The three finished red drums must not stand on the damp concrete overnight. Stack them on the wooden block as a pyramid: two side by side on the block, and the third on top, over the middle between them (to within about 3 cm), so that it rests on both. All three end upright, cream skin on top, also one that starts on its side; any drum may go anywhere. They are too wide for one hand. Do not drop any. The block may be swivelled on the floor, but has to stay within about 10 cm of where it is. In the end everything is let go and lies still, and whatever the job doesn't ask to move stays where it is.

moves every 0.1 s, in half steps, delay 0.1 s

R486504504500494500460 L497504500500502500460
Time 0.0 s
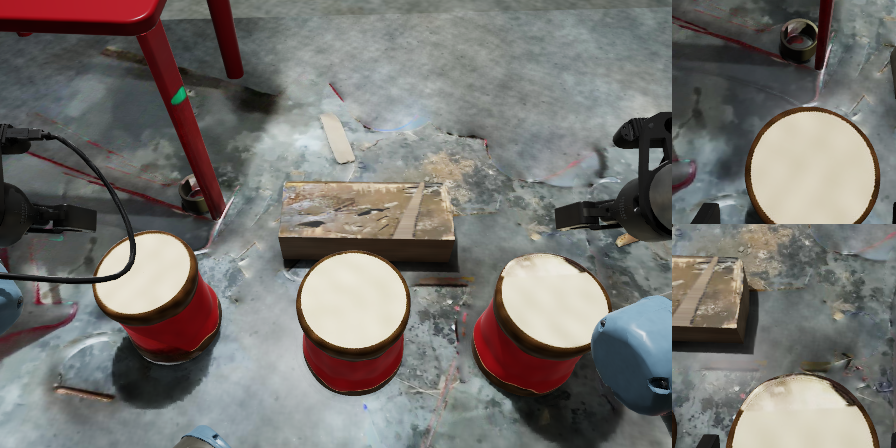C555 R584638344500588548600499501087 L402634343500587549600500501087

R469508508500488503460 L496510499501506498460
R433518516500472506460 L490522499501512498460
R408526524500460506460 L487530497503516497460
R378536532500446506464 L483538496504522498466
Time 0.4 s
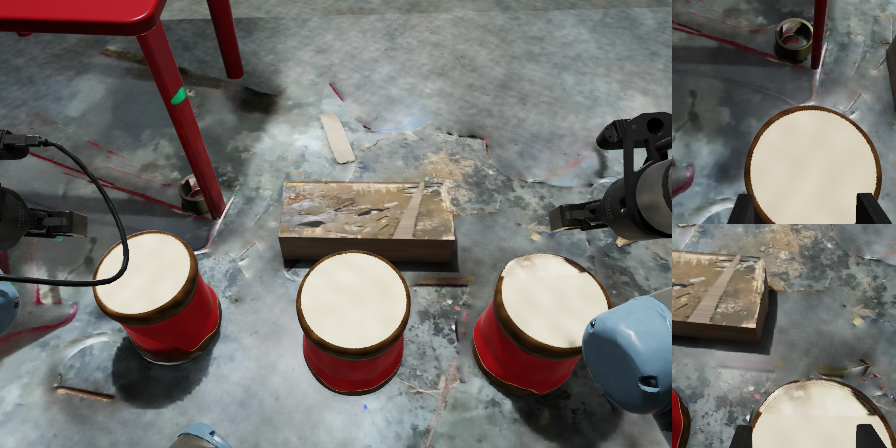C555 R576640345493588548599502512052 L401637343503587550600499496051

R367538536502442507475 L480542496505524497476
R359540535501440508485 L478544495505526497485
R359540535501440508500 L478544495505526497500
R358540534501440508500 L478546495505526497500
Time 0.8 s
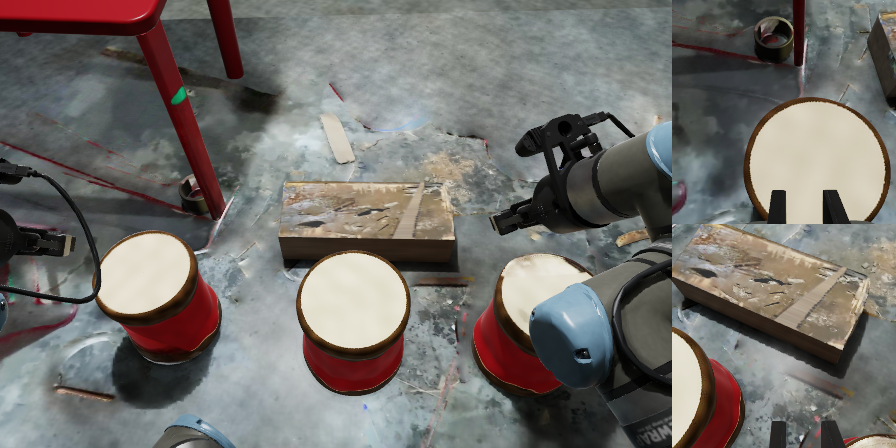C555 R553646352473586542589506546022 L398644342512585551598498481022

R358542534501440508500 L479546497507526495500
R359542532502440510500 L477546496507524495500
R359540532503440508500 L477546496507524495500
R359538532503440508500 L478546495505526497500
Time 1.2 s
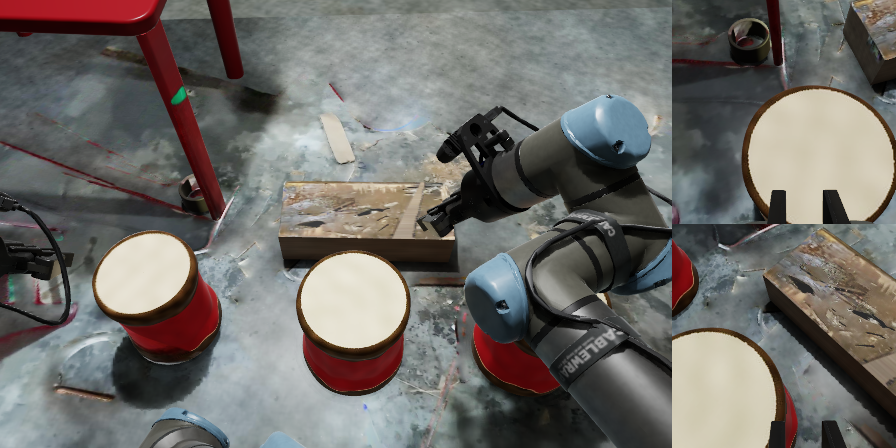C555 R527654357454584529565510576022 L394652342522582552594497465022

R358538534503440508500 L478546495507526495500
R359540532502442510500 L480544493507526495500
R359540532504442511500 L478544492507524495500
R361540531505442510500 L478544492507526495500
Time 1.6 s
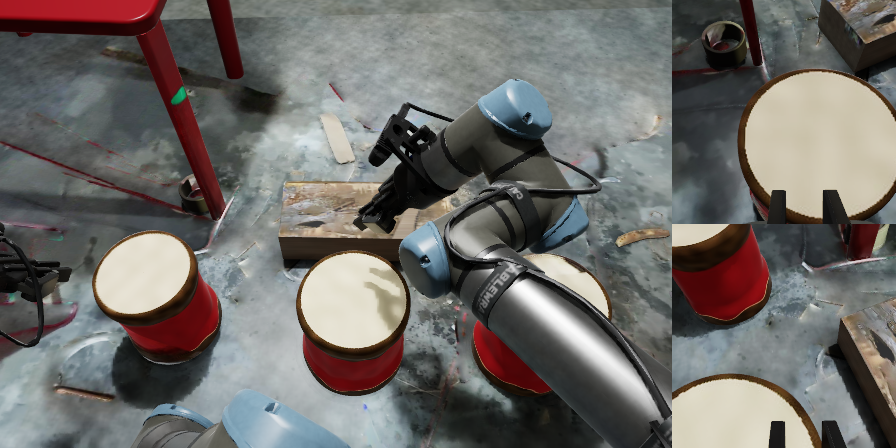C555 R502661363442581511532511594022 L390660340532580551587497451022

R361540531505442510500 L477546493507526495500
R361542531505442510500 L478546495507526495500
R361542531504444511500 L480546493508526497500
R362544529504444511500 L478546492508526497500
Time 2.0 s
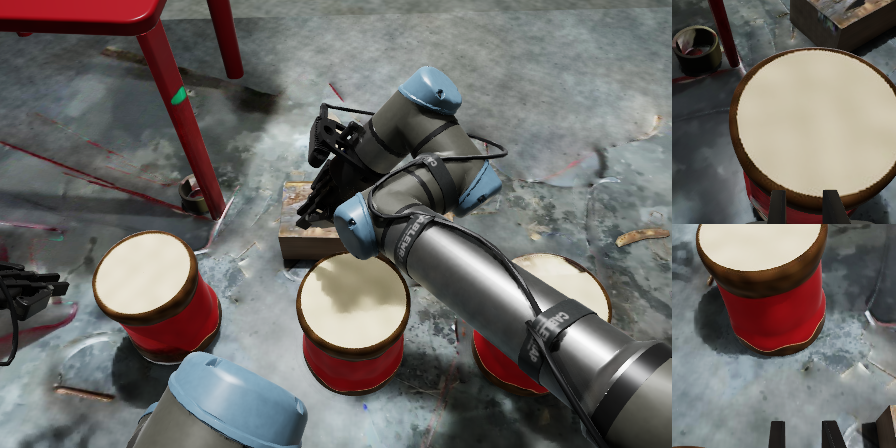C555 R477668369437577491496509600022 L386668339542577548577497437022

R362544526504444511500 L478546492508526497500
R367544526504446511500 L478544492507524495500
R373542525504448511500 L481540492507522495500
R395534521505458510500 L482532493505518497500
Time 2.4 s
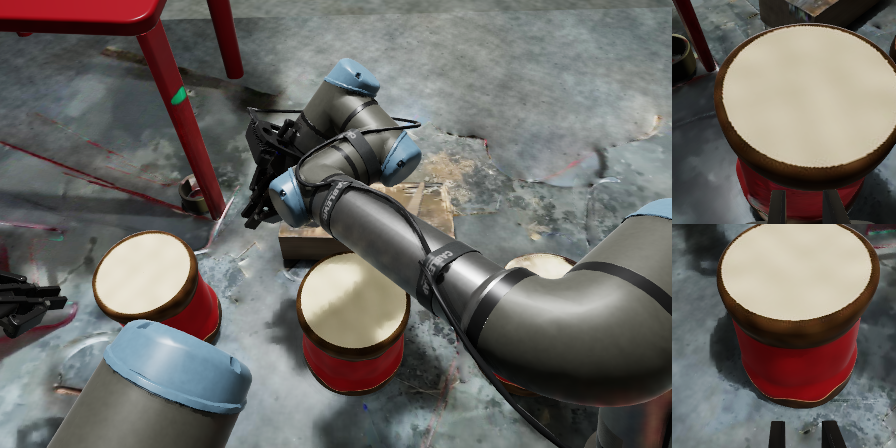C555 R452676374438573471462505592022 L382676338552573544566499425022

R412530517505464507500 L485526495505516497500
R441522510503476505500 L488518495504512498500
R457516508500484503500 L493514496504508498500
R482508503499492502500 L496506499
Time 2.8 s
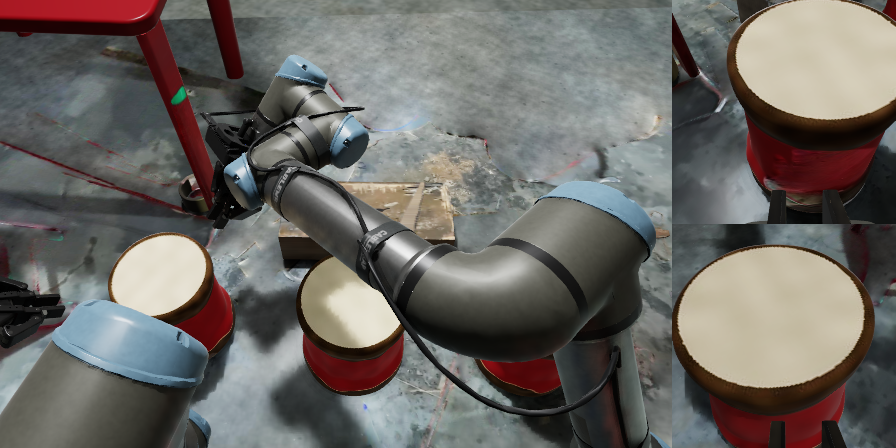C555 R438681377442571460444500583022 L380681337557571542559500419022

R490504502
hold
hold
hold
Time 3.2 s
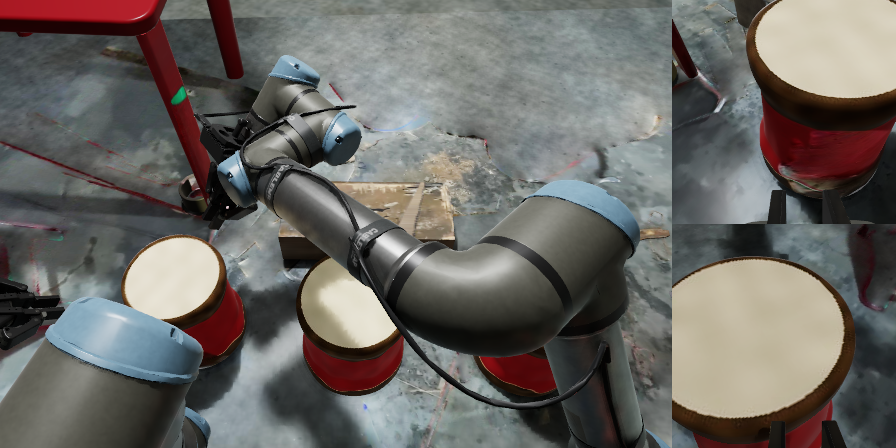C555 R436681377443571458441500581022 L380681337557570542558500419022

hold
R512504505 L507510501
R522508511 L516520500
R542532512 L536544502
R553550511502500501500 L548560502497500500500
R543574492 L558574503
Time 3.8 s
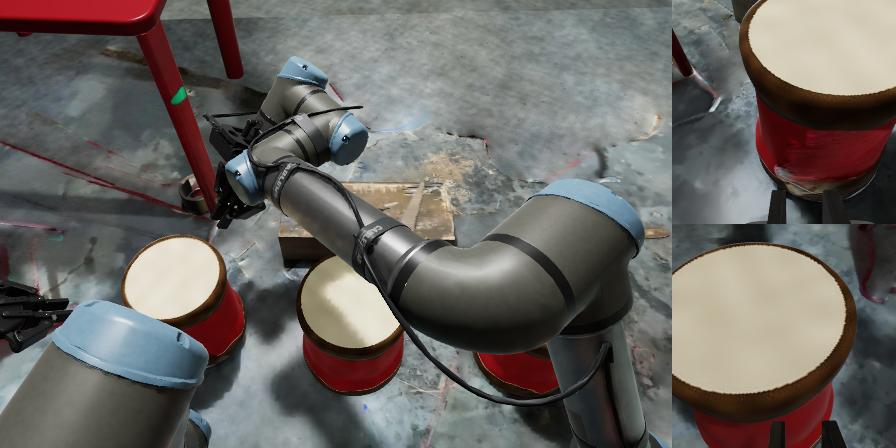C555 R440685379443571458441501581022 L383686337557571542558500419022

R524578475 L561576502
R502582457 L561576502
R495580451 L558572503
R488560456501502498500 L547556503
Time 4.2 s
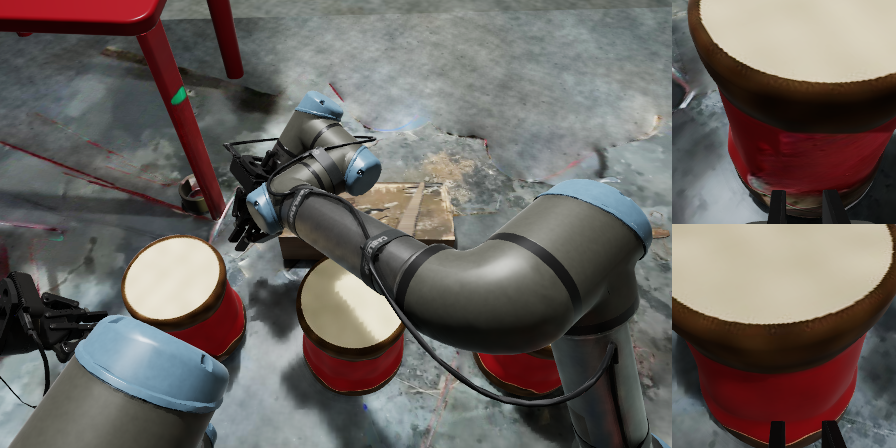C555 R445700375442570459441500581022 L394700338557571541558500419022

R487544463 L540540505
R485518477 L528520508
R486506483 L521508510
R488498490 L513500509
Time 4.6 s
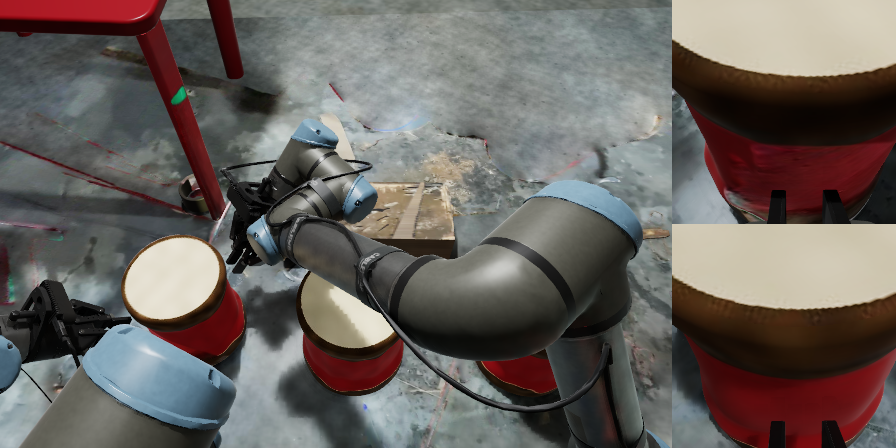C555 R442707369443571459442500582022 L400707339557571541558500419022

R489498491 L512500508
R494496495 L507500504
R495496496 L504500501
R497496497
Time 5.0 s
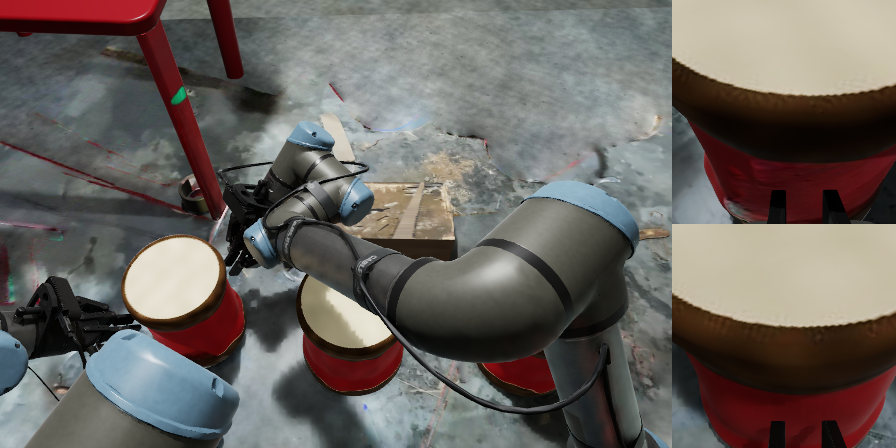C555 R441708368443571460442500582022 L402707340557571541558500419022

R497496497
R497496497
R497496497
R497496497
R497496497
R495496496 L504500501
R494496495 L507500501
R494486495 L506492502
R494478495 L507482501
R494452495 L504458501
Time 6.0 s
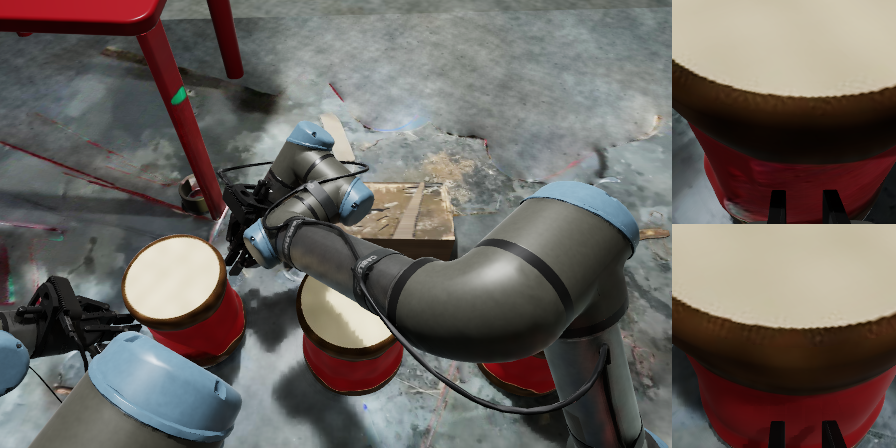C555 R441707368443571460443500582022 L402706340557571541558500419022

R492434493 L504440501
R492426493 L504434501
R492434493 L504442501
R492450493 L506460500
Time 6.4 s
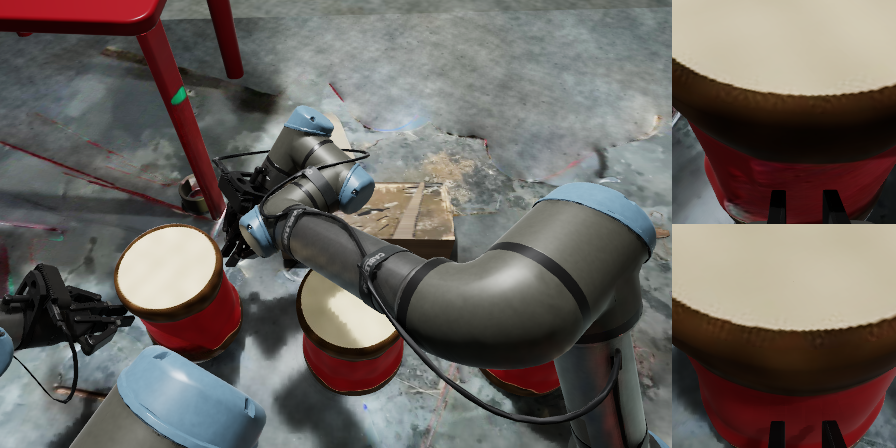C555 R441698368443572460443500582022 L402696340557571541558500419022

R492462493 L506472500
R492478493 L506486500
R492484493 L504492501
R492490493 L504498501
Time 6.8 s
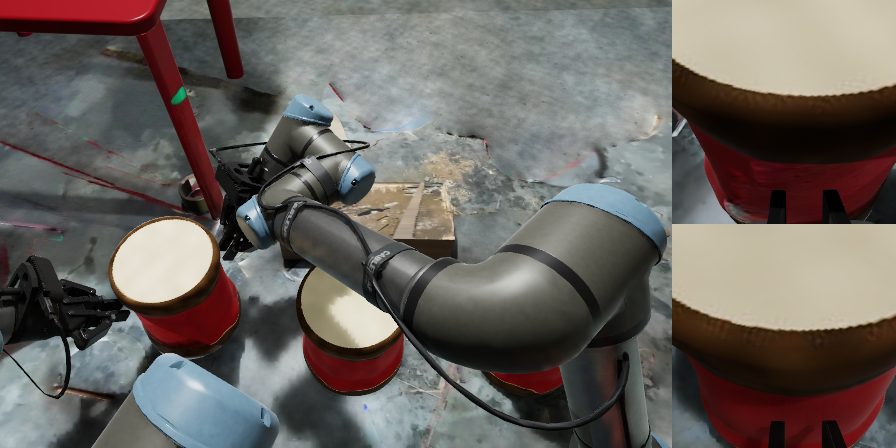C555 R441693368443572460443500582022 L402692340557571541558500419022

R492490493 L504500501
R492490493 L504500501
R492490493 L504500501
R492490493 L504500501
R492490493 L504500501
R500486500 L512494510
R508480507500502503500 L518488518501502498500
R526466525500504503500 L534472540501506498500
R537454537500506503500 L544464553501508498500
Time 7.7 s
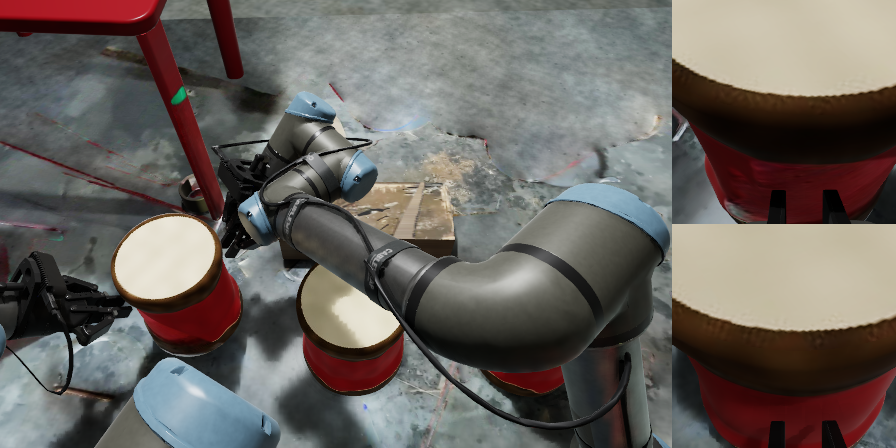C555 R443692369443572460443500582022 L403691342557572540558500418022

R558440555500508503500 L561450576500512497500
R569432564500512503500 L571444590500512497500
R581432575500514503500 L582440602501514498500
R584436577500514503500 L585444604500514500500
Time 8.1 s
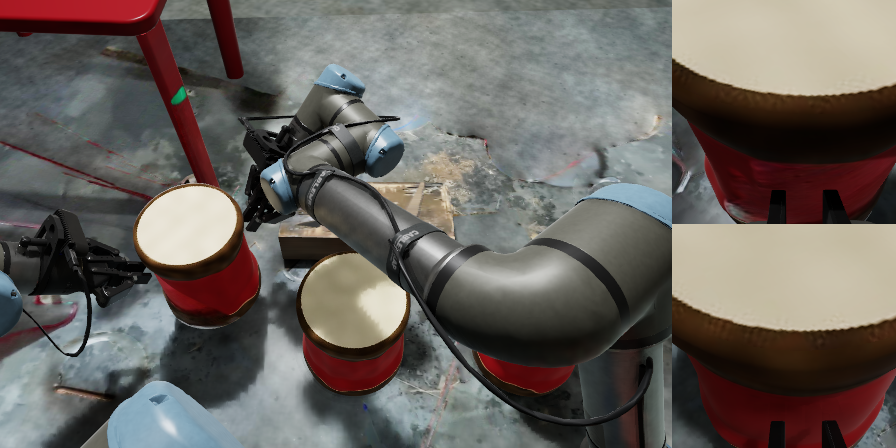C555 R454684380440572464449500586022 L413682356560571536552500415022

R588444578500514503500 L592454605500516500500
R591452578500514503500 L593460606498516499500
R595466576500516503500 L599472606501518498500
R598478576499516502500 L600480607501518498500
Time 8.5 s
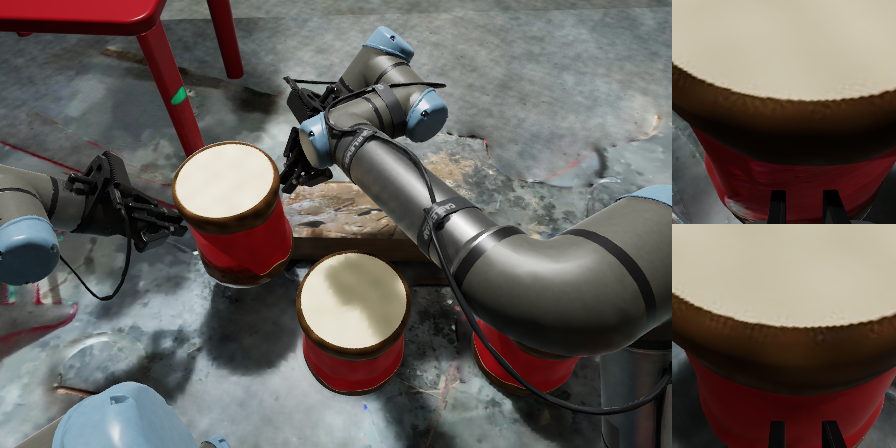C555 R472675395436571471457499590022 L429674375563572530544500410022

R599490575499516502500 L605492605501516498500
R598494576499514502500 L606496604500516497500
R592504571500512503500 L601504597500514497500
R585508567500512503500 L595510589501514498500
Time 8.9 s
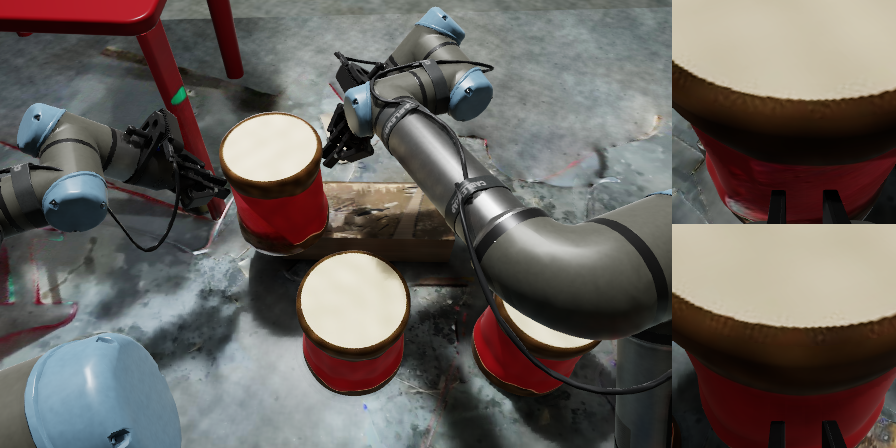C555 R491674409434571477467500594022 L446673394565572524534500406022

R569518554500510503500 L582520573501510498500
R559524545499508502500 L571524561501510498500
R535528527 L548530539498506499500
R520530517 L533532526
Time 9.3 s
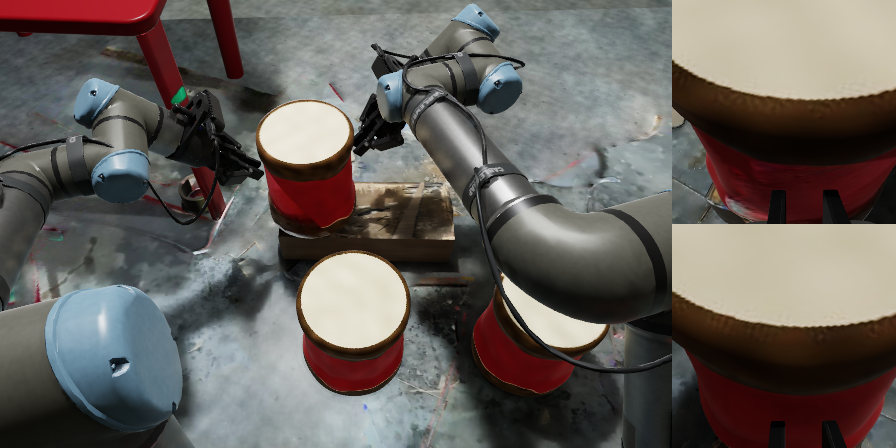C555 R505678420432571481473500596022 L459677407567572520529500404022

R503526505 L516528509
R497522500 L510522503
R494518498 L505518497
R494516498 L505516497
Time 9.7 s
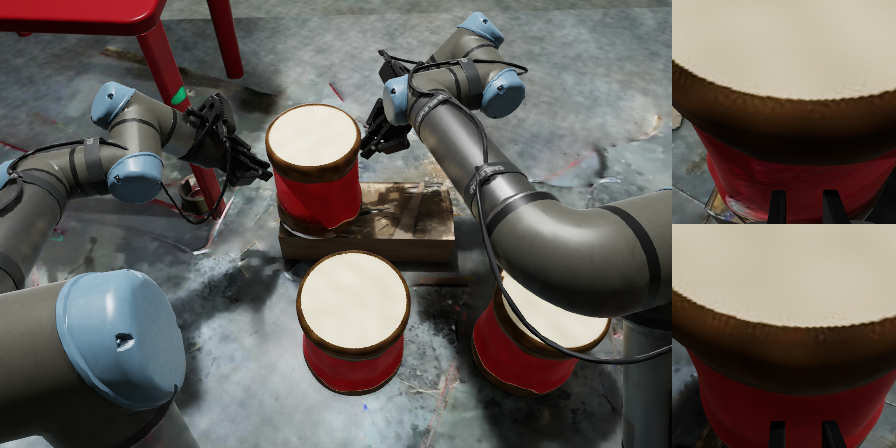C555 R508682421432571481473500596022 L461682409567572519528499404022

R493510499 L505510497
R494504498 L504504498
R493502496 L504504498
R493502496 L504502498
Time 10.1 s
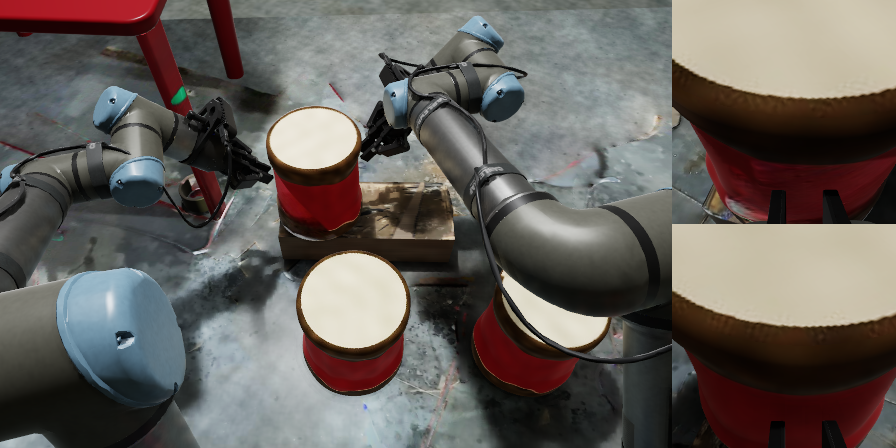C555 R508684421432571481473500596022 L461683409567572519528500404022

R493502496 L504502498
R493502496 L504502498
R493502496 L504502498
R494500498 L504502498
R494500498 L504502498
R511500502 L485502493
R529500506 L468502488
R563496485504500498500 L468496449503498503500
R585492459507500495500 L483486412505494507500
R609486428512498492500 L516480380507492511500
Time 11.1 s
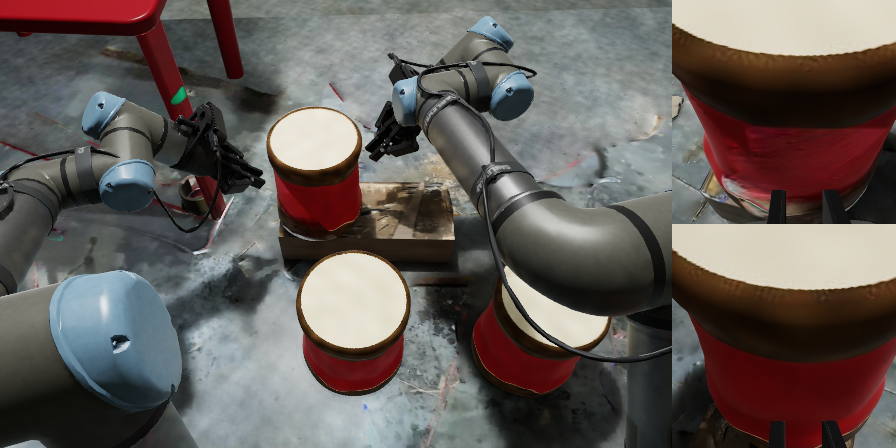C555 R514684420432571482473499596022 L458683404567572520528500404022

R619480423513496490500 L534478377507492511500
R627480416513496490500 L566478380507492511500
R626480418513498490500 L582480386507492511500
R625482415513498490500 L603482396507494511500
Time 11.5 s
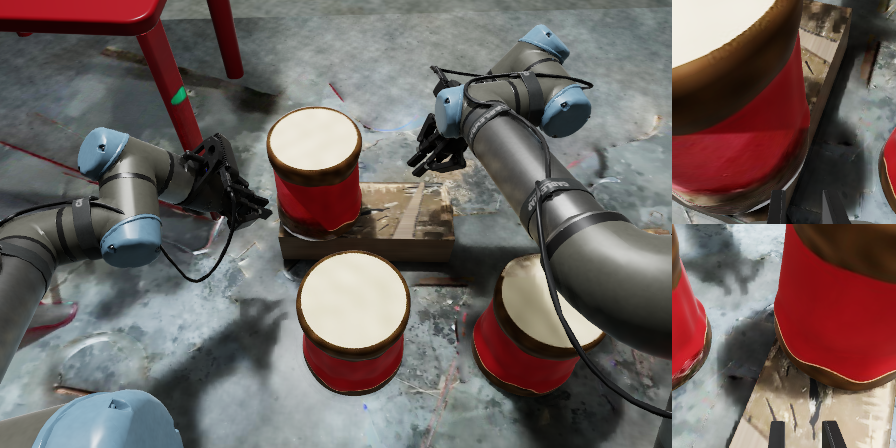C555 R535681406437576486471493595022 L465679382561575526533506406022

R623484418513498490500 L610484402507496511500
R621484420514498493500 L619486410508498509500
R619484420514498493500 L624488414508496509500
R619484420514498493500 L625492415508496509500
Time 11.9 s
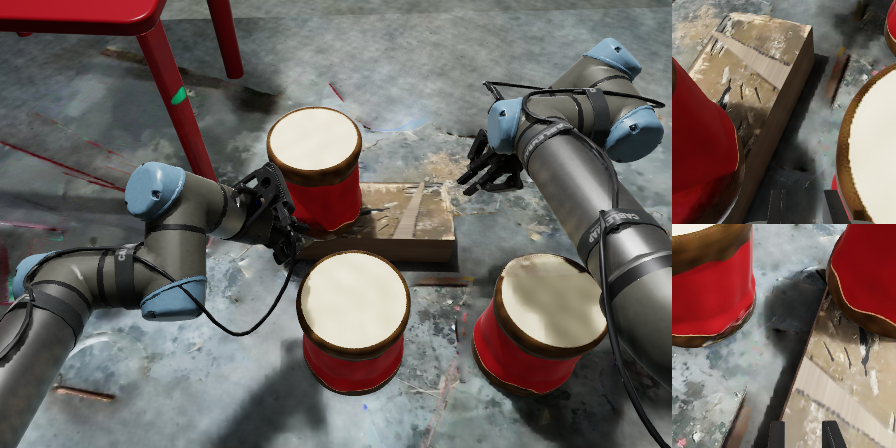C555 R558679392441580492469487594022 L485677365555578531535512407022

R616486423512498492500 L625494415508496509500
R617488421514498493500 L624498417508498509500
R616490420514496493500 L625500415509498508500
R617492419515496495500 L624504417508498507500
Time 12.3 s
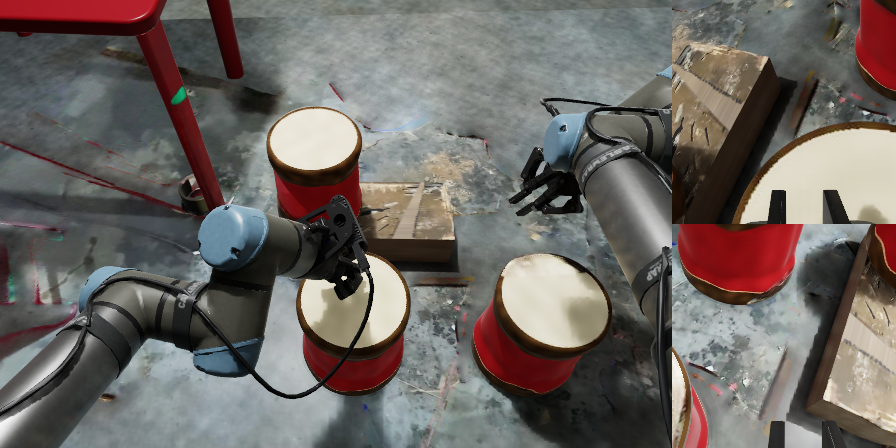C555 R579676378444583498467481592022 L508675350550579536536519409022

R616494420512498495500 L624504417509496508500
R614500419514498496500 L623510418509496508500
R614504419512498495500 L625512415509496508500
R609510419514498496500 L619516420508498507500
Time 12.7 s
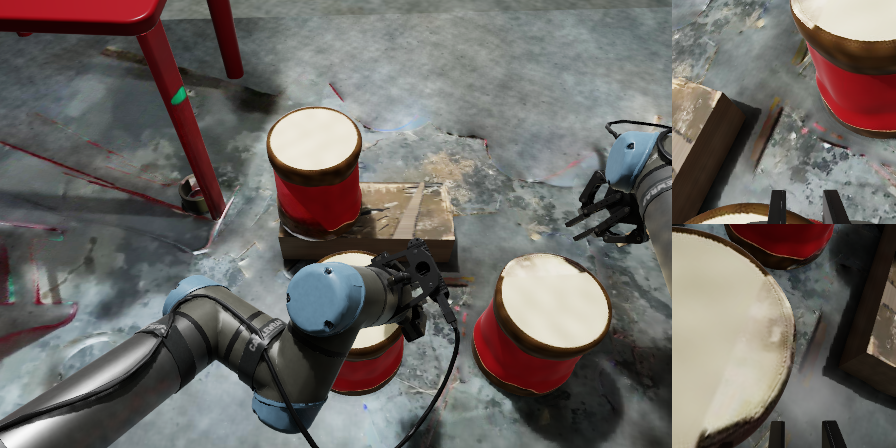C555 R600676364447585504465474590022 L531677334545579542537526411022

R603512423512498495500 L613514423508498507500
R586516434511498496500 L593514438509498505500
R571514445511498496500 L580512447507498504500
R547512461507500498500 L551510465505498504500
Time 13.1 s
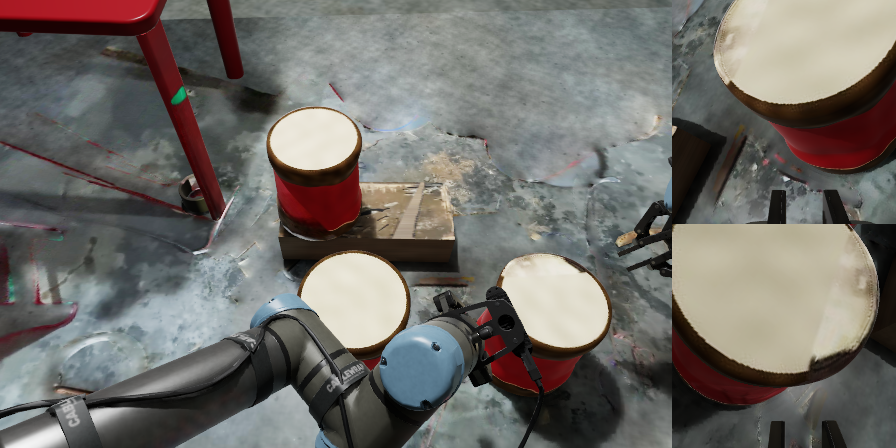C555 R617678351449585510463468587022 L550679321542578546537532413022

R533508473 L538508474
R515504489 L515504489
R507502495 L507502495
hold
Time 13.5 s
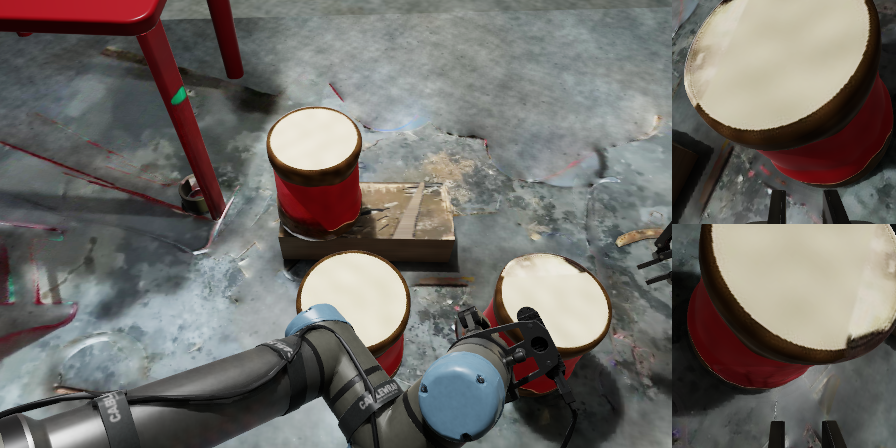C555 R623680347449585512463466586022 L556680317541578547537533413022

hold
R499514502 L500514506
R496528507 L499528510
R487562515 L500562524503498500500
R479584521501500498500 L502586531
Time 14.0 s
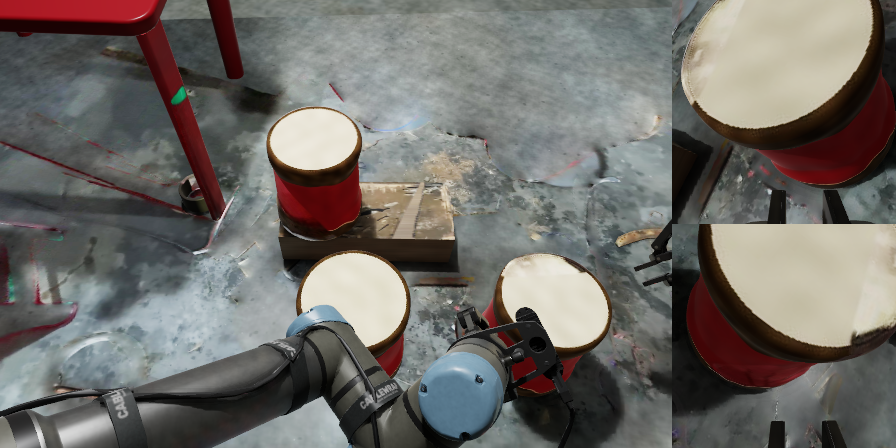C555 R622683347450586512463466586022 L557683318541578548537534413022

R465598520 L510602540
R456596515 L516598543
R455580509500498500500 L520582541
R461566506 L518568534
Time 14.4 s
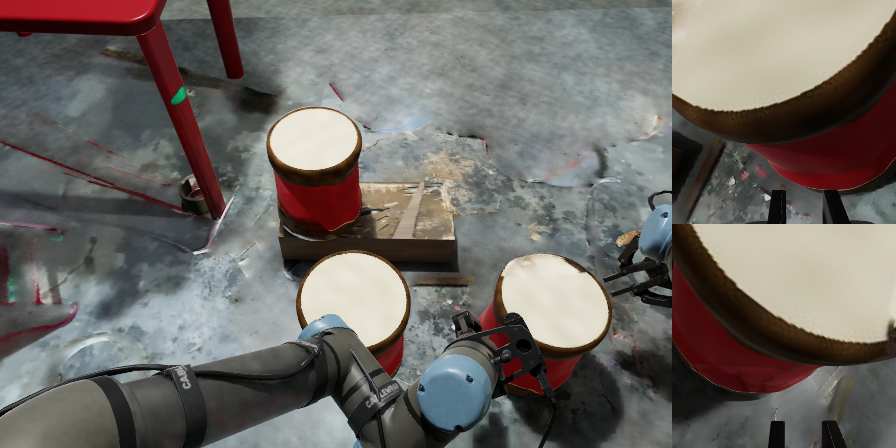C555 R616699351450586512463466586022 L559700325540578549538535414022

R470534501 L520536523
R475516495 L520516514
R482500493 L516500509
R484498494 L513502506
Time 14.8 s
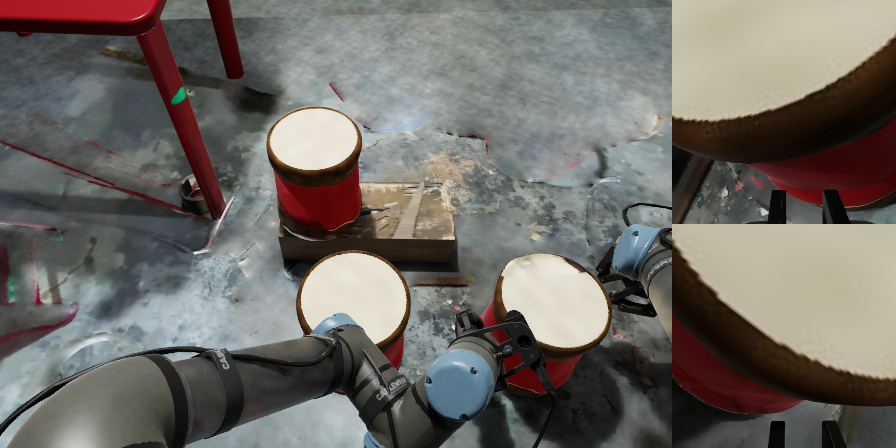C555 R611706351450586512462466586022 L562706329540578549538534414022

R490498497 L507502504
R494498498 L504502501
hold
hold
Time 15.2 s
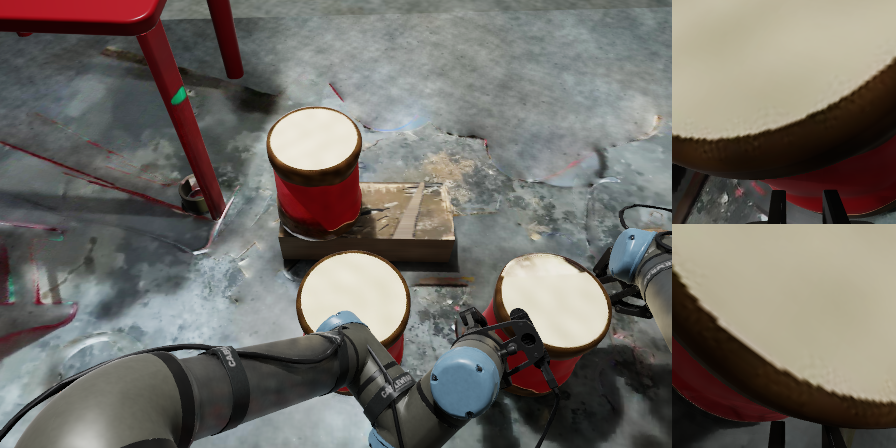C555 R610706350450586512462466586022 L563706330540578549538535414022

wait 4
R496498499 L502502501
R494498498 L504502501
R494490498 L504492501
R494480498 L504482501
R491456498 L503458500
R493438499 L504436501
R494434500 L504426501
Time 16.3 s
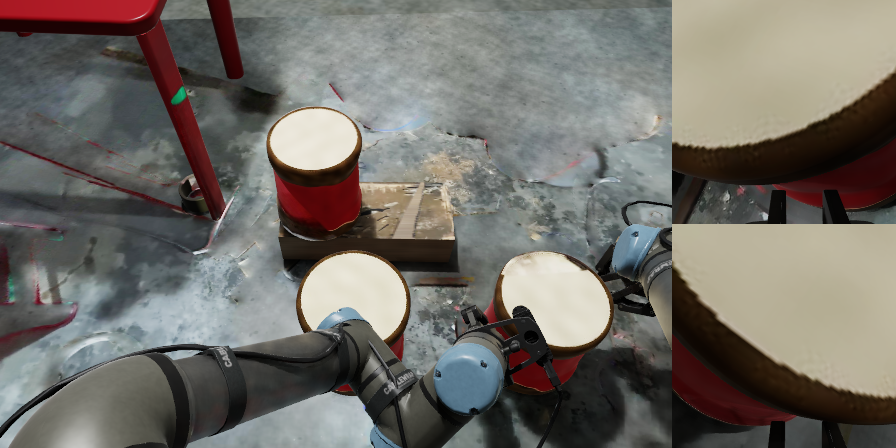C555 R610701350451586512462466586022 L563703330539578548537534414022

R494440500 L504432501
R494458500 L504450501
R494468498 L504462501
R494486498 L504480501
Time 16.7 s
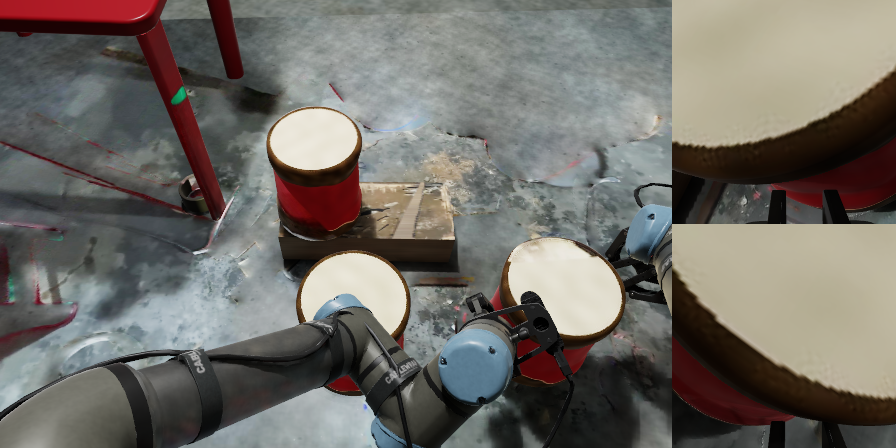C555 R610692350451586512462466586022 L563694330539578548537534414022

R496492499 L504484501
R496498499 L504490501
R496498499 L504490501
R494498498 L504490501
R494498498 L504490501
R496500499 L504490501
R496500499 L504490501
R488494508 L501486508501498498500
R481488516500496500500 L495480515
R467476538500492500500 L484466531501492498500
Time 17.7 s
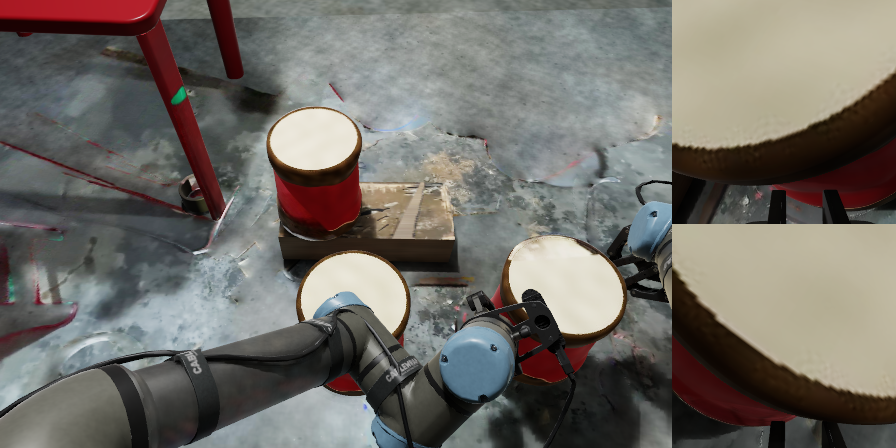C555 R609690351451586512462466586022 L563693330539578548538534414022

R460470550499490502500 L476456540503490497500
R443456575500486503500 L463444558503486497500
R433450587500484503500 L456438567501484498500
R423444602500480503500 L449434578501482498500
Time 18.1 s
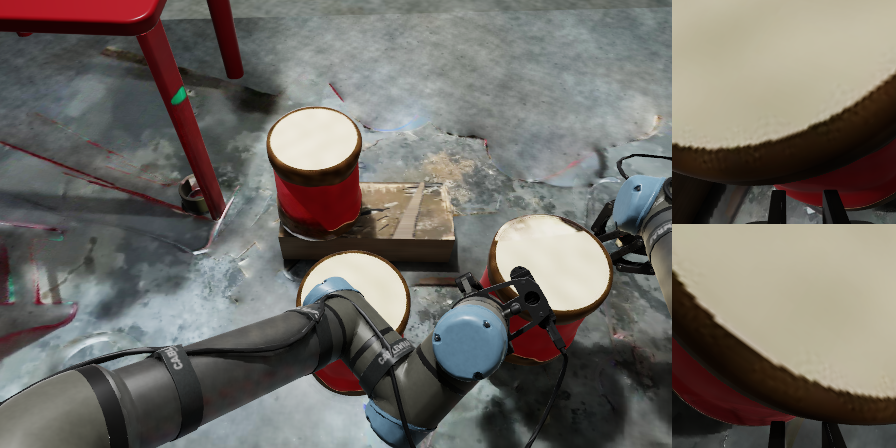C555 R603684361450586509456466583022 L558686338535578551543535417022

R423448602499482502500 L448436579501482498500
R419454607499480502500 L446444585503482497500
R418460608499482502500 L444450587501482498500
R416470610499480502500 L444460589501480498500
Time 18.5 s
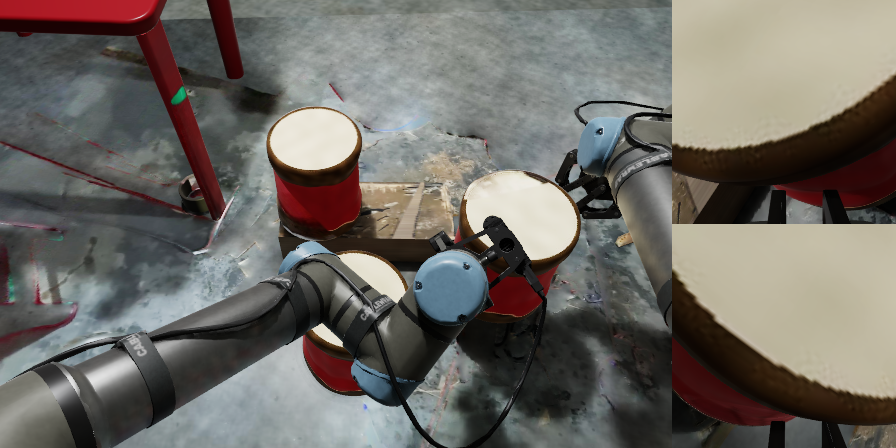C555 R590675380449586504447465577022 L548677352529578555553535422022

R416474610499482502500 L444464589501482498500
R415484612499480502500 L445474592501480498500
R415490612499480502500 L445484595501482498500
R415498612499480502500 L445494595501482498500
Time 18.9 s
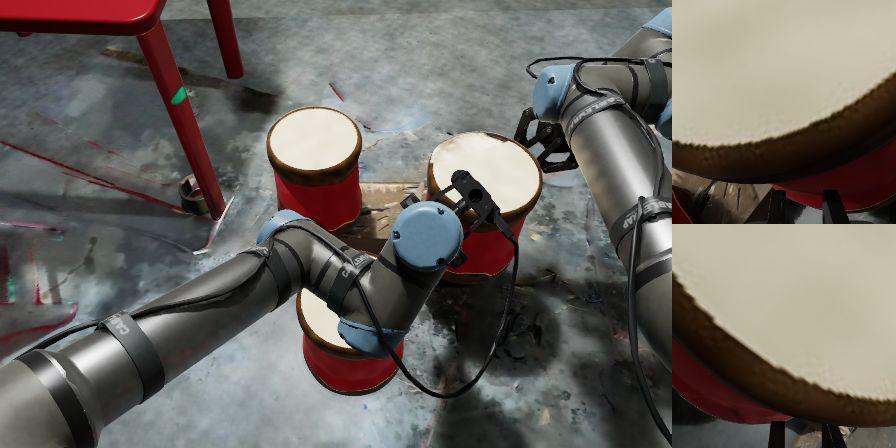C555 R576671401449586497438466571022 L537672368522578558562535429022

R413502610499482502500 L445498595501482498500
R418512601499482502500 L449506588501482498500
R421520593499482502500 L452512580501484498500
R432528573499484502500 L458522564501486498500
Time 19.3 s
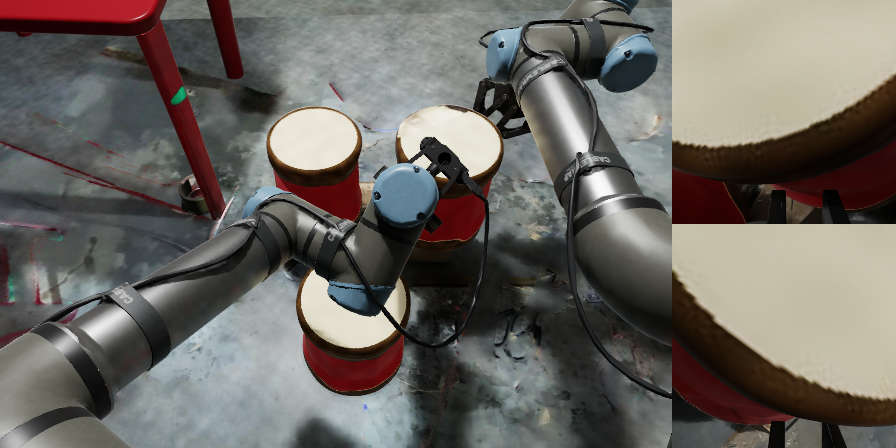C555 R562672421450586492430466563022 L527673384516578560569535437022

R441528563499488502500 L466522555501488498500
R460532537499492502500 L477528536501492498500
R472532523 L486528525
R485528505 L495524512
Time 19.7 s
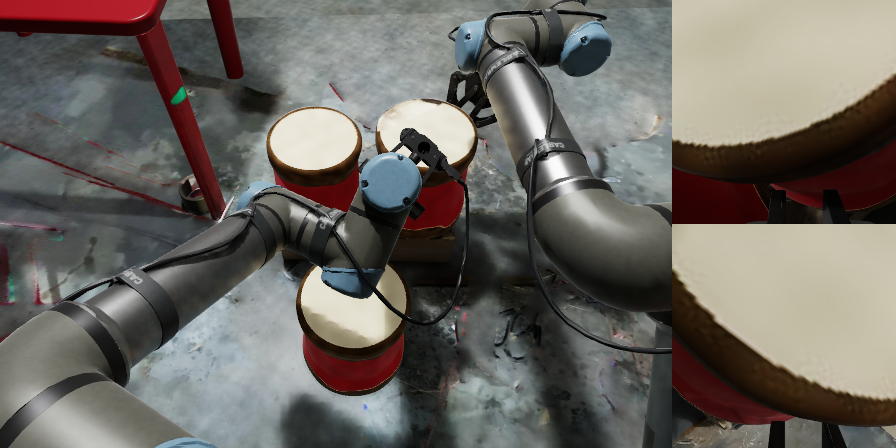C555 R553677432450586488426466558022 L521678392512578561573535442022

R489524501 L498520506
R493518496 L502516501
R494518498 L500514500
R494512498 L502508501
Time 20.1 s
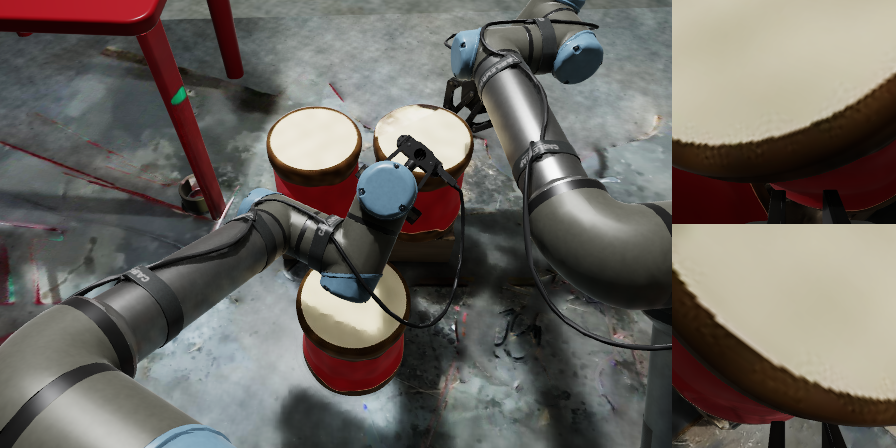C555 R552681432450586488426465558022 L521682393512578561573535442022

R494506498
R495504496
R495504496
R495504496
R495504496
R495504496
R495504496
R507504511 L489502488
R517504523 L478502473
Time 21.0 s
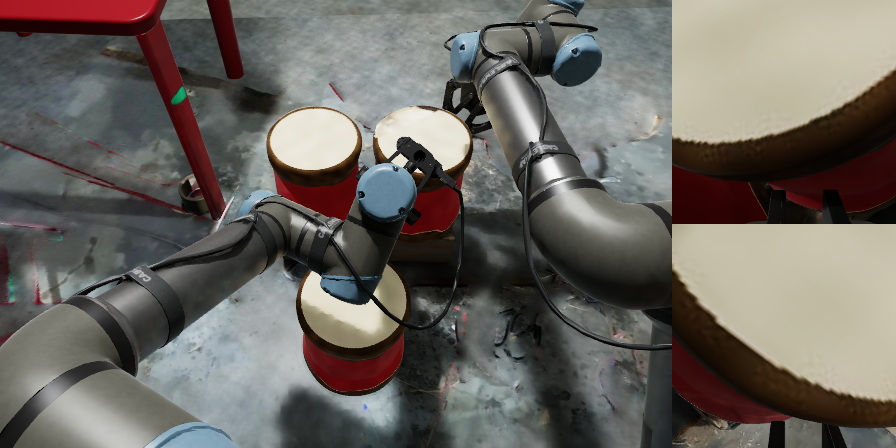C555 R552682433450586488426465558022 L521683393512578562574535442022

R553486509494510500500 L461492453497508497500
R581466482492520501500 L453478444494516495500
R596446440489532501500 L438468431491524489500
R592434418489536501500 L427468422488528487500
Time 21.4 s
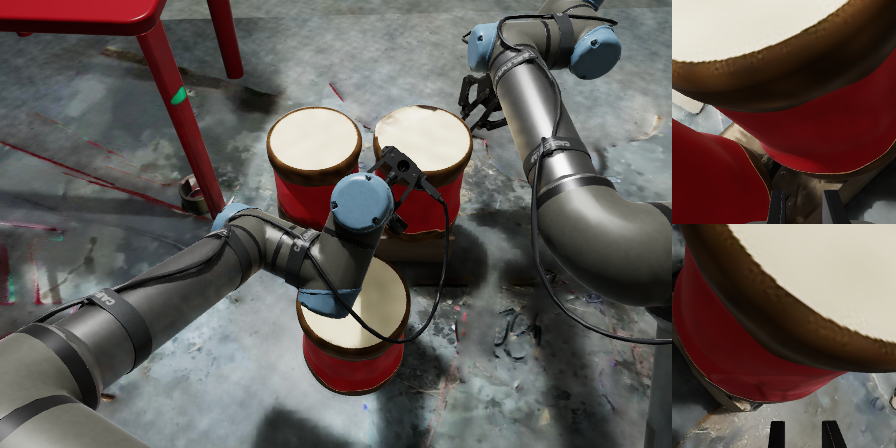C555 R562679432449585488431468565022 L514681385518579559571532436022

R564430389486536501500 L421472420489532485500
R537432377486532501500 L422478422489532485500
R501442361486528501500 L425486425492530485500
R486450359487526500500 L426490426490528487500
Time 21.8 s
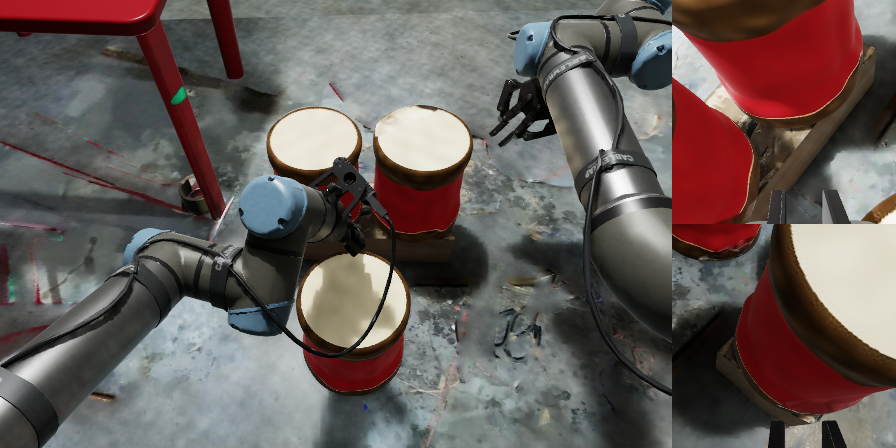C555 R573668413446584492447474580022 L501676371535581548559520422022

R461474358485526503500 L428496425490528487500
R447488362485524503500 L426498426490528487500
R432512368482522506500 L428502425495526485500
R425522375481520507500 L429504426495526485500
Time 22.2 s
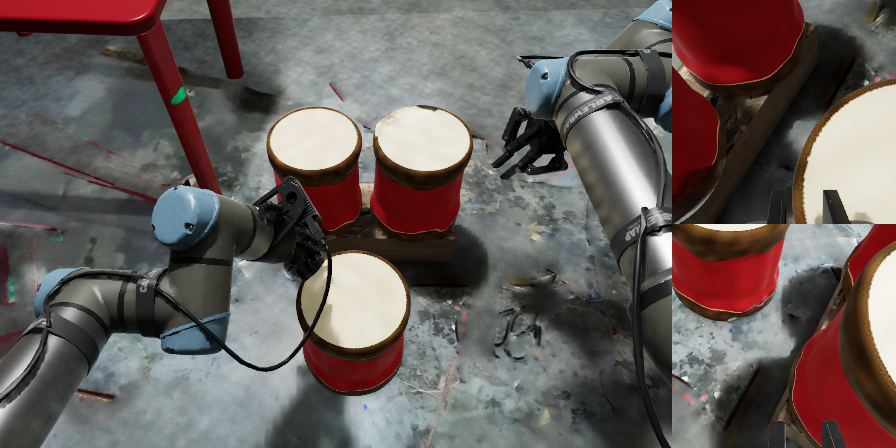C555 R566664387444583492460482590022 L487675357549579535546511412022

R418542380478518510500 L433508427495526485500
R415548385480518511500 L435510431495524488500
R418552393481514513500 L441516434498522487500
R421552401483514514500 L446518438496520489500
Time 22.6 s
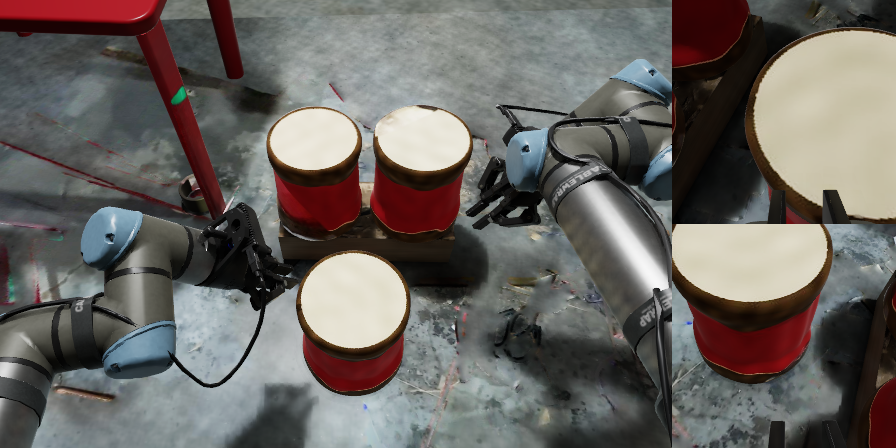C555 R552672366438578488472492596022 L475677344561575524532504405022

R436544418485510514500 L456518449496518489500
R445538432488508511500 L464516459497514492500
R464522456493504508500 L475512474500508494500
R475516468495504506500 L484508481501506496500
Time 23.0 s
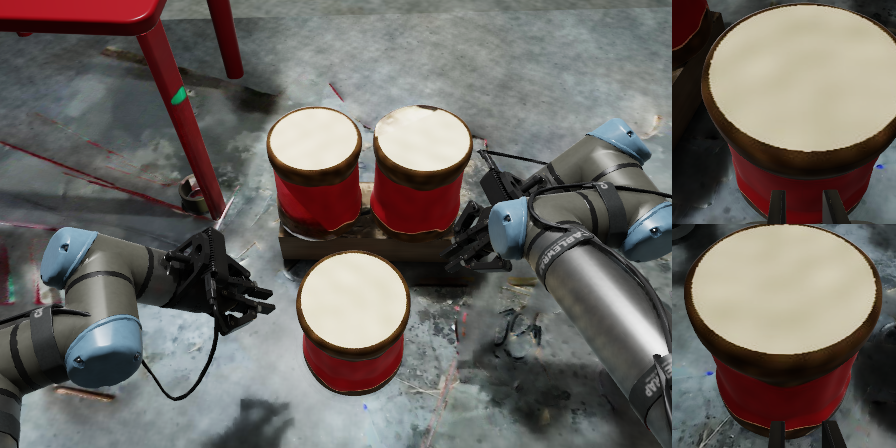C555 R540680352432572485478499598022 L467680335568572516522500402022

R489506485 L494504492
R494502492 L498502496
hold
hold
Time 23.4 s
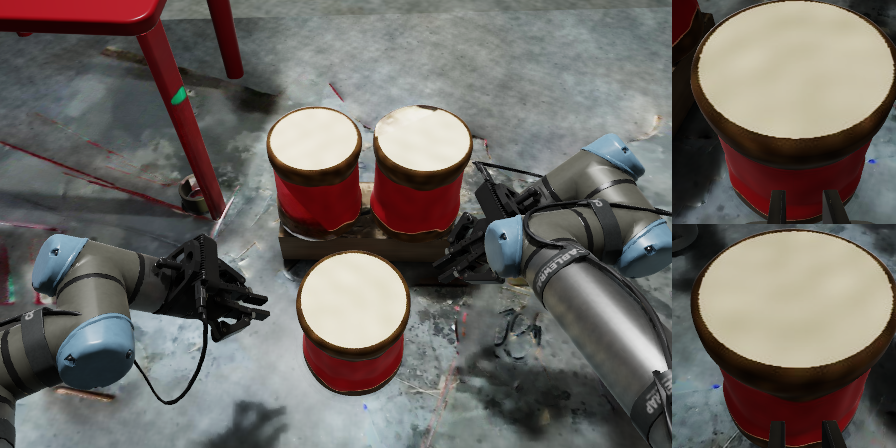C555 R538681349430570485480500598022 L466681334569571514520500402022

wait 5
R498514499 L500514500
R497530500 L502528501
R490564499 L509560502
R483586498 L516582506
R474600493500500497500 L526600507
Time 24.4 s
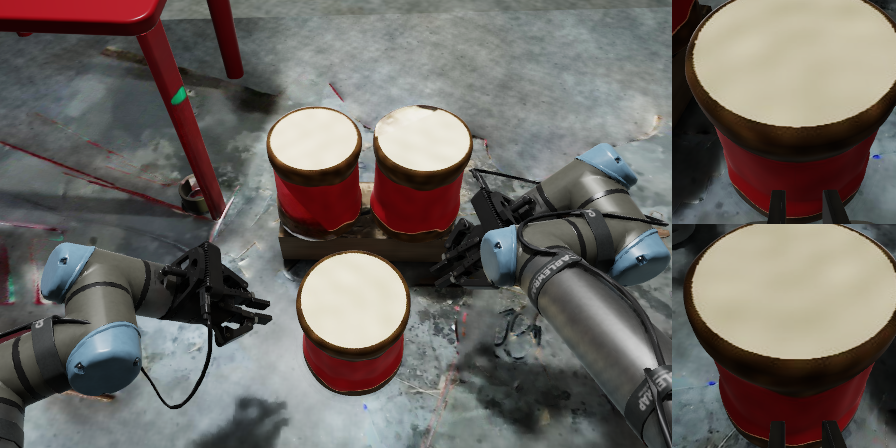C555 R537688349430570486480500598022 L467688334569571515520501402022

R468596494 L533600507
R468580494 L534582506
R471564494 L533564505
R477534493 L526532504
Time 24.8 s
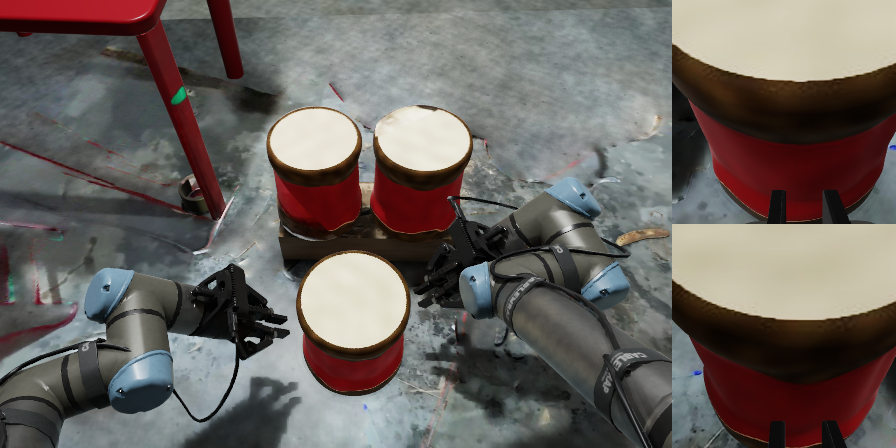C555 R531704348431571486480500598022 L472704335569571515520501402022

R478518495 L523516504
R484502497 L517500504
R486502498 L516502503
R493502499 L509500502
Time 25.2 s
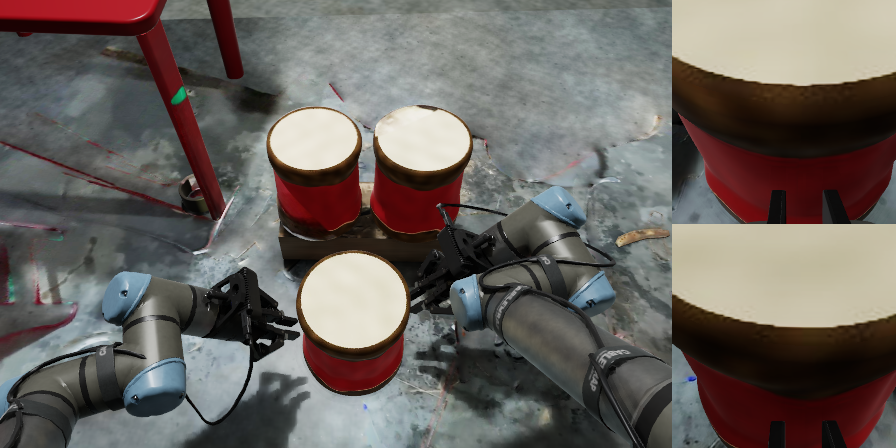C555 R528706347431571486480500598022 L476707336569571515520501402022

R496502499
hold
hold
L503500500
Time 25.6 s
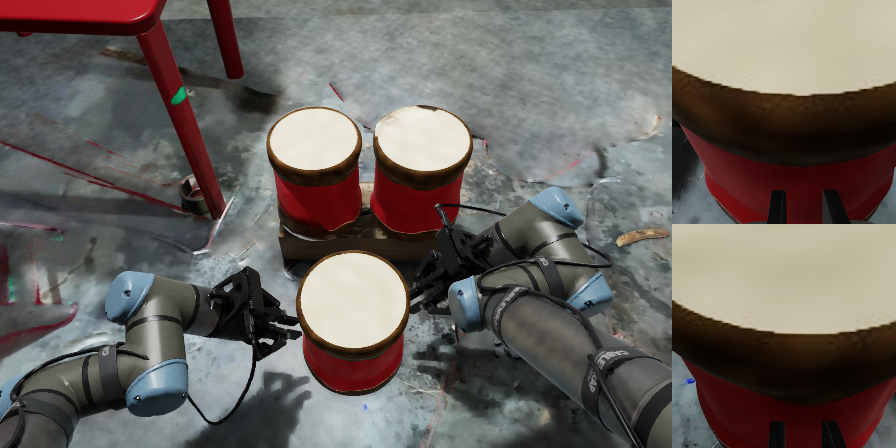C555 R527707347431571486480500598022 L477707336569571515520501402022

R496502499 L506500500
R496492499 L506490500
R496482499 L504480501
R497458497 L503456500
R496438499 L504440501
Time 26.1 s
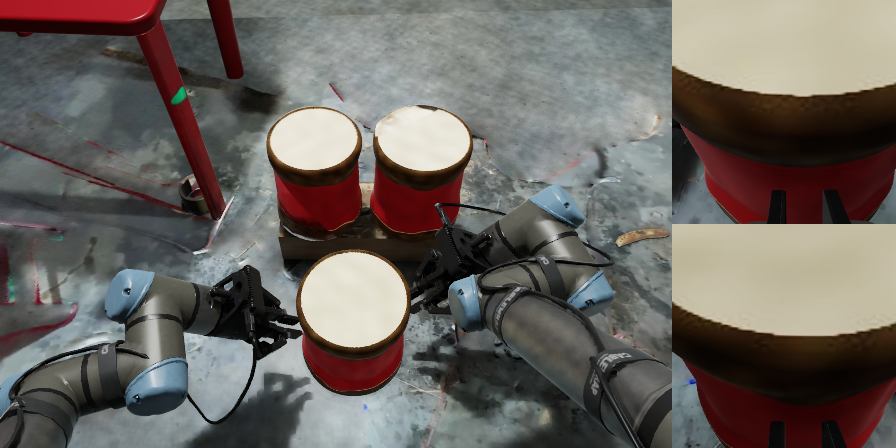C555 R527705346431571486480501598022 L477705336569571514520500402022

R494432500 L503432500
R494438500 L504440501
R494456500 L503456500
R496468502 L504468501
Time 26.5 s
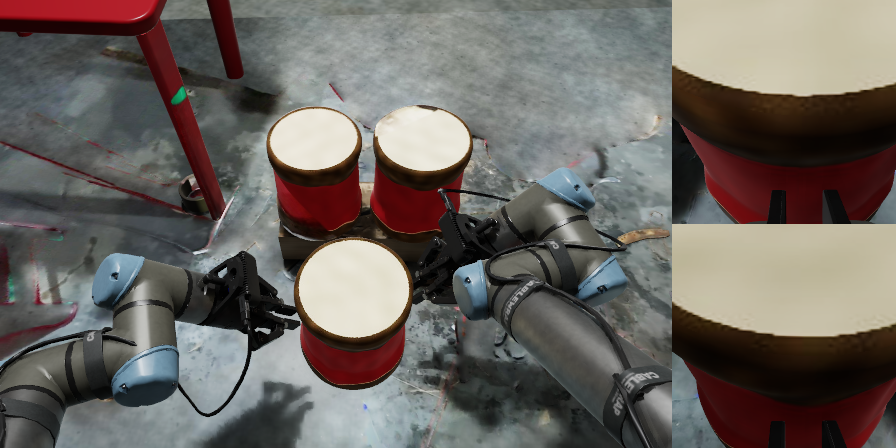C555 R527695346431571486480500598022 L477695336569571515520500402022

R496484502 L503484500
R496490502 L504490501
R496494499 L504496501
R496496499 L504496501
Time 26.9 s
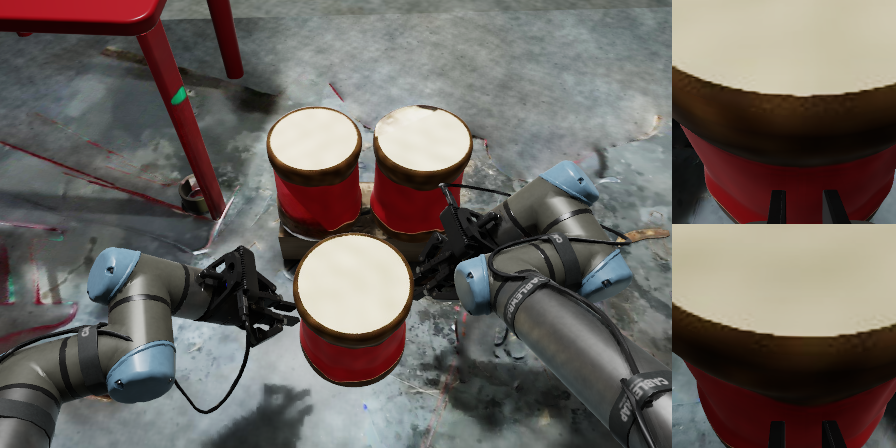C555 R527692347431571486480500598022 L477692336569571515520500402022

R496496499 L504496501
R496496499 L503498500
R496496499 L503498500
R496496499 L503498500
R497496500 L506498500
R497496500 L506498500
R496486502 L506486502
R496474505 L506476505
R498448511 L507448514498502499500
R501428514502502501500 L508430518
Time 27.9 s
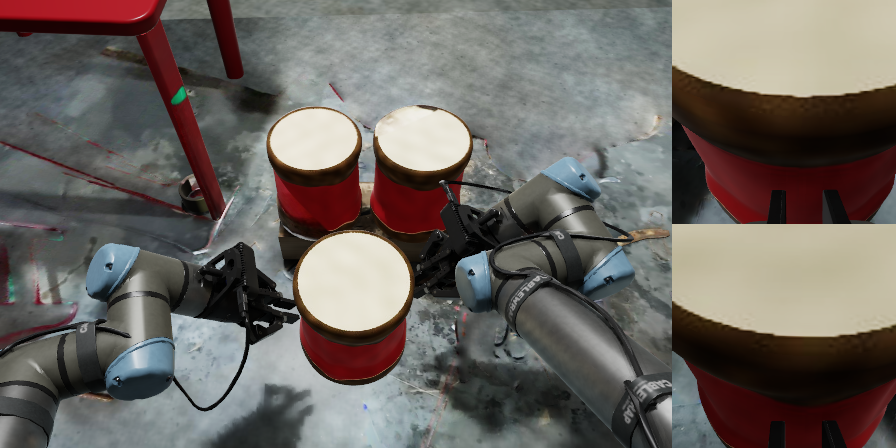C555 R527690347431571486480501598022 L477690337569571514520500402022

R503398521 L512398526498504499500
R505382522500504503500 L512384529500504497500
R505368528500504503500 L513368534501506498500
R505366525500506503500 L513366534
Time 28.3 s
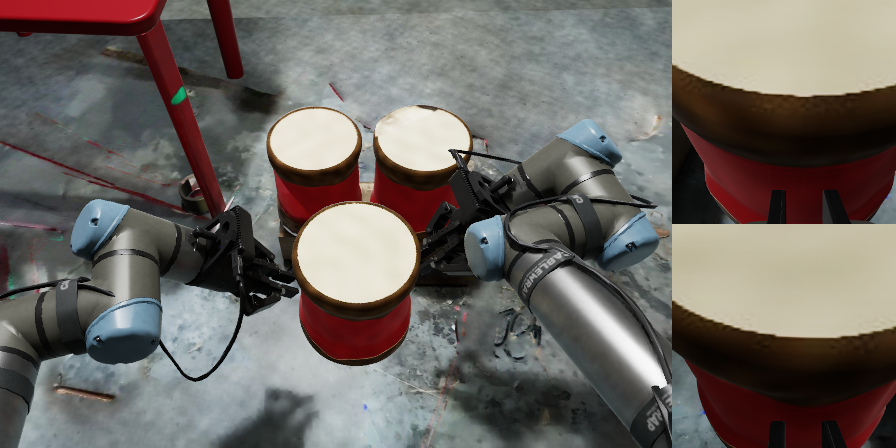C555 R528673351431571487482500598022 L478672342569571513518500402022

R505362528 L514364536500506500500
R506362526500506500500 L514364536
R505364531 L514366539498506499500
R505368534499506502500 L515368541501506498500
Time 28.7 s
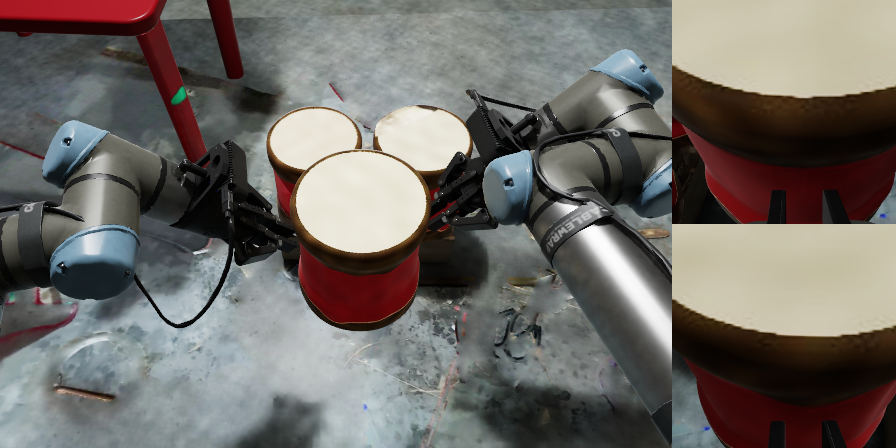C555 R530648355431571490485500599022 L479648348569572511516500401022

R507374548 L516372556501508498500
R506380558500506503500 L515380566501506498500
R506400582 L515400590498506499500
R507418596500506503500 L518418605498506499500
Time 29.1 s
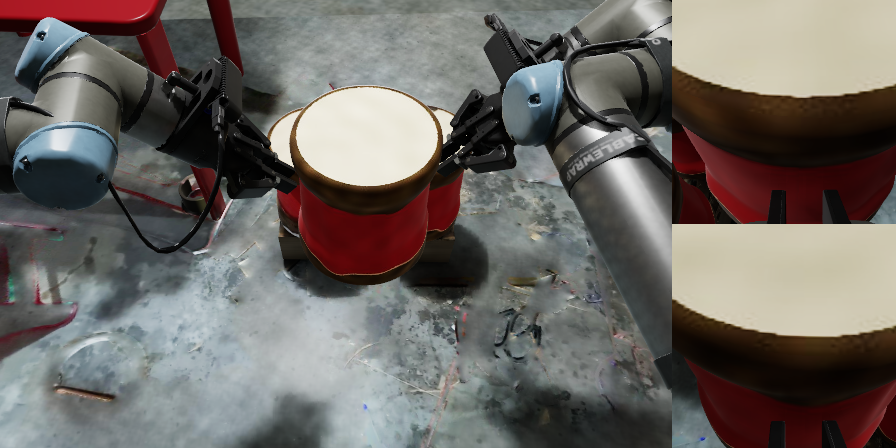C555 R532626364430571492488500599022 L481626359569572509512500401022

R509448616 L518446623498506499500
R508466623499504502500 L517464631500506500500
R504490630500504500500 L516490635
R504500630 L516500635
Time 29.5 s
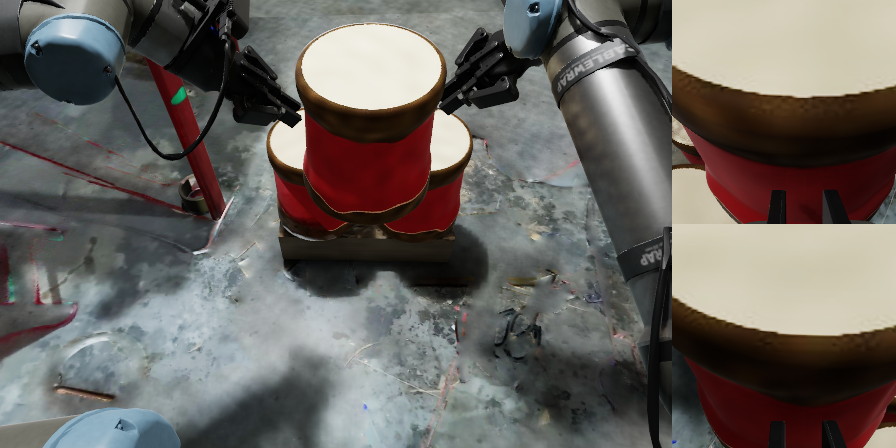C555 R534617385430571494491500600022 L483617381569572506509500400022

R502518620 L515516624500502497500
R502522612500502503500 L515520615
R498530591 L512526594501504498500
R498530580 L510528580
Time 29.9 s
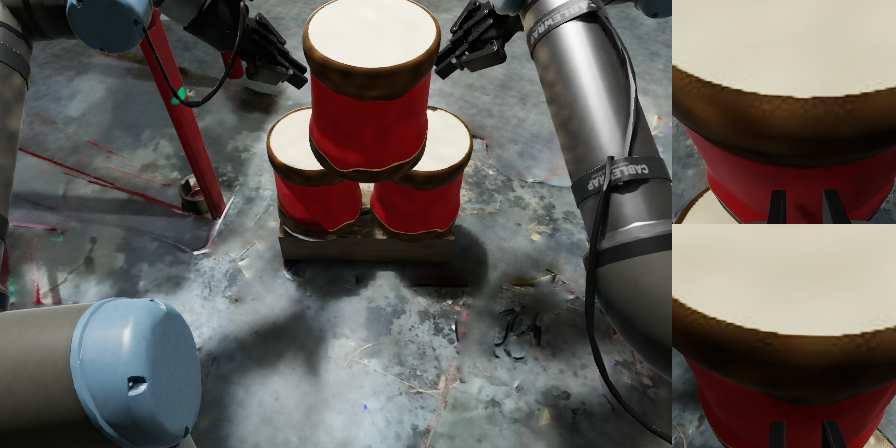C555 R535620406430571496493500600022 L484620403570571505508500400022

R495532551 L508532549
R495530533 L508532531
R497526510 L505526510
R498524506 L506522505
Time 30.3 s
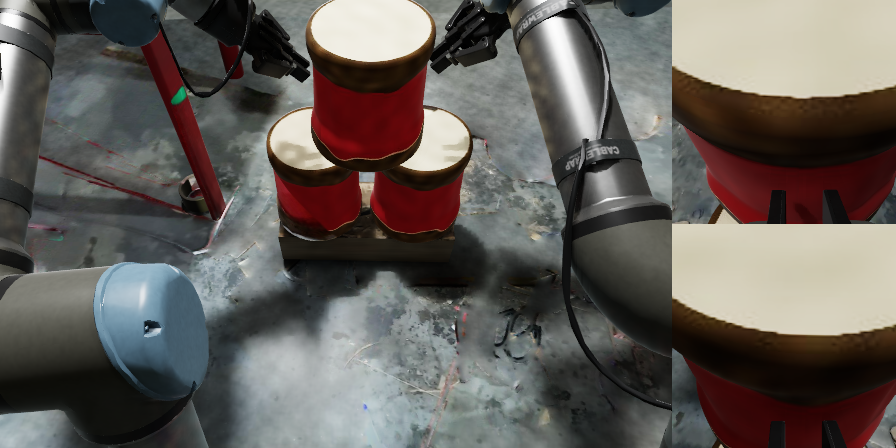C555 R535625415429571496494499600022 L485625412570572505507501400022

R497520500 L506518500
R497512500 L504514498
R498506499 L505508497
R500504500 L505504497
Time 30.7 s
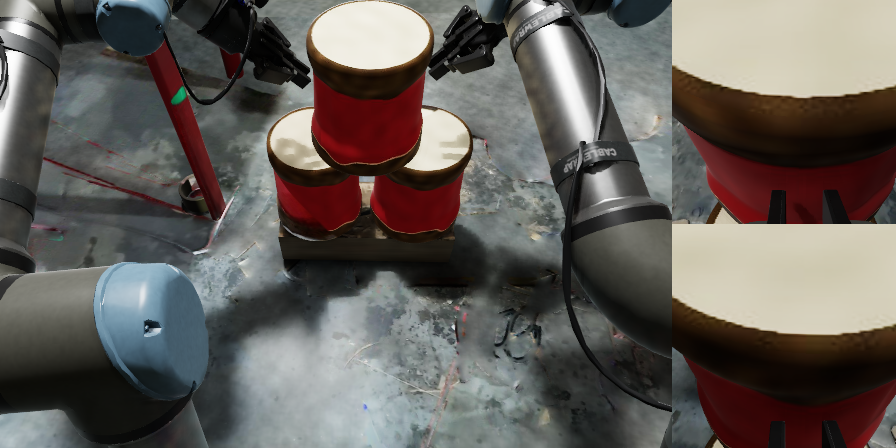C555 R535629415429570496494499600022 L484628413570572505507501400022

L507502498
L507502498
L507502498
L505502497
L505502497
L504502498
L506502500
L506502500
R511502502 L491502498
R524502502 L479502497
R550488503 L454488495
R564474505 L439470495
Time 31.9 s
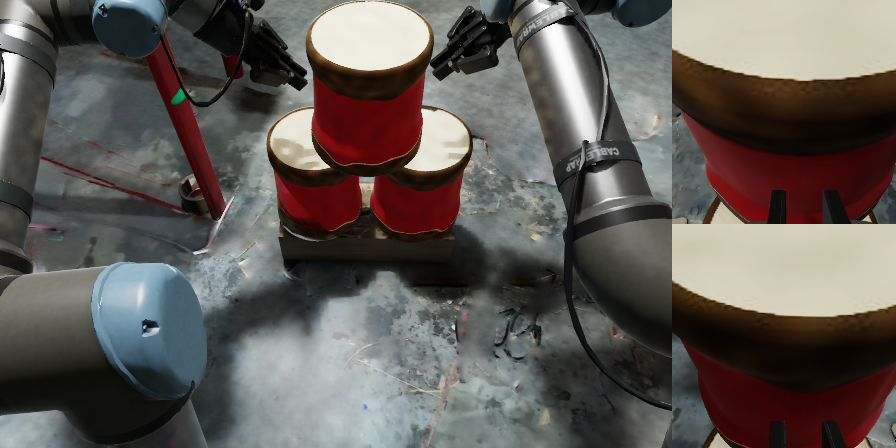C555 R538628415429570496494499600022 L482629412570571505506500400022

R577458505500500500540 L427452496500500500540
R577456505498500499540 L425448496500500500540
R570460505498500499540 L433454495500500500540
R560466507500500500540 L442464497500500500540
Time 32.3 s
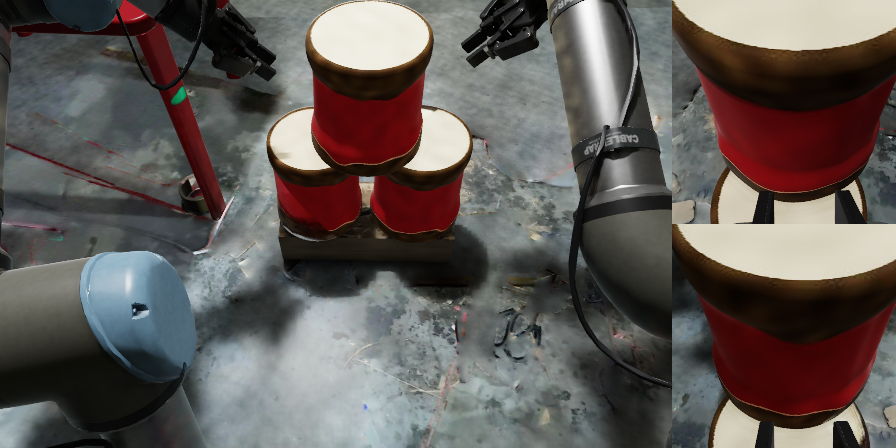C555 R551621416429570496494500600040 L470621411570571505506500400041

R541478504500500500540 L462476499499500502540
R529486503500500500529 L473484501499500502528
R514496502498500499516 L487494500499500502516
R509500502 L493500502
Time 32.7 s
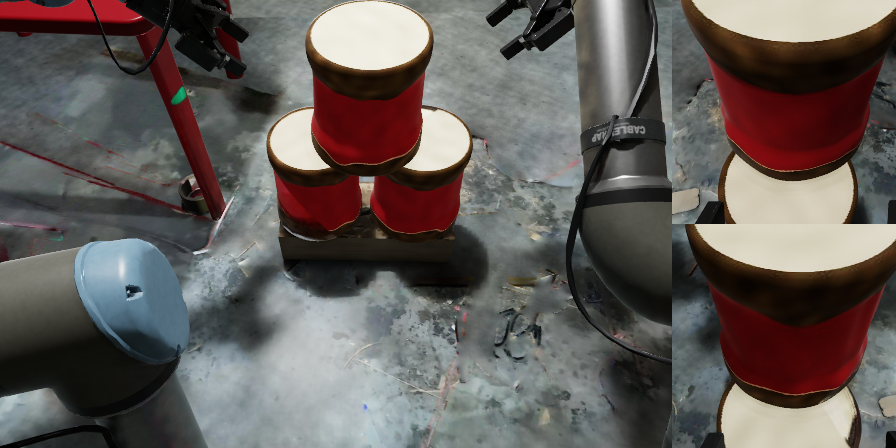C555 R557616416429570496494500600085 L463616411570572505506500400085

R503504503 L499502502
R502504501
R502504501
R502504501
R502504501
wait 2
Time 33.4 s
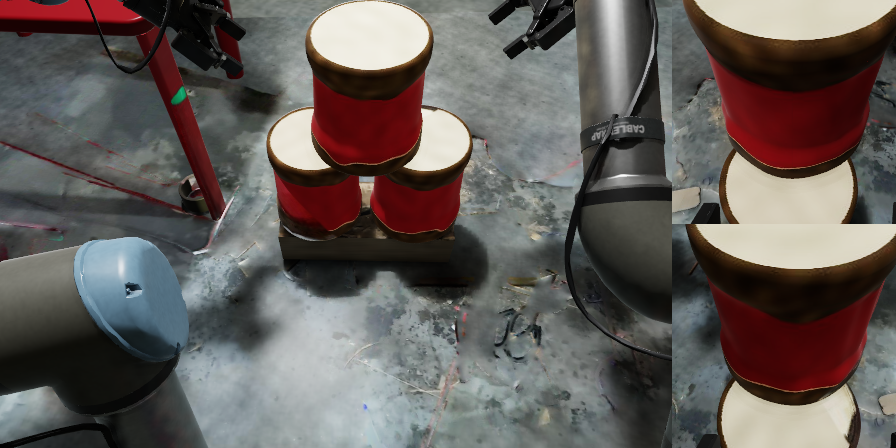C555 R558616417429571496494500600087 L462616411570572505506500400087

hold
hold
hold
hold
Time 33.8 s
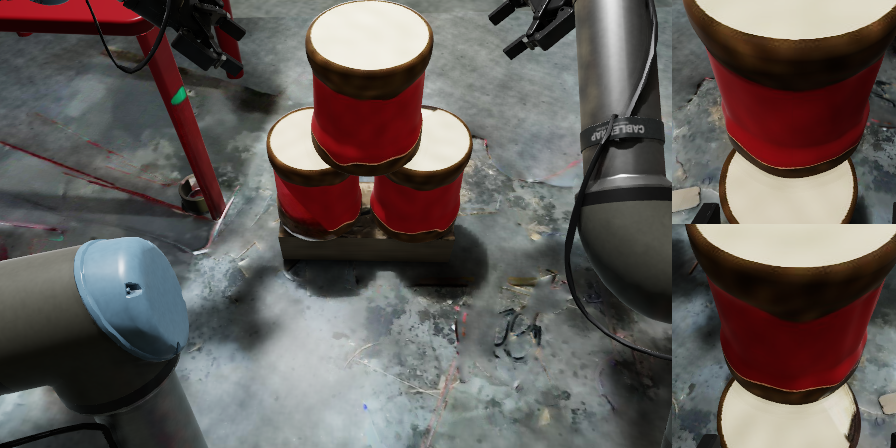C555 R558617417429571495493500600087 L462616411570572505506500400087

hold
hold
hold
hold
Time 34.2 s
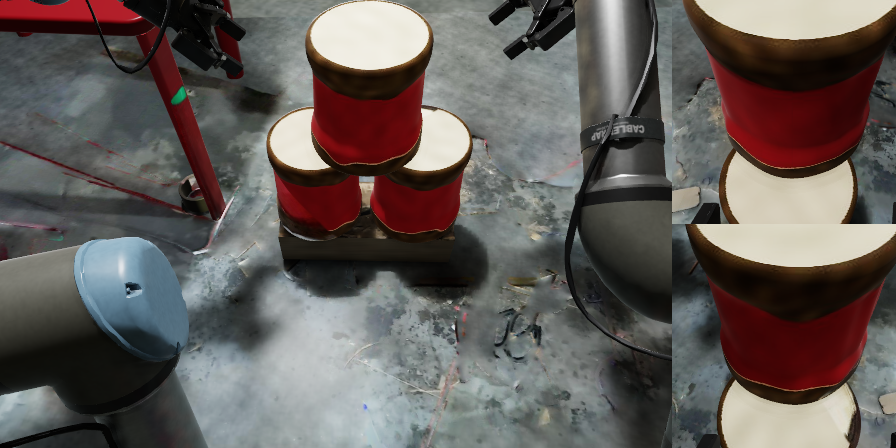C555 R558617417429571495494500600087 L462616411570572505506500400087

hold
hold
hold
hold
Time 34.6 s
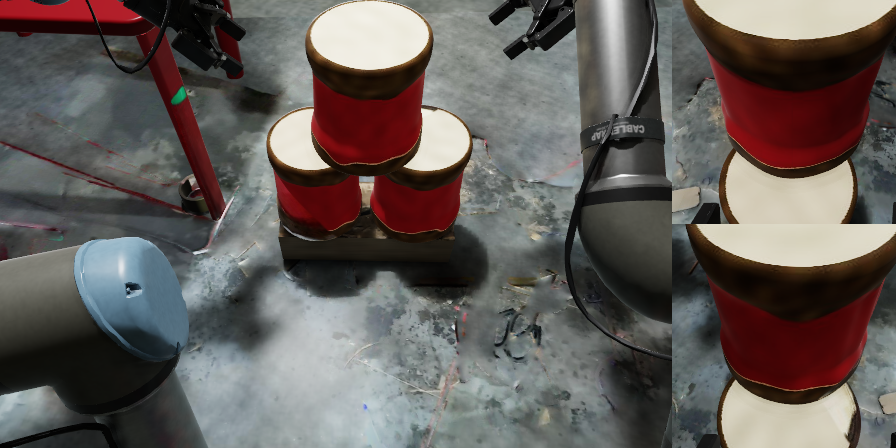C555 R558617417429571496494500600087 L462616411570572505506500400087

done
